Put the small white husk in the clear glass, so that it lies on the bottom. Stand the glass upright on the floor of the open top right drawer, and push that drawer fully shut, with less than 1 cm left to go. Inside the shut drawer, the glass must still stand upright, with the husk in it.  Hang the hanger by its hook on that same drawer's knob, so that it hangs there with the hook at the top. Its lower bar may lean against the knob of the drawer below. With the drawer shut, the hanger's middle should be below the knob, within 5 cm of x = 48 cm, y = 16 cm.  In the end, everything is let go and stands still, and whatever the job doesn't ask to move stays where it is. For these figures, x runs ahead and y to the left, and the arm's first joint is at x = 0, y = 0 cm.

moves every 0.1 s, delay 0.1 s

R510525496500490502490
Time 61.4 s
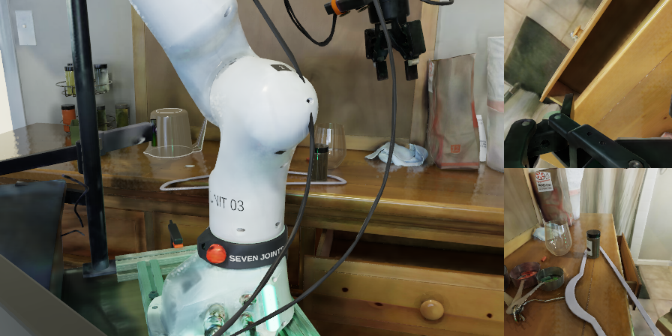C518 R572530488518598495466511593087e472447413

R519550492501480503490
R528572488501472505483
R531585485501468506492
R532588486501466506484
R532587487500464506491
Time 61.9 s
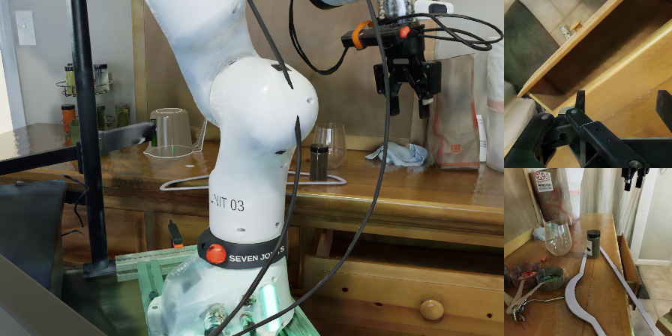C518 R579549485515599500443508582067e481444416

R532586489500464506483
R533585490500464506491
R533586492501464506484
R532587493501464505491
R527589498501472504493
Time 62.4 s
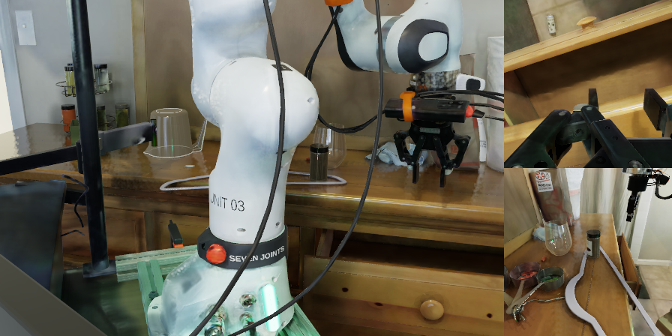C518 R589580478506600505414503550044e509443425

R523590502501480503500
R517593506501487502500
R513594507501491501500
R512584505500494500500
R511573503500496499500
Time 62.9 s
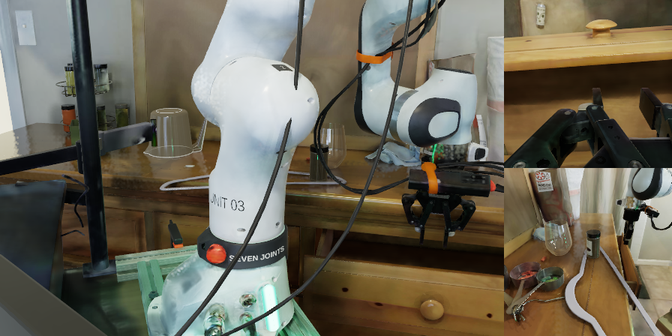C518 R593612478501600507405499531040e538454437

R510547498500497498500
R509525494500497498500
R505508484500497498500
R503498475500497498500
R499495466500497498500
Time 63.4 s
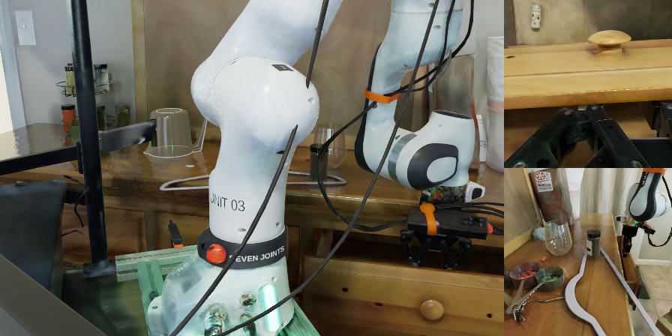C518 R594628476501600507404498529040e552465442

R495495457
R491495452
R488494450
R490492462
R492491474
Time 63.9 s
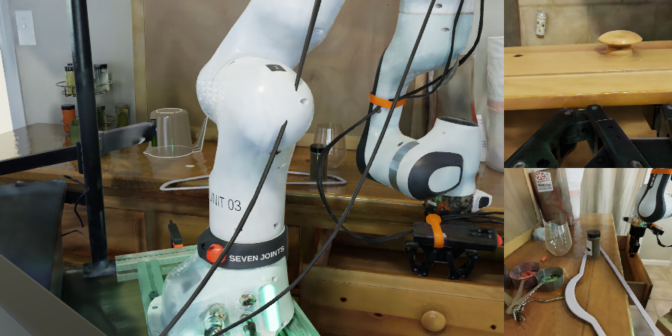C518 R592629465501600507404499529040e553465438

R495491485
R497491492
R497491494
R498491495
R498493495
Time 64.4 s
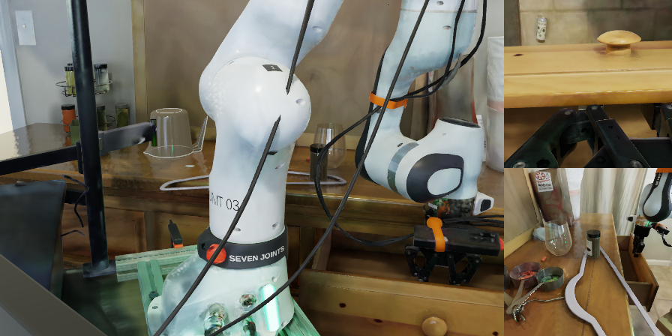C518 R591628461501600507404499528040e553464435

R499496495
R499499496
R500501498
R500502499
R500502500
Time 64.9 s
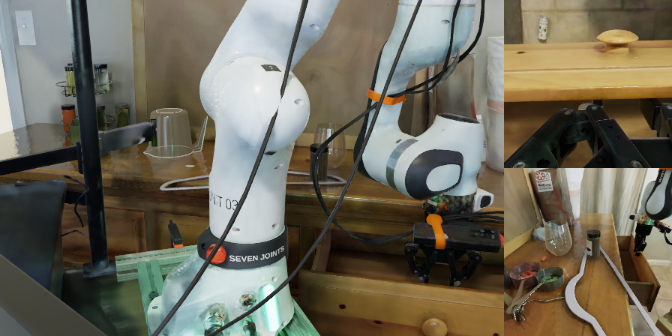C518 R591626460502600507404500527040e551462434

R500502500
R500502500
R501502500
R500502500
R501502500
R500502500
R500502500
R501502500
R501502500
R501502500
R501502500
R501502500
R501502500
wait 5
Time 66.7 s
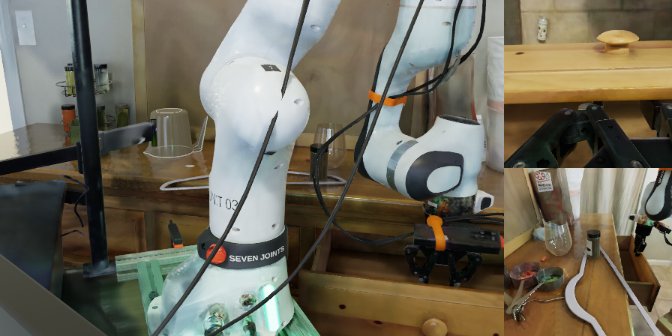C518 R591627460502600507404500527040e551462434

hold
R503475511
R506450521
R506426530
R505408536
R498399534
R491398531500503498500
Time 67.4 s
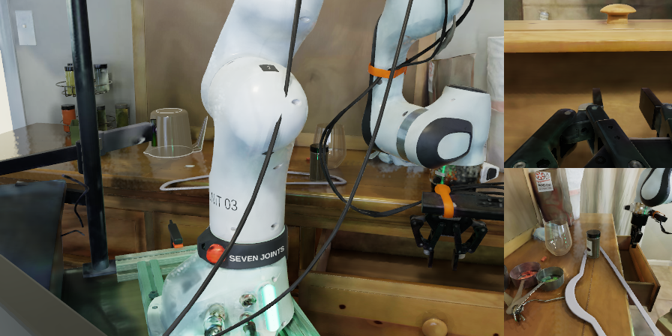C518 R594612467500600507403498525040e540454431

R483402530499503499500
R478406532498502499500
R473411537495502500500
R469415544493502501500
R463420551492502502500
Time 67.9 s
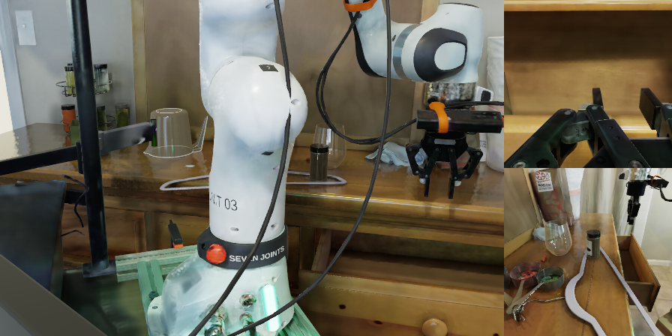C518 R590576479499600501403499525040e510443427

R459425554491501502500
R453436555493501501500
R449445555494501500500
R444457553498501499509
R440464552501501499509
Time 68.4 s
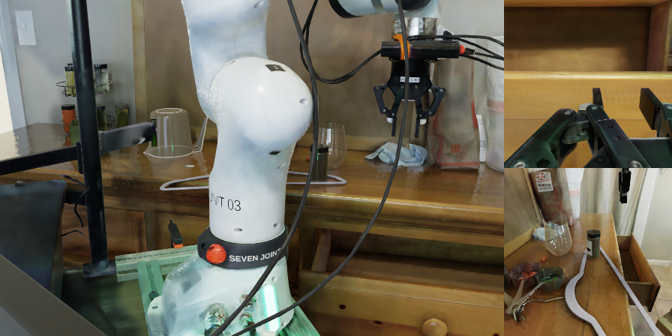C518 R575553497497600491403499525042e496442425

R432471553503501499513
R426474555505502499506
R421476556505502499511
R418476556505502499506
R417476555505502500511
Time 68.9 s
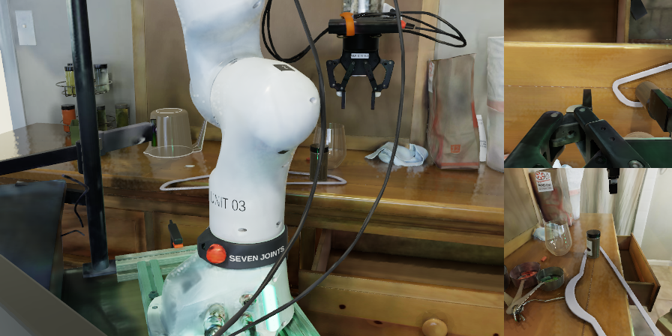C518 R555545513499600493403501524060e490442424

R417477555506502500506
R418477555506502501512
R417478555505502501507
R417478555505502502511
R415479556505502503506
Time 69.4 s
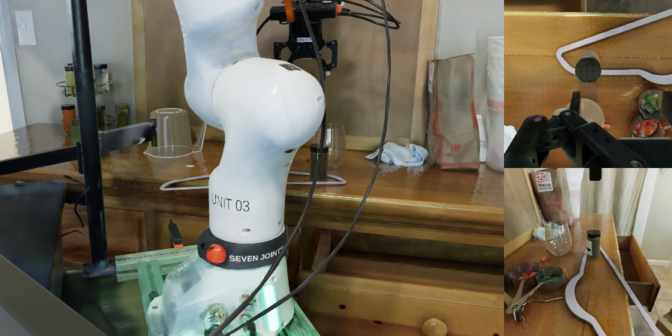C518 R529537532503600498403503524076e486443424

R415480557505502503511
R415481557504501503506
R437487542502501503500
R458492527501501504500
R477497515500501504500
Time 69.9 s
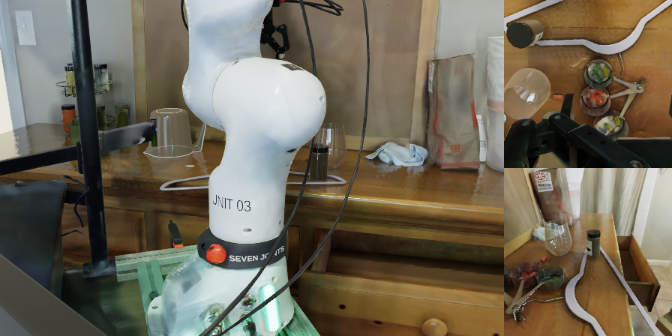C518 R505531548504600504403503525087e488443428

R486499509500501503500
R487499506
R486498505
R486498503
R489498502
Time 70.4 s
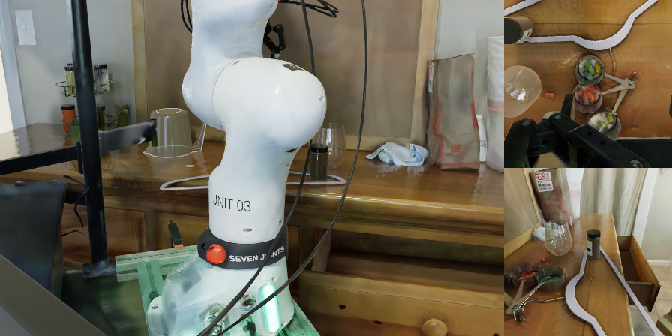C518 R502530551501600504403500526087e492443431

R493499500
R498500500
hold
R502501500
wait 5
R485517503500491500491
R468535505499482500491
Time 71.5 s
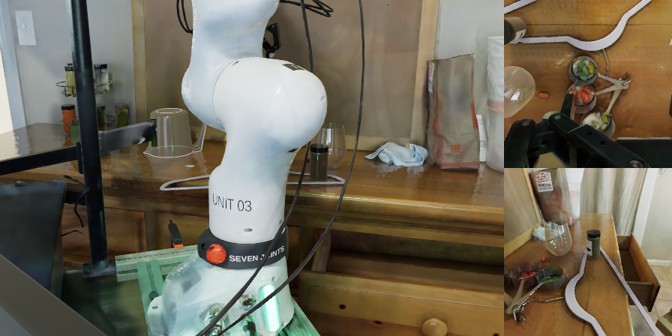C518 R500530551501600503403500526086e493443432

R452552508499474501484
R443562511499470502491
R440565512500468503484
R440565514500467503491
R440565514499467504484
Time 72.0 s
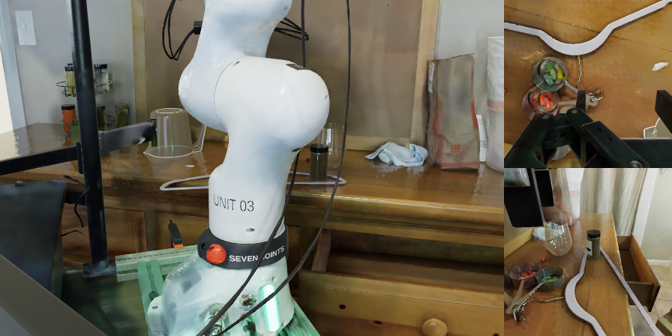C518 R482549554503600501400503493059e502446442

R440565514499467505490
R443565514498470505486
R448564515498472505493
R462567513499481505495
R473571512500488505500
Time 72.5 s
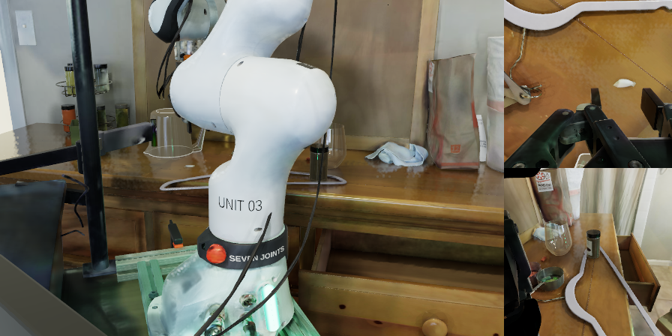C518 R465570556502600499408502461043e513454459

R484559509500493504500
R490544507501497503500
R492526506
R494514506
R494506505
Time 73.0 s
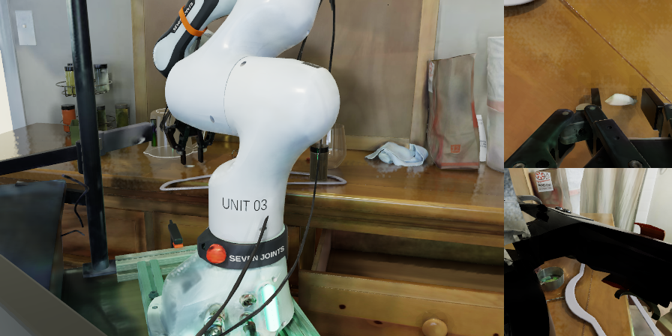C518 R461590557499600497411498454043e517464471

R495504504
R495504503
R495505503
R495505503
R495506502
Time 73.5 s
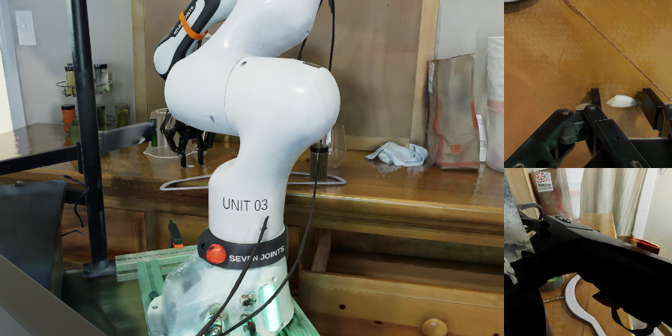C518 R461591557499600498411498454043e517465472

R495504502
R495503503
R495503502
R495503502
R495503502
R495503502
R496503501
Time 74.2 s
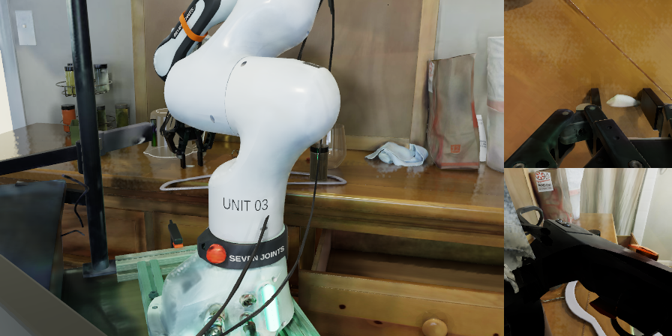C518 R461591558499600499411498454043e516465472

R497503500
R498503500
R498502499
R499502499
R499502498
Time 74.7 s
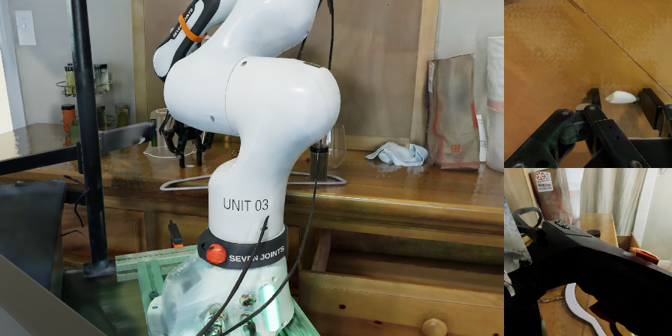C518 R460591558499600500411498454043e516465473

R499502498
R499504497499500500500
R500505496
R500505496
R500505496
R500505496498500500484
R500505496498500500484
R499505496498500500487
R498506493
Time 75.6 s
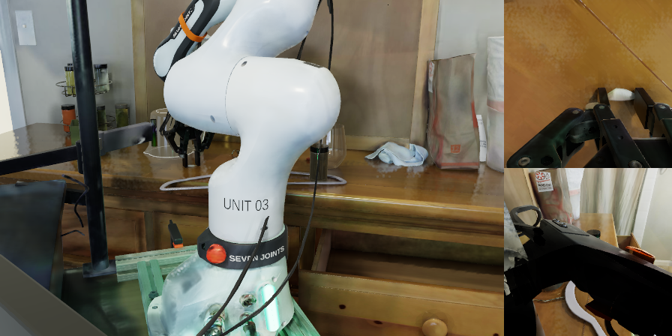C518 R461591559499600500411499454028e516465472

R497506493
R498506493
R498506493
R498506493
R498506493
R498506493
R498506493
R498506493
R498506493
R497497494
R497487495
R497464496
R497441497
R500444496
R504456494498498498500
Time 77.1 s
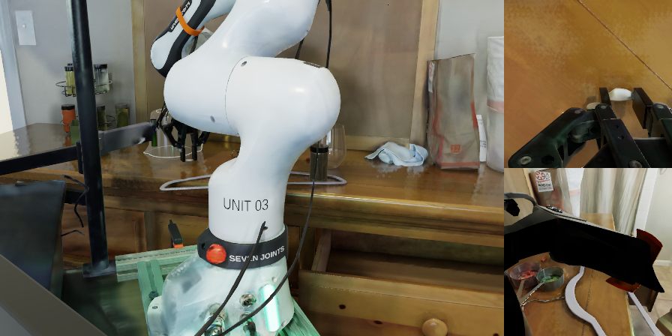C518 R459585560498600500410498456028e515464471

R506474491498498498500
R505487489497497499500
R504492489497498500500
R503493489496498501500
R503492491497498501500
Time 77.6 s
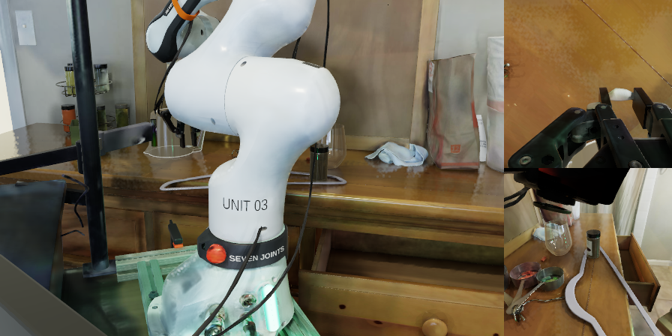C518 R459578561499600500411499455028e514460468

R503493494
R502495496
R501498498
hold
hold
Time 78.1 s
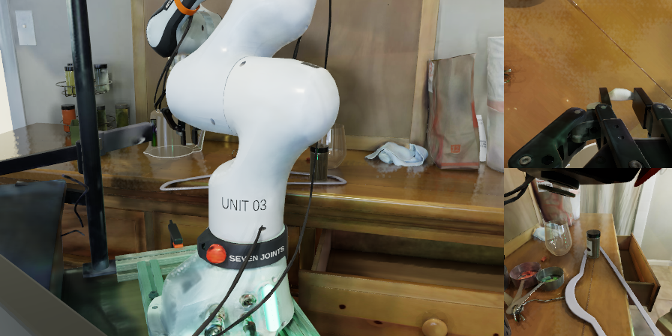C518 R460576559499600498411498454028e514459466

hold
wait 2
R525490501
R550480501
R574471501
R586466500
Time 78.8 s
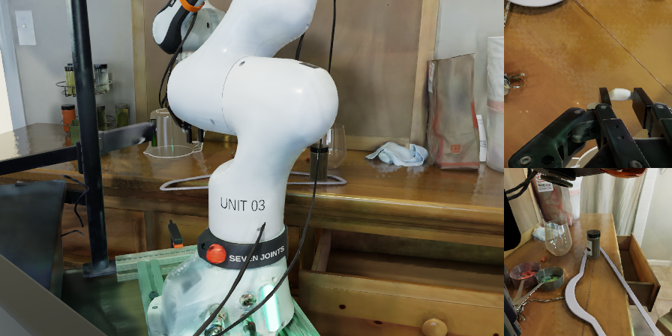C518 R467574559498600497411497454028e515458463

R587465497
R583465495
R580465494
R580465495
R579469496501501498500
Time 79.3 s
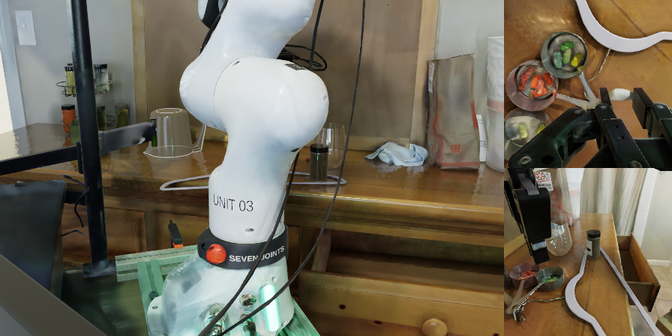C518 R500562559497600498411497455028e518451451

R578472498501504498500
R569480501501517499500
R562487502501529499500
R556495503501539499500
R553500504501544499500
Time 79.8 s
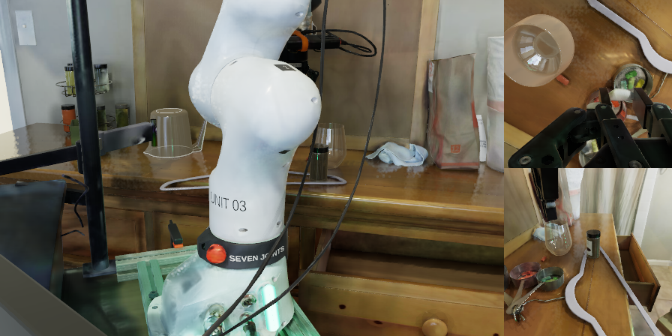C518 R528554557499600499404499470028e519449445

R551504505501546500500
R550507507501547500500
R542516509501534500500
R534526511501520501500
R520524513501510500500
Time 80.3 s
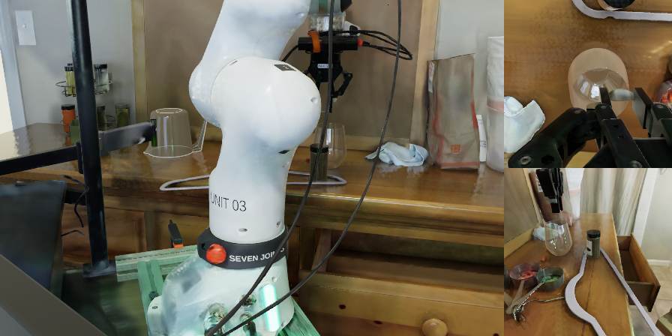C518 R548556555499600499402500522028e523450445

R511519515501505500500
R505511515501503499500
R503506515502502498500
R504504514502502497500
R505504513502502497500
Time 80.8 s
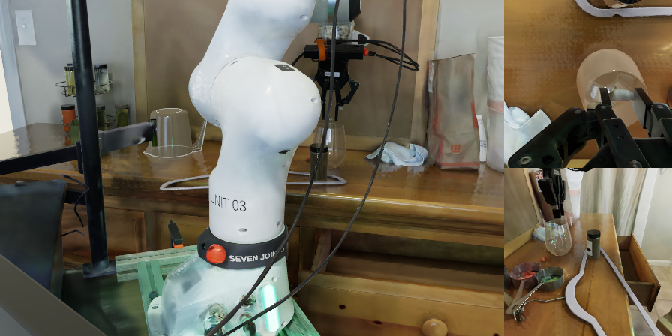C518 R550560555498600499403498525028e526452447

R504505511
R503505507
R502504504
R501502502
hold
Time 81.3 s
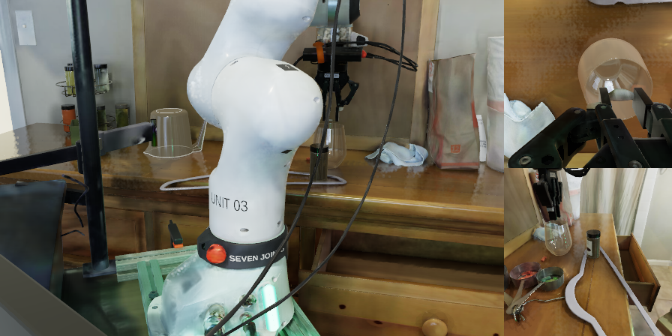C518 R551561558500600500403500526028e527453448

hold
R500498499
R500498498
R500499498
R500499498
R500499498
R500499498
R500499498
R500499498
R500499498
R500499498
R500499498
R500499498
R500499498
R499500497
R499501497
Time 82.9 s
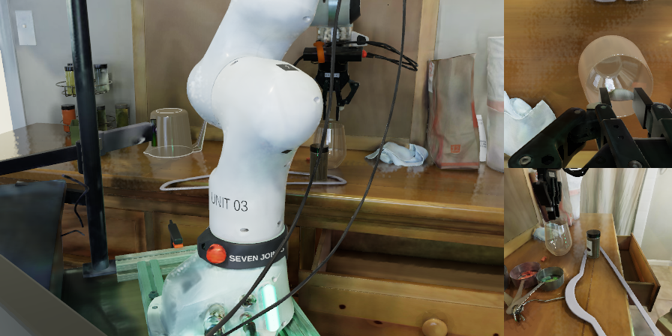C518 R551561559500600501403500526028e528453448

R499501497
R499501498
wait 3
R501504502
R502508504
R502512504
R501515505
R501518506
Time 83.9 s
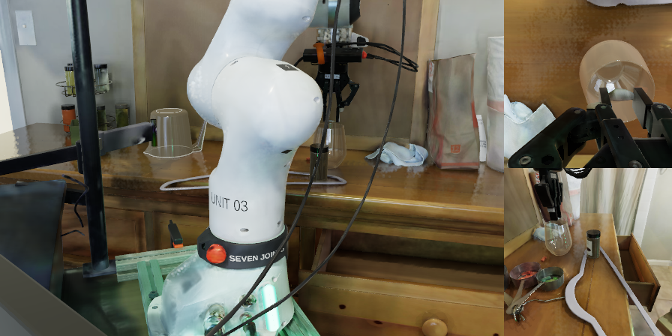C518 R551562557500600500403500526028e528453448

R500520508
R500520509
R499521509
R499520509
R499520509
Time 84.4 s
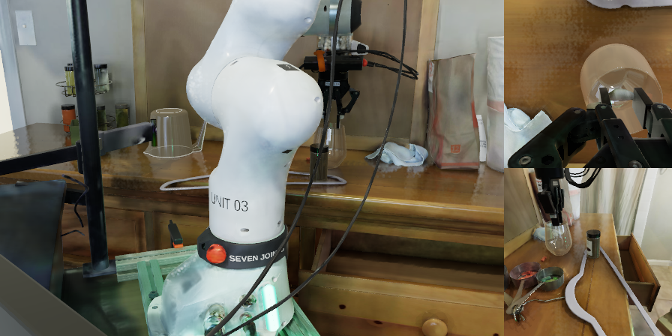C518 R552566557500600499403500526028e529454449

R499517508
R498515506
R499511506501501500505
R499508507501501500505
R500507507
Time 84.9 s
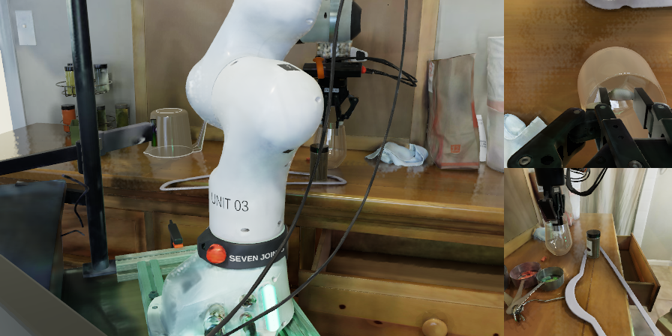C518 R551570557500600499403500526032e530455450

R500506508
R500506508
R500506508
R500506507
R500505506
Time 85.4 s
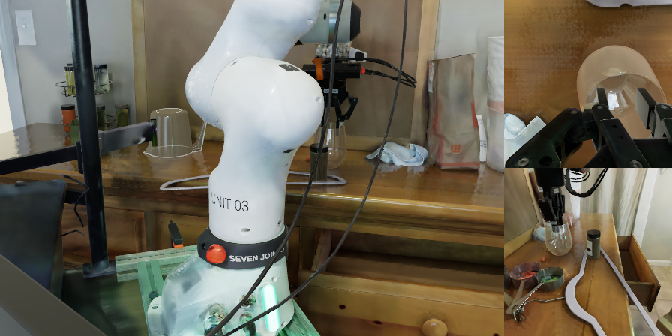C518 R551571557500600500404500526032e530455451

R501502504
R501500504
R501498503
R500498502
hold
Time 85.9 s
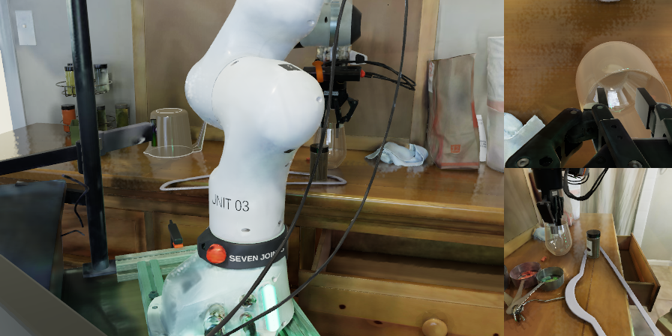C518 R551572559500600501404500527032e532456451

hold
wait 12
R500494499
R500489499
R500478499
R499468499
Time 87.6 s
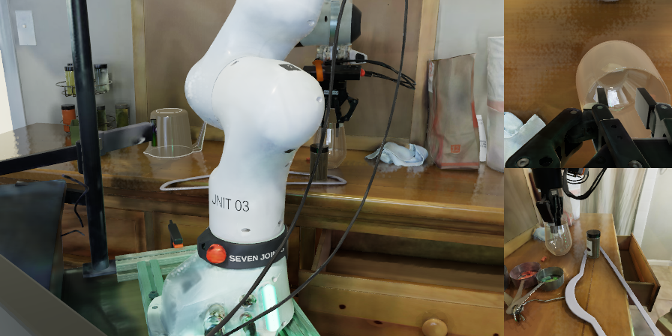C518 R551571559500600500404500527032e531456451

R498468498
R497472497
R497481496500499502540
R497490495500499502540
R497495496500498503540
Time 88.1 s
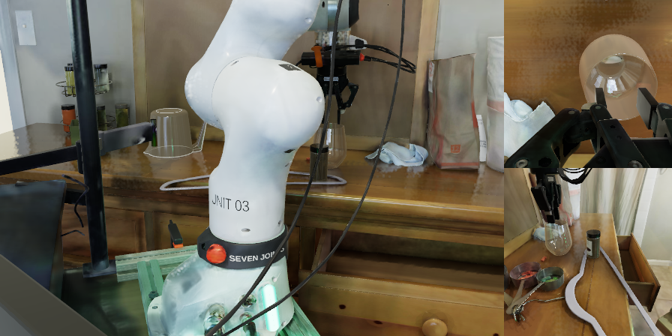C518 R552563559502600500404502528040e529454450

R497496496501498503540
R497496497501498503533
R497496497501498503523
R499496497501499502513
R500497496
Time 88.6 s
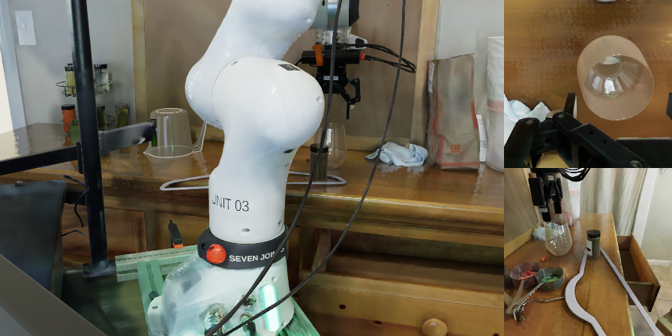C518 R551562559500600500404500527087e528454450

R500498496
R499500496
R499501497
R499501499
hold
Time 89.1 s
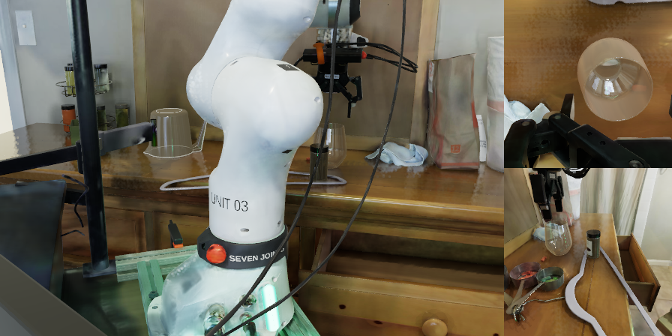C518 R551562558500600500404500526087e528453449

hold
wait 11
R502506502
R503511503
R503515503
R502519503
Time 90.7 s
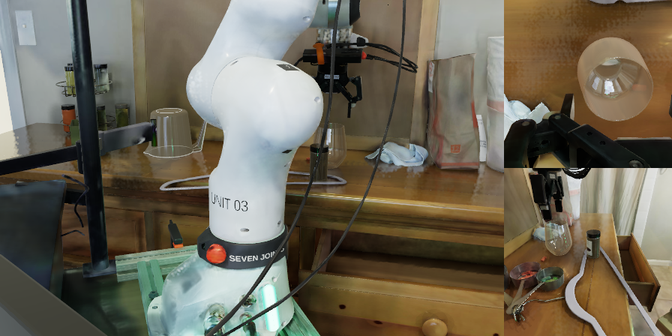C518 R551562558500600501404500526087e528453449

R502522503
R501522503
R501522504
R501522504
R500518503
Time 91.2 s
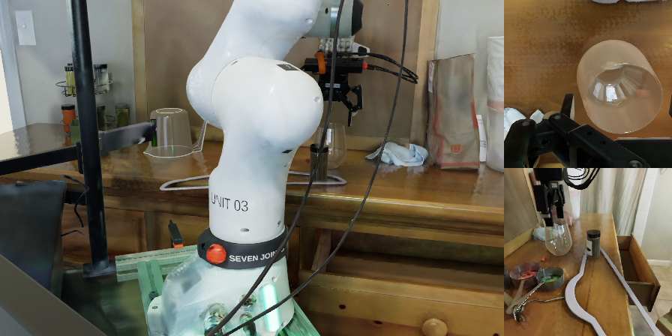C518 R551567558498600501404498527087e530455450

R499514501
R500510501499500498460
R501507502499500498460
R501506502499500498460
R501505503499500498460
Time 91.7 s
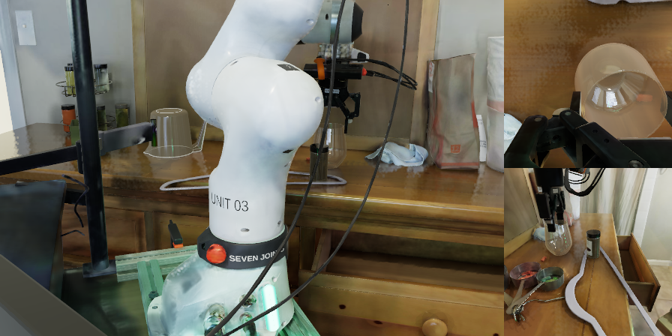C518 R551570558498600501404498527075e531455451

R501505503499500498460
R501505503499500498460
R501505502
R502505502
R502505502
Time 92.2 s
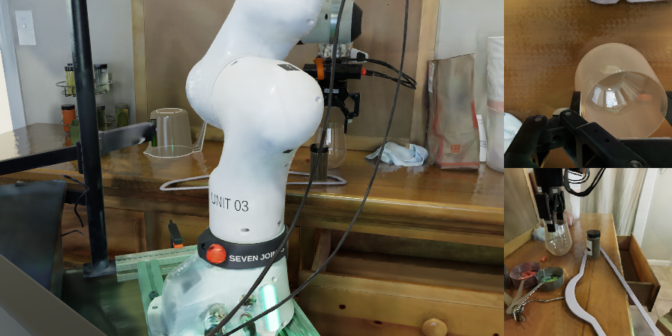C518 R551570558498600501404498527075e531455451

R502506502
R502506501
R502506501
R502506501
R502506501
R502506501
R502506501
R502506501
R502506501
R502498501
R502491501
R503465498
R505439495
R512433477
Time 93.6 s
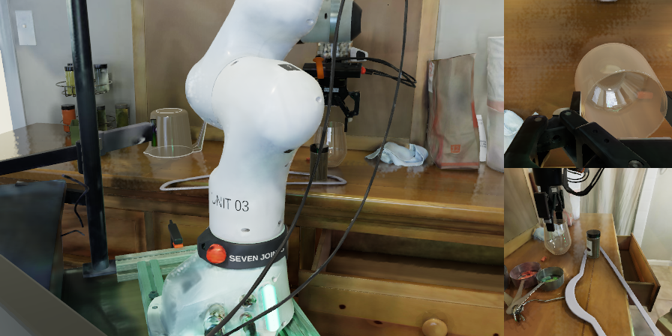C518 R552568559499600501404499527075e530455450

R518437458
R527457435
R533476418498497500490
R535489408498497500490
R536495405498498499490
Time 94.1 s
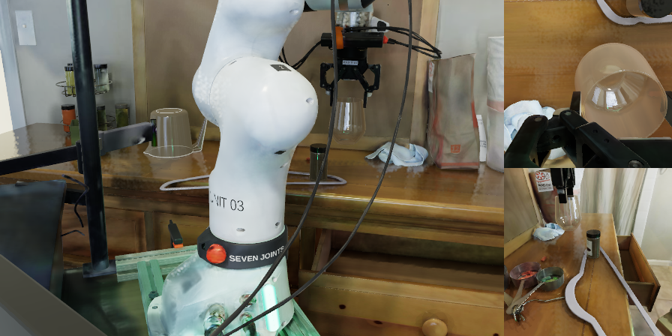C518 R561552545499600501404498528075e518447440

R535497408
R534499412501498498490
R534503413502497498490
R535508413502497498490
R535514414502497498490
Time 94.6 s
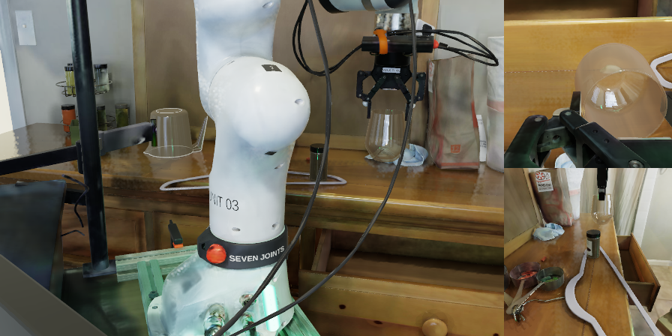C518 R578554509499600499404499528075e504443430

R534519417501498499490
R530527426
R526533435502497499490
R521545450502497499490
R517555460501497499490
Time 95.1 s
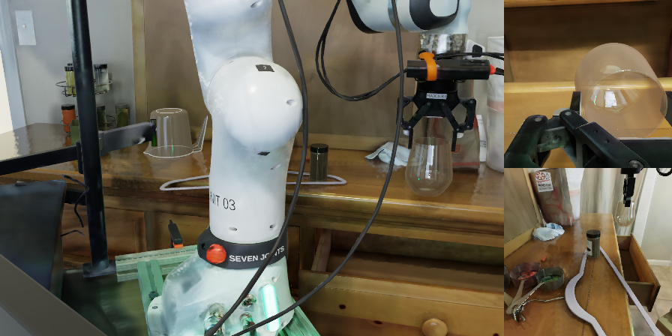C518 R591565480500600500404500529075e504442427

R511570476500497500490
R508581487500496501490
R505589496500496501490
R504594501
R503597504
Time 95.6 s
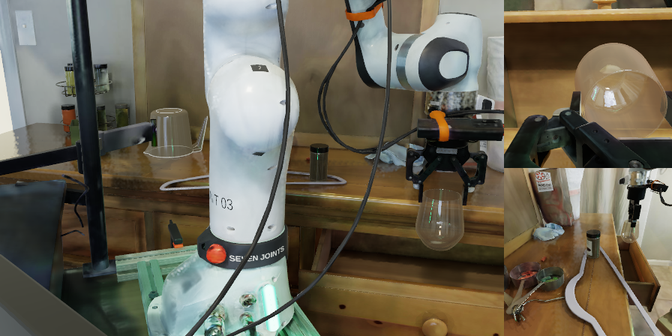C518 R593589473501600499404502526075e520445428

R503598505
R504585507
R506571509
R508553510
R510539509
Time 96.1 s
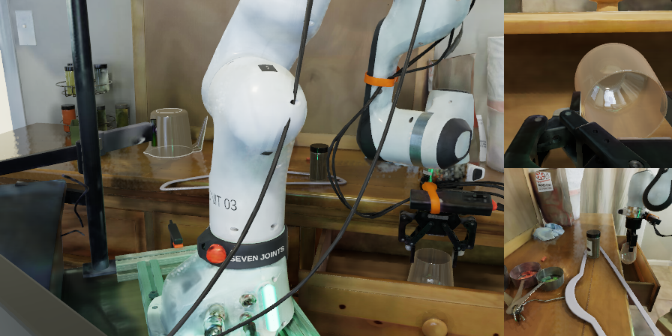C518 R591620472499600500403499526075e547459433

R509528508
R508521506
R507515505
R506512504
R505510504
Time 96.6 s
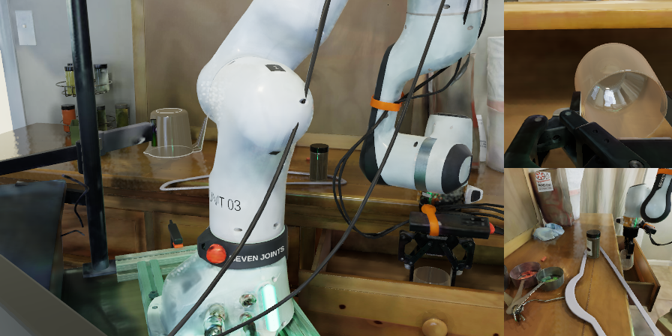C518 R592630473499600500403499526075e555466438

R505509504
R504507504
R504504504
R504503503
R504502503
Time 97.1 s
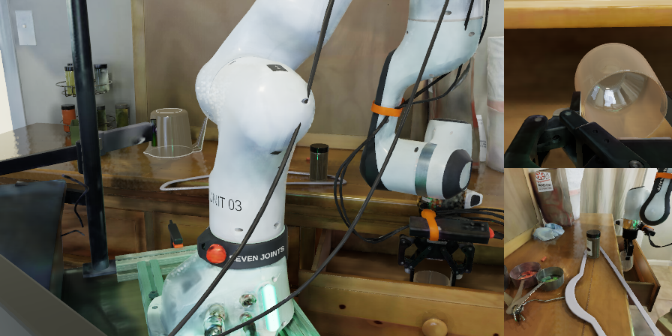C518 R593632473499600500403499526075e556468440

R504502503
R503502502
R502502502
R501502501
R500502500
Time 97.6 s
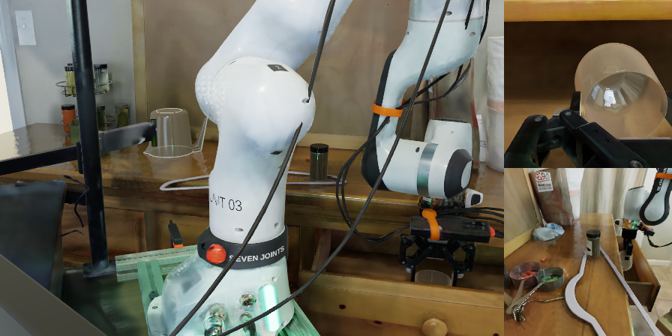C518 R594632474500600500403500526075e556468440

R500502500
R500502499
R500502499
R500502499500501501514
R500502499500501501513
R500502499500501501513
R499501499500500501506
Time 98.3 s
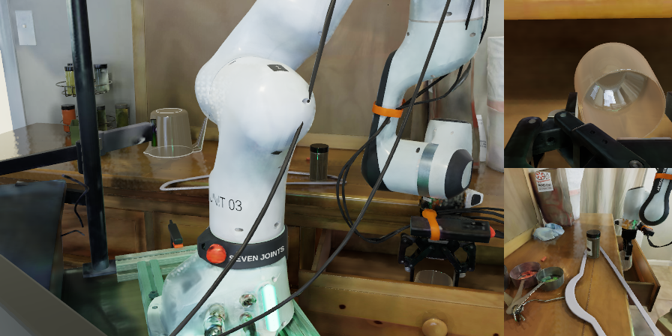C518 R594633474500600500403500526088e556469440

hold
R499497499
R499496499
R499496500
R499496500
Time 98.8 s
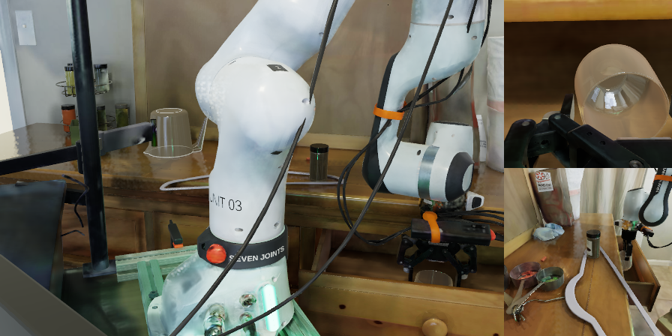C518 R594633474500600500404500526087e557470440

R499496500
R499497500
R499491499
R499485499
R499477498
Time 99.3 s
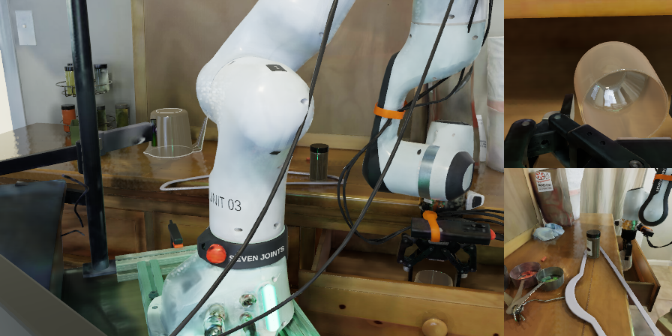C518 R594632475500600501404500527087e556468439

R498471496
R496452494
R494436491
R490441477501500500485
R485452462502500499485
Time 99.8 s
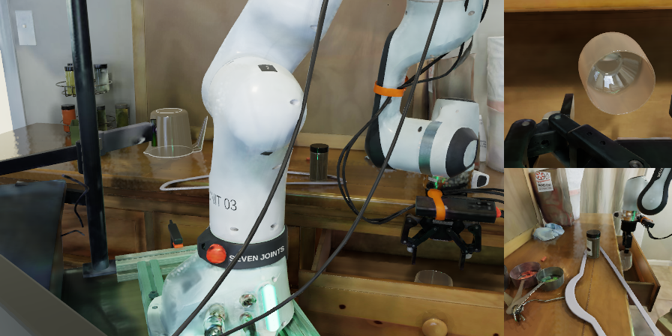C518 R596620475499600501404499527086e551461433

R479472447503500498471
R476486439504500499481
R477496441506499498466
R479500444507499497476
R483508452507500496475
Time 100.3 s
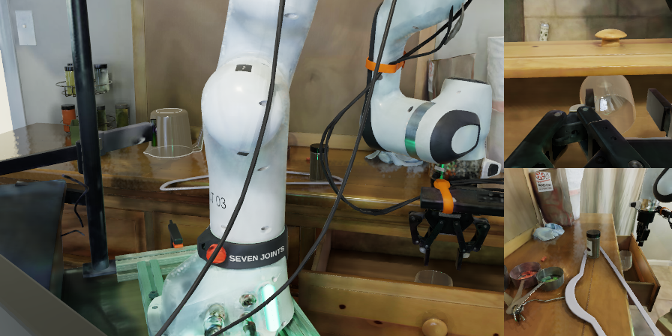C518 R590611457499600505404498526048e540452422

R486514460508500496485
R490524471508500496484
R493533479509500496491
R495544486510499497490
R496553490511499497495
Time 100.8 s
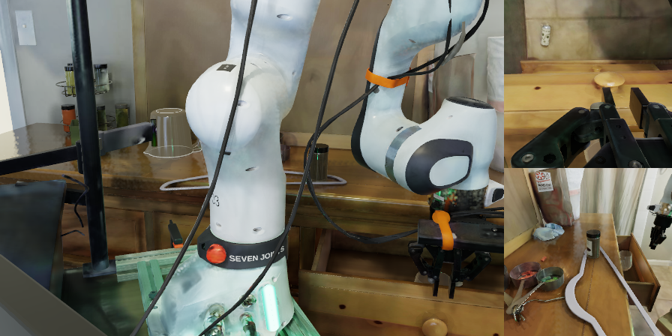C518 R585617442503599513404500527022e543454413

R498557494510499497492
R501559497510499497500
R504558503509499498500
R506556508508499498500
R507542507505499498500
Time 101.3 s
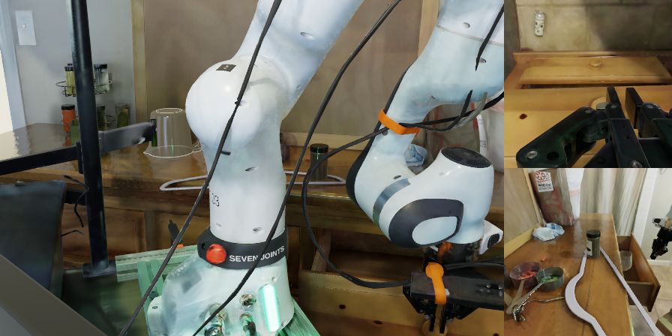C518 R583633440505597523404499527013e560469406

R506529504503499498500
R505517501502499498500
R504509499
R503506498
R502505498
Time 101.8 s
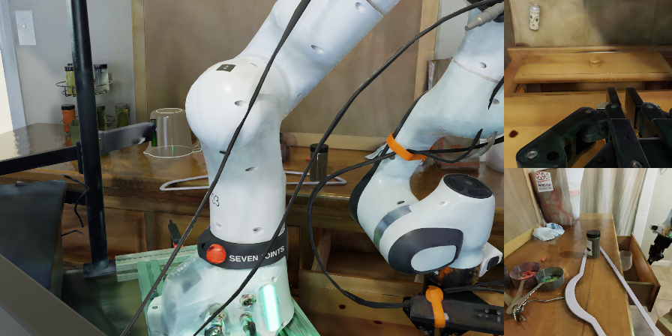C518 R585641442506596527404498527013e567479403

R500505498
R500505499
R500503500
R500502501
hold
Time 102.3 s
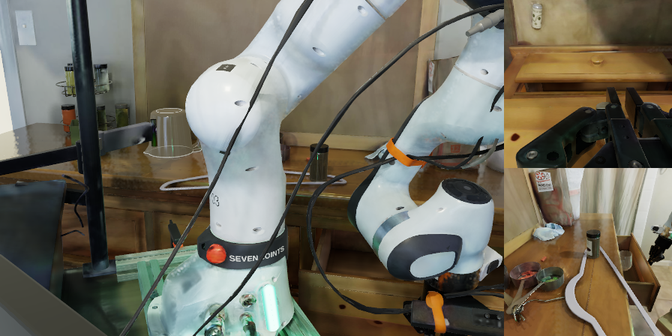C518 R585642441507596527404499527013e568481403

hold
hold
hold
hold
hold
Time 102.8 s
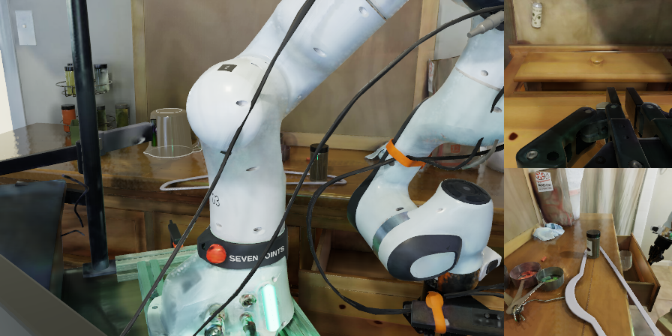C518 R585642441507596527403499526013e569481404

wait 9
R502498506
R504498512
R505498519
R507499523
R510499535502501499500
R512499545504501499500
R515499554507501498500
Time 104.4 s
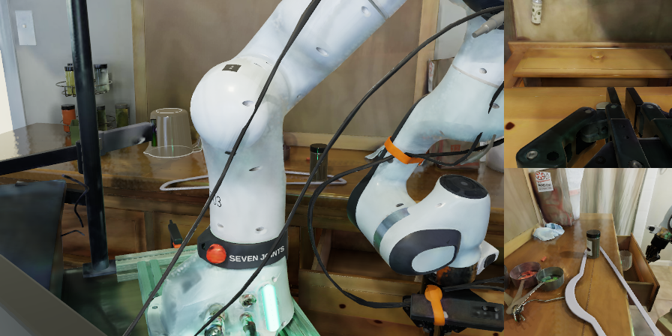C518 R586642446507596527403500526013e569481408

R517500563509501498500
R518502567510501498500
R519503569510501498500
R519504569511501497500
R518505569511501497500
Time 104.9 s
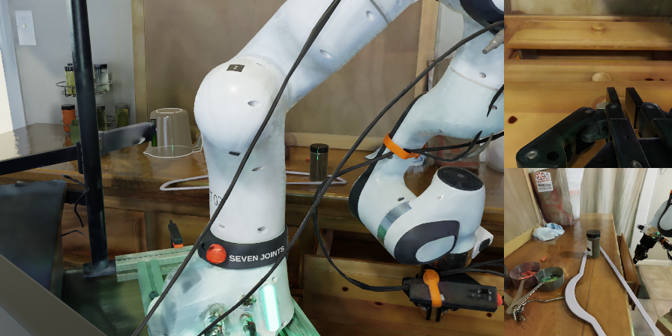C518 R591640463509594534403500525013e571484413

R518505568511501497500
R518505568511502498500
R516505561509502499500
R515505554506502499500
R512505544504502500500
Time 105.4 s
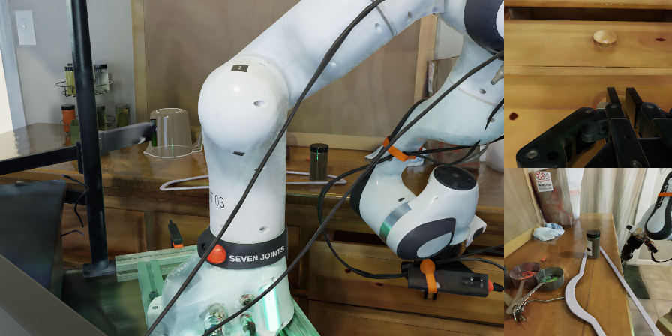C518 R596641482511590543403500525013e574489418

R510504536503502500500
R508504530503502500500
R507504526
R506504521
R505504517
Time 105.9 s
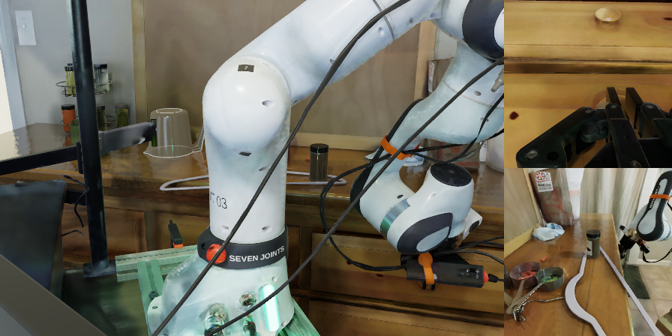C518 R598641491512589544403501525013e575491423

R504504514
R503504512
R503504512
R503504511
R502503509
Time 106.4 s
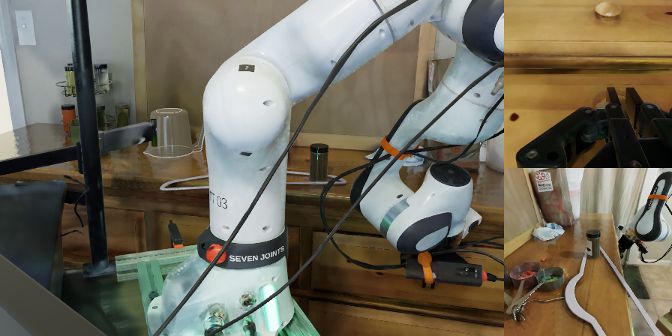C518 R599641493512589545403500526013e575492424

R502502507
R502500506
R502498506
R502498506
R502498506
R495489482491499503500
R489480457481499505500
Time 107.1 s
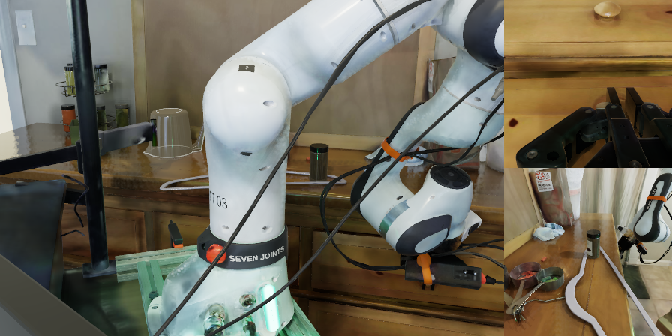C518 R599642493512589544404499527013e573490426

R486458449476498506500
R485436447475497505500
R484412458479497504500
R483400465482497503500
R482395468484497503500
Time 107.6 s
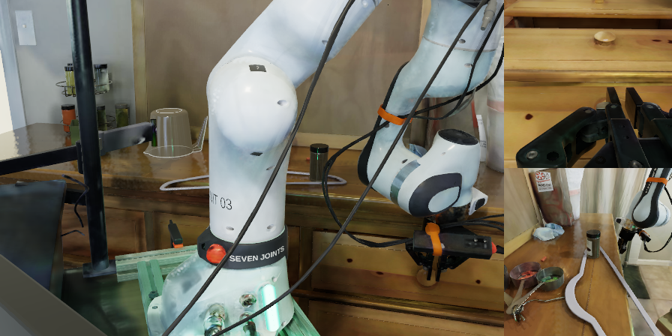C518 R598626486506597525403499524013e558470431

R481396469485497503500
R480400469485496503500
R480405467485496502500
R476414473485495501500
R473421479485494501500
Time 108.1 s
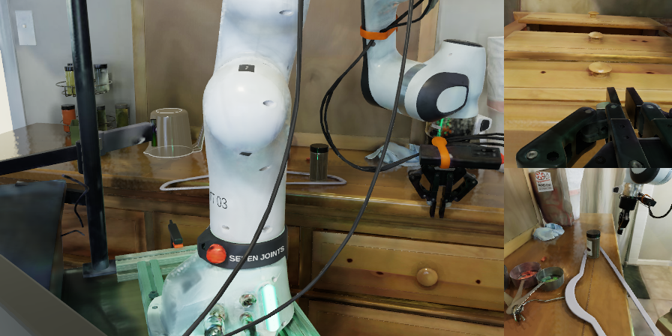C518 R596593486501599514402498521013e529448428

R468431490486495501500
R465438500488496501500
R459449514491498501500
R454457522492500501500
R448467532493501501500
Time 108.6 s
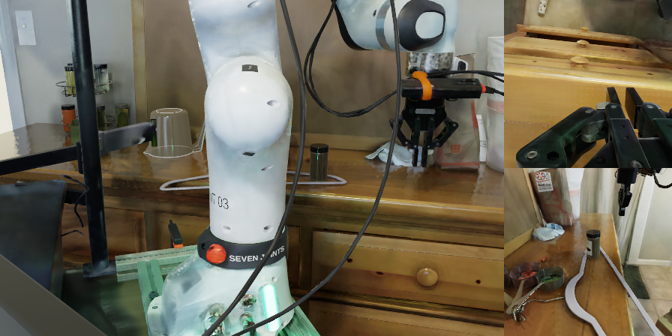C518 R583567494500600501401500515013e501443430

R444474537493502501500
R442479542493503501500
R442482544493503501500
R443485544493503501500
R444487543493503501500
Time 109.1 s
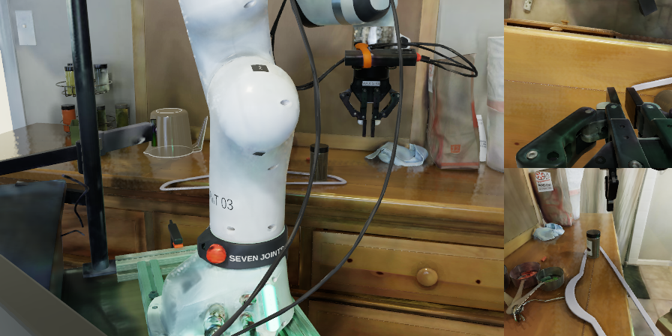C518 R562559513500600497401500515013e493443432

R445493539494507501500
R446498536494510501500
R447504530495522501509
R448507527497533500509
R447512523498541499514
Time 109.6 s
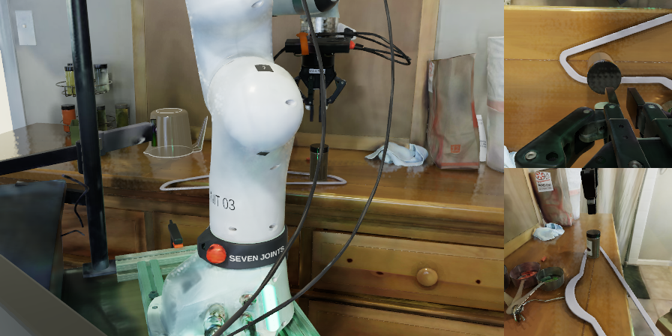C518 R533556534498600495405499533023e493443434

R447515520499544498507
R446518520500545497512
R447520519500545497507
R467516511500533497505
R473518510500531498507
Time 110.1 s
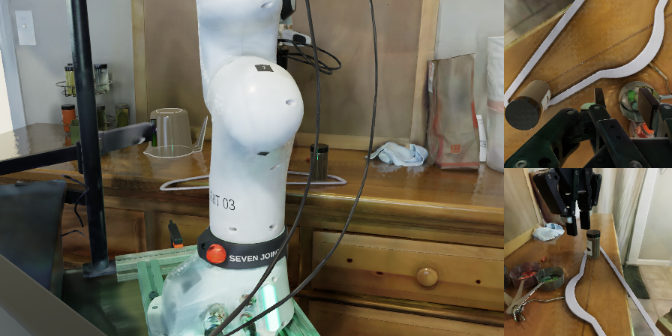C518 R510559543498600498432500573037e497444437

R489515506500524499507
R482518509501528500507
R485517507501522501500
R481529507500519500500
R480541507499517499500
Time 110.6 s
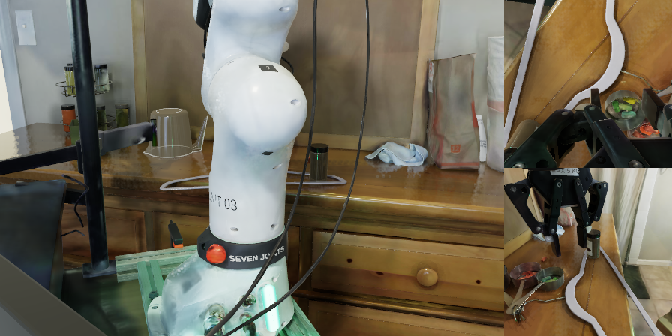C518 R499563548499600501459499591044e508445440

R487561504499512500500
R494576501498507501500
R503571497497503502500
R507560495497502501500
R509543495
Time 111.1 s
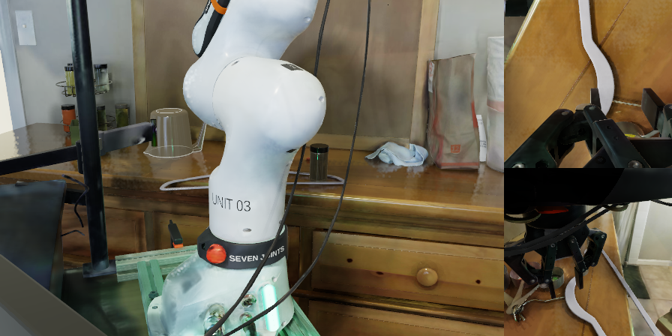C518 R493580550500600502470498595044e521452452

R510528496
R510517497
R511511497500500497500
R512508497500499497500
R513508496499499497500
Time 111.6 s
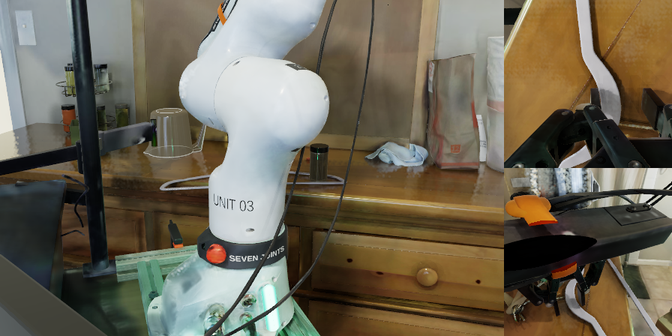C518 R491588550497600501471499596044e526457457

R514508496499499497500
R514508496499499497500
R514508495499499497500
R511507495
R507505496
R503502496
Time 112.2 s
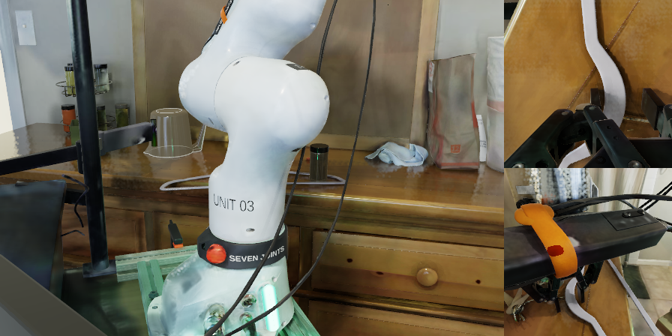C518 R494590550499600500471499596044e526457458

R500500497
R500499497
R500499498
R501499498
R501499498
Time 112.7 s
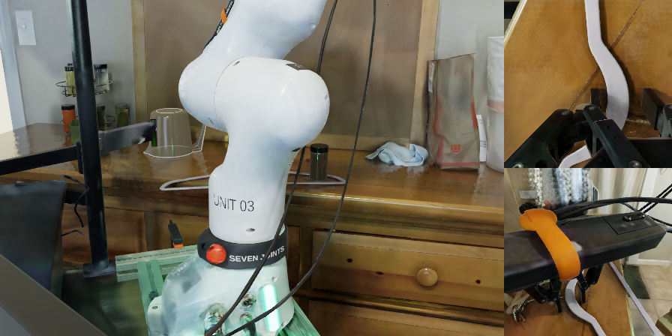C518 R495591549499600500470500595044e526457458

R501499498
R501499499
R502498499
R502498499
R502498499
R502498499
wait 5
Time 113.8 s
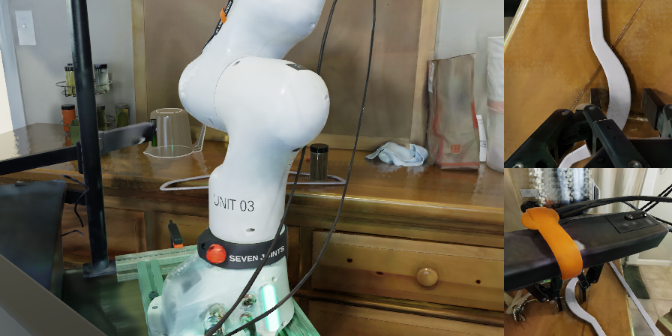C518 R495590549500600500470500595044e526457457

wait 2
R499500500500500500460
R499500500500500500460
R499500500500500500460
R499500500500500500470
R499500500500500500480
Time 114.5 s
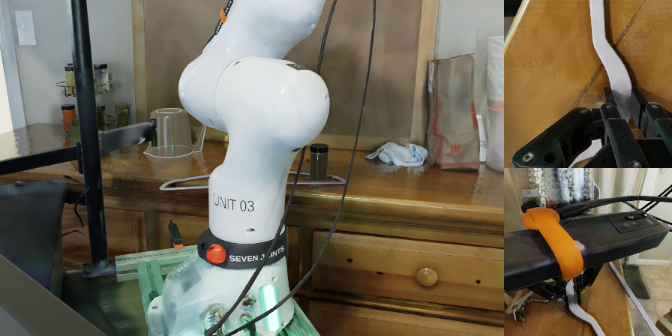C518 R495590549500600500470500595019e526457457

R499500500500500500481
R499500500500500500481
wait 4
R498500498500499500490
R496500496500497500490
R497500493500495500490
R498499491500493500490
R501499489500491500490
R504499488501490501490
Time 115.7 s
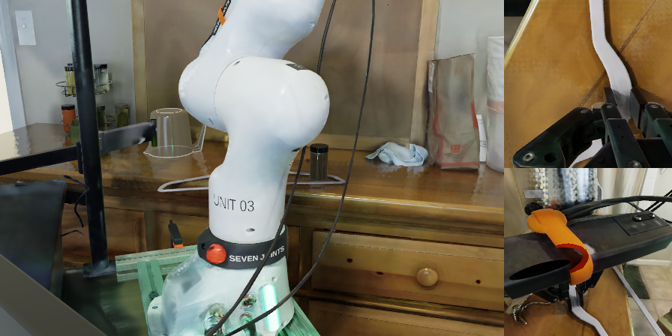C518 R494590547501600500468501595019e525456457

R508499488501490501490
R509499489501490501490
R509499491501491502490
R509499492502491502490
R509499492502491502490
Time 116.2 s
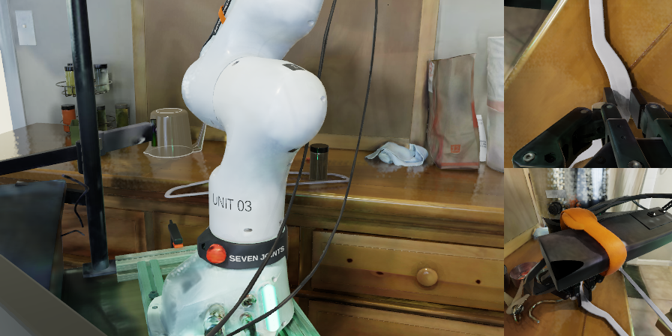C518 R496590543502600498459502591019e525454454

R510499493502491502490
R507499495502493502490
R504499498502495502490
R501499500502496503490
R499499501501497503490
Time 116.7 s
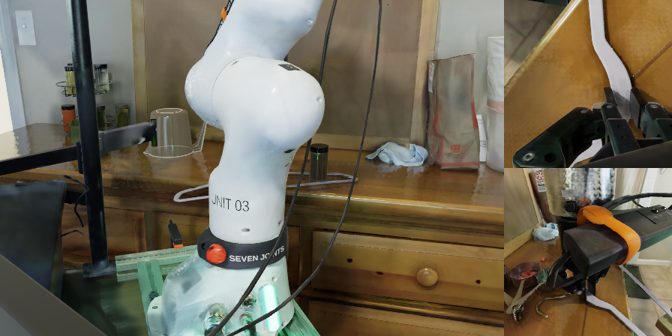C518 R499590540502600499454502589019e525453452

R499499501501497503490
R499499501501497503490
R499499502502498502490
R500499502
hold
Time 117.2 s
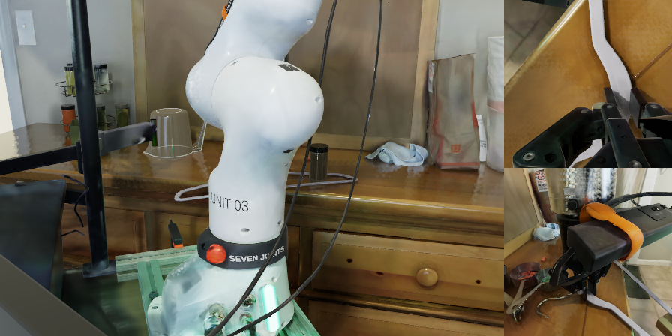C518 R499590540501600499453501588019e525453451

hold
hold
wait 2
R500495500
R500491500
R500484500
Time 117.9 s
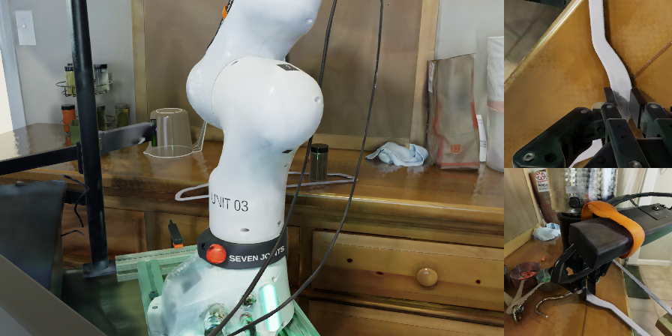C518 R499590541500600501452499588019e524453450

R500479499
R502475498
R505473497
R511470497497500497490
R515469498497501497490
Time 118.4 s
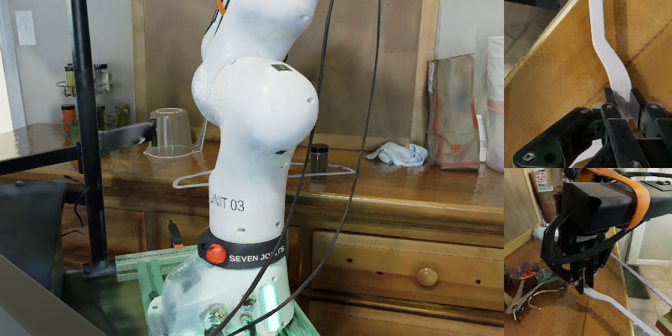C518 R498583542497600503452496588019e521450446

R523466500497501497490
R528463503498502497490
R535460505498503497490
R540458506498503497490
R547457508497504497490
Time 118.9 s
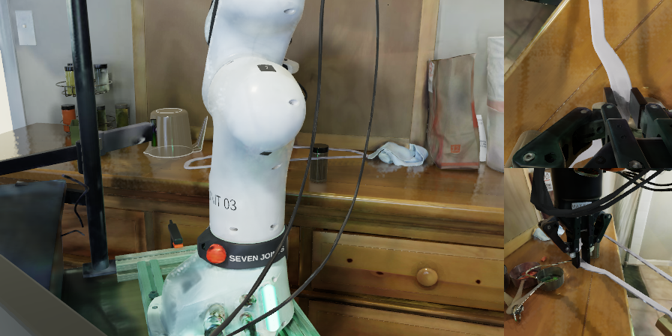C518 R506572543497600503455496589019e512446440

R551455509497505497490e480496494
R561458500499508498490
R570461491501512500490
R581465480503514500490
R586466473503515498490
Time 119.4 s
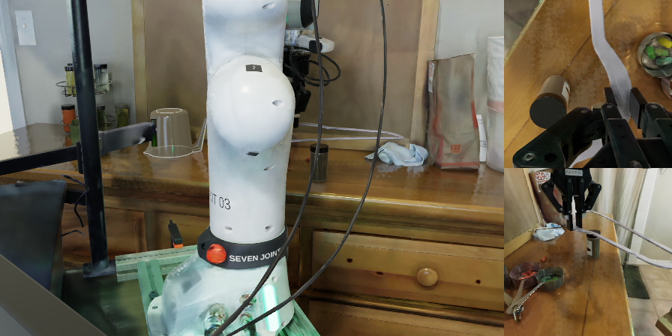C518 R528560544498600504464495593019e502444437

R582472468505513498490
R577478465506510499490
R574486462508508500490
R574491462509507500490
R573499458510506500490
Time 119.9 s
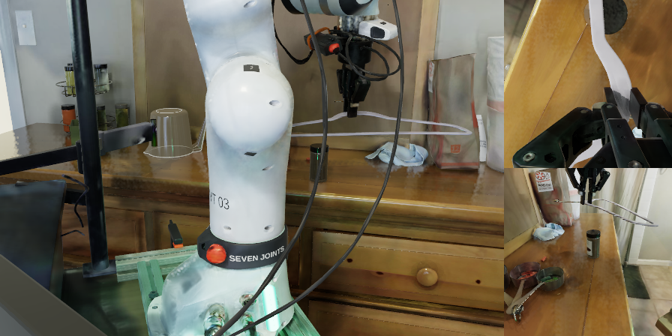C518 R564552530501599515480485597019e495443434

R571504454510505500490
R563512448511504501490
R556518444511503501490
R545523444510501502490
R537526445510499502490
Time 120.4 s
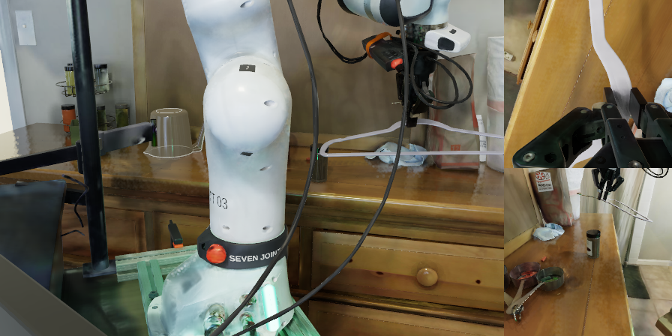C518 R589554511504596528485473595019e498443431

R531530446510497502490
R529533444510496502490
R527537440511496502490
R526540437511496502490
R525544438511496502490
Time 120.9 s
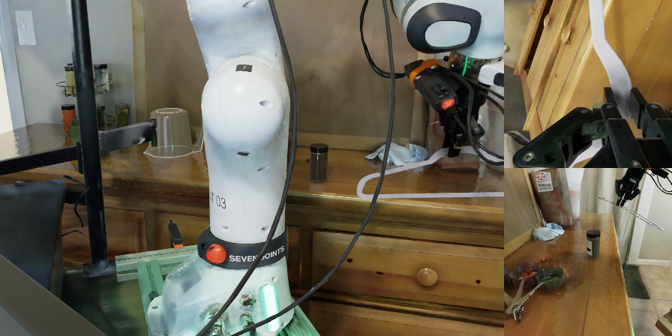C518 R602564486504592540483461591019e505442428

R524546441511496503490
R522549451511496503490
R520551459512496503490
R518555472515496503490
R517558480517497503490
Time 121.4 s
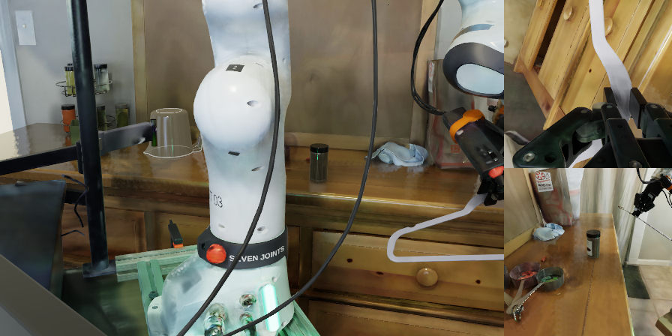C518 R610581459505586551481450585019e523446420

R515565492523499502490
R512570501529501501490
R508577514533503501490
R506583524534504500490e595578456
R503588535535505500490e593595455
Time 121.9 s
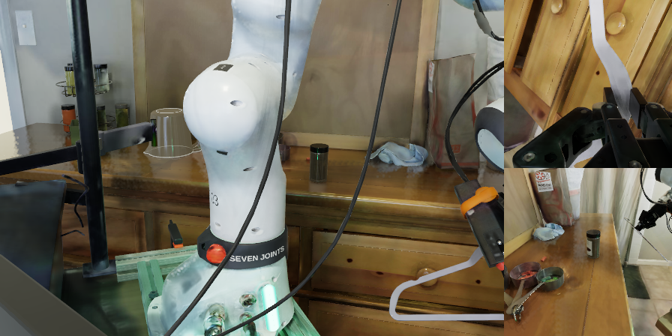C518 R611604455508567573482428568019e547460409

R501591542535505499490
R499588546535505499490
R498585545536506498490
R496577544530507498490
R495570543523507499490
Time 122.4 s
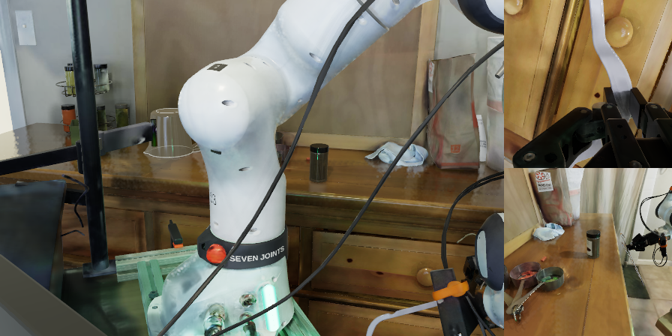C518 R608632469515535592483409538019e570491396

R491557544517507499490
R489545547513506499490
R487534548510506499490
R485529548509506500490
R487521535507504500490
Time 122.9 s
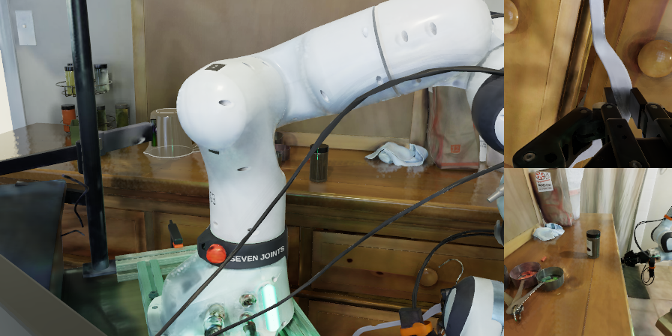C518 R604647481524524594484405528019e577515391

R490516524505501501490
R494510514504500501490
R497506509504499501490
R496504509503499501490
R494504509504499501490
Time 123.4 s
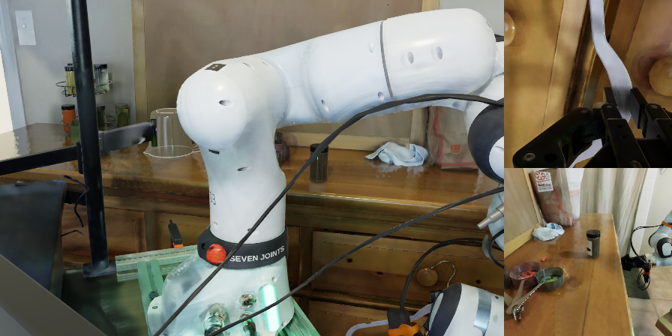C518 R603651486527522594484405526019e577522392

R493504510504499502490
R494504507503499502490
R496503504
R498502500
R500500497
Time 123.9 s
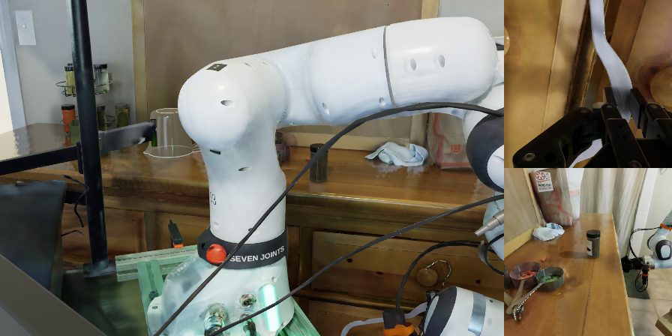C518 R601652489526519595484404524019e578525393

R501499496
R500498497
R499497499
R498497500
R498497500
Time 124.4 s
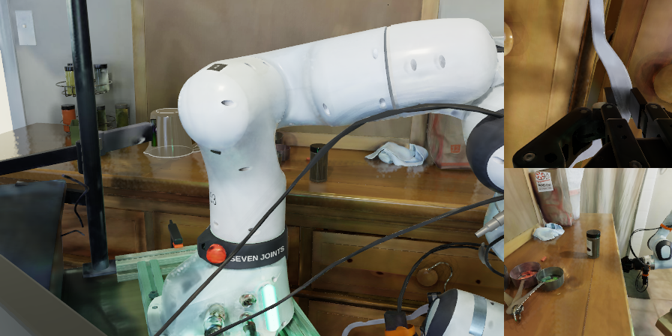C518 R602653488527519595485404523019e578525393

R498497500
R499497500
R499497500
R499498500
R498498500
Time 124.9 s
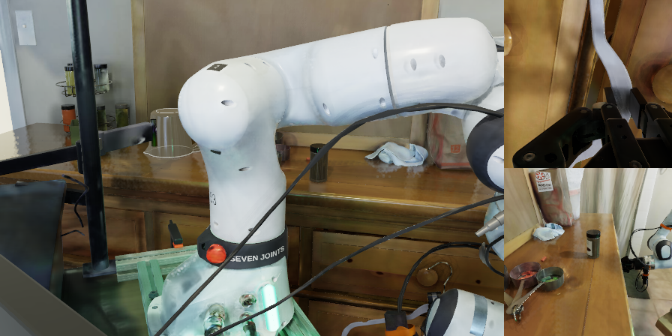C518 R602652488526519595485404523019e578525393

R498498500
R498499500
hold
hold
hold
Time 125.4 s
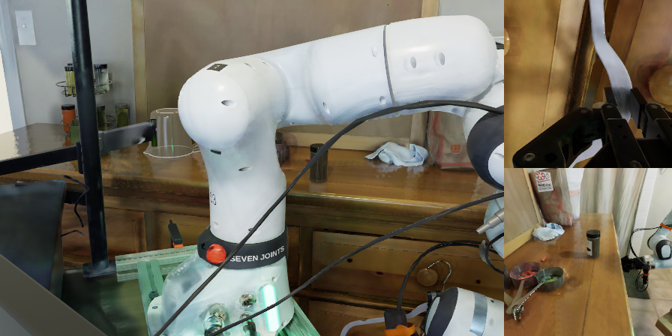C518 R601652488525519595485404523019e578524394

hold
R502502507
R504503515499500500490
R506505522498500500490
R509506528
R509508522497501500490
R509509514497502500490
R508510507498503500490
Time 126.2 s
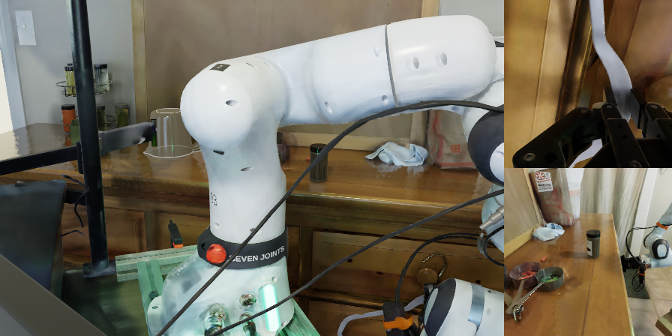C518 R601651495523519596484404523019e579524397

R508509502498504500490
R505513502498504500490
R502516503498504500490
R497518505499503500490
R494520506
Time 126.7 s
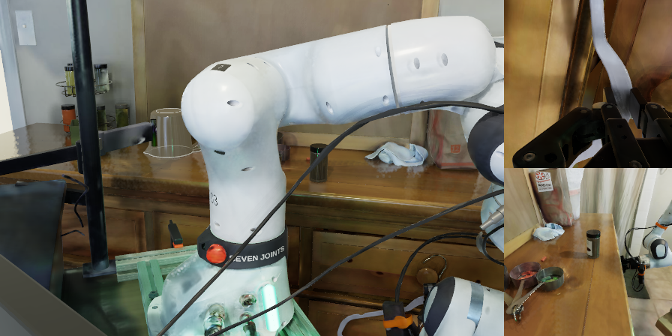C518 R601652495523520595486404524019e579525398

R493521507
R492522506499502498490
R494521505499502497490
R496519503498502497490
R498518502498502497490e501513509
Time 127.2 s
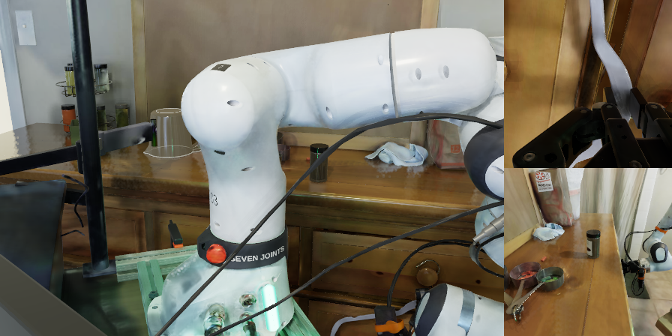C518 R598656496524520595486404524019e579529398

R499516501498502498490e501511510
R500514501
R502510502
R503507502500501497490
R503506501501502497490
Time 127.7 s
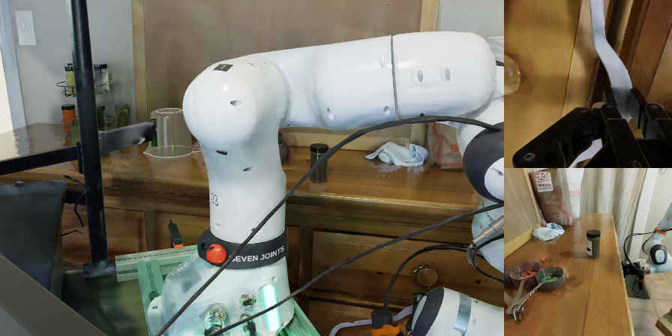C518 R597659496523522595487404526019e579531400

R502506502501502497490
R502505502501502498490
R501505502
R501504501
R501503501
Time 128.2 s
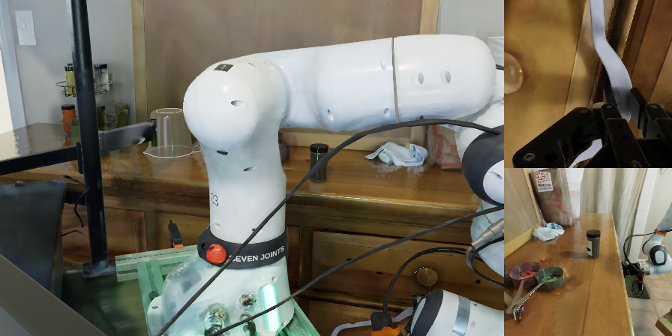C518 R597660497525521595485404525019e579532400

hold
hold
hold
hold
R500501500499500500525
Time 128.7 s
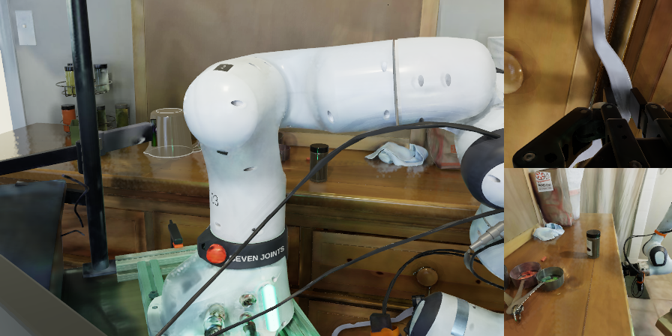C518 R597660497526520595485404524019e579533400

R500501500499500500525
R500501500499500500525
R499501500499499500516
R498500499500499500506
R498500499
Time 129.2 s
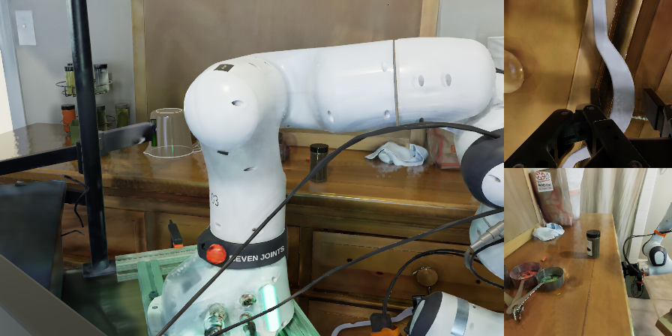C518 R598660497526521594485404525044e579533401

R499499499
R499499499
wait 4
R497498493
R496496487
R495495482
R495492479
R493483470
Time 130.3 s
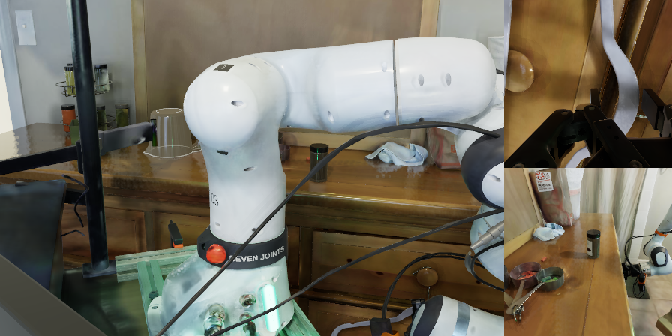C518 R596662494525522594484405526044e579532399

R491475463
R489468456
R489463452
R488461452
R487460453
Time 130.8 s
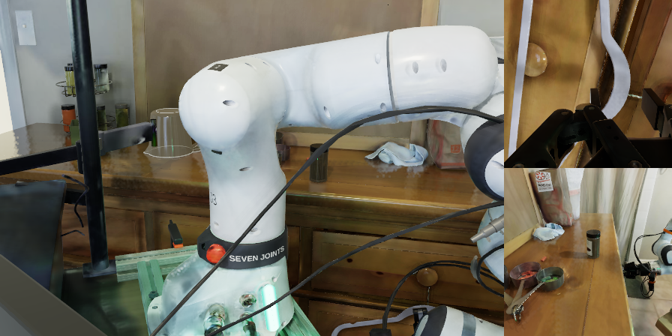C518 R593659481525522594484405527044e577528392

R490467468
R493473482
R496479494
R497483501
R498486502
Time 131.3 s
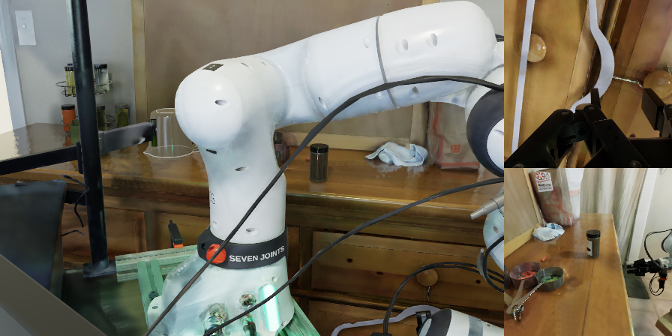C518 R591653470526522594484405527044e575520386

R499487501
R500489500
R500492499e501491505
R501495499
R500499499
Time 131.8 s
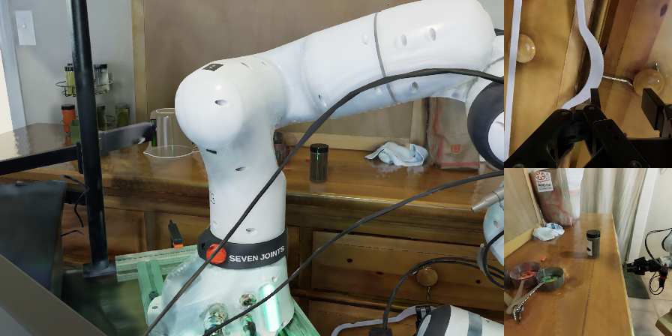C518 R590649471526520595484404524044e575518387

hold
R500503501
R500503501
R501503500
R502502500
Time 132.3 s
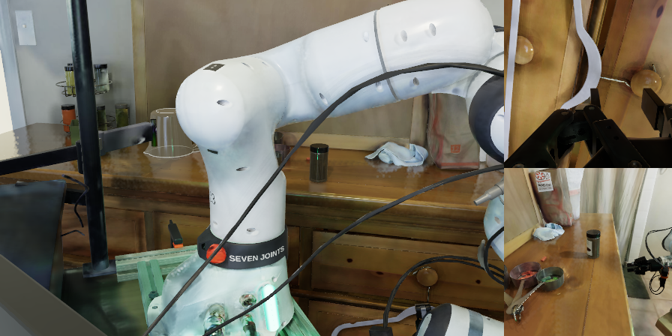C518 R590649471525520595484404524044e576517388

R503502500
R503502500
R503502500
R503502500
R502502500
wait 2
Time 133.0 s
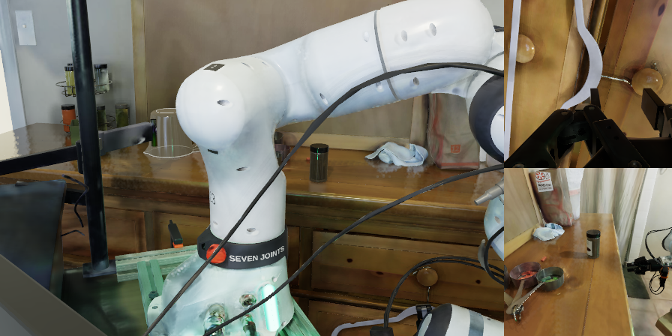C518 R590649471525520595485404525044e576518388

hold
hold
hold
hold
hold
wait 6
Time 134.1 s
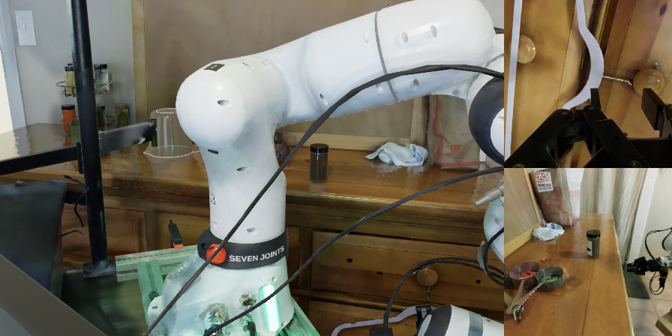C518 R590650471525520595485404525044e576518388

hold
hold
hold
hold
hold
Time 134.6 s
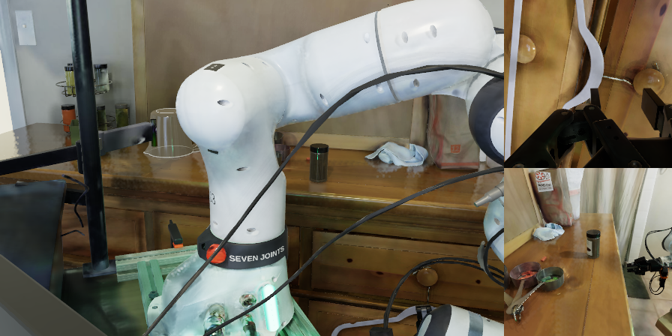C518 R590650471525520595485404525044e576518388

done
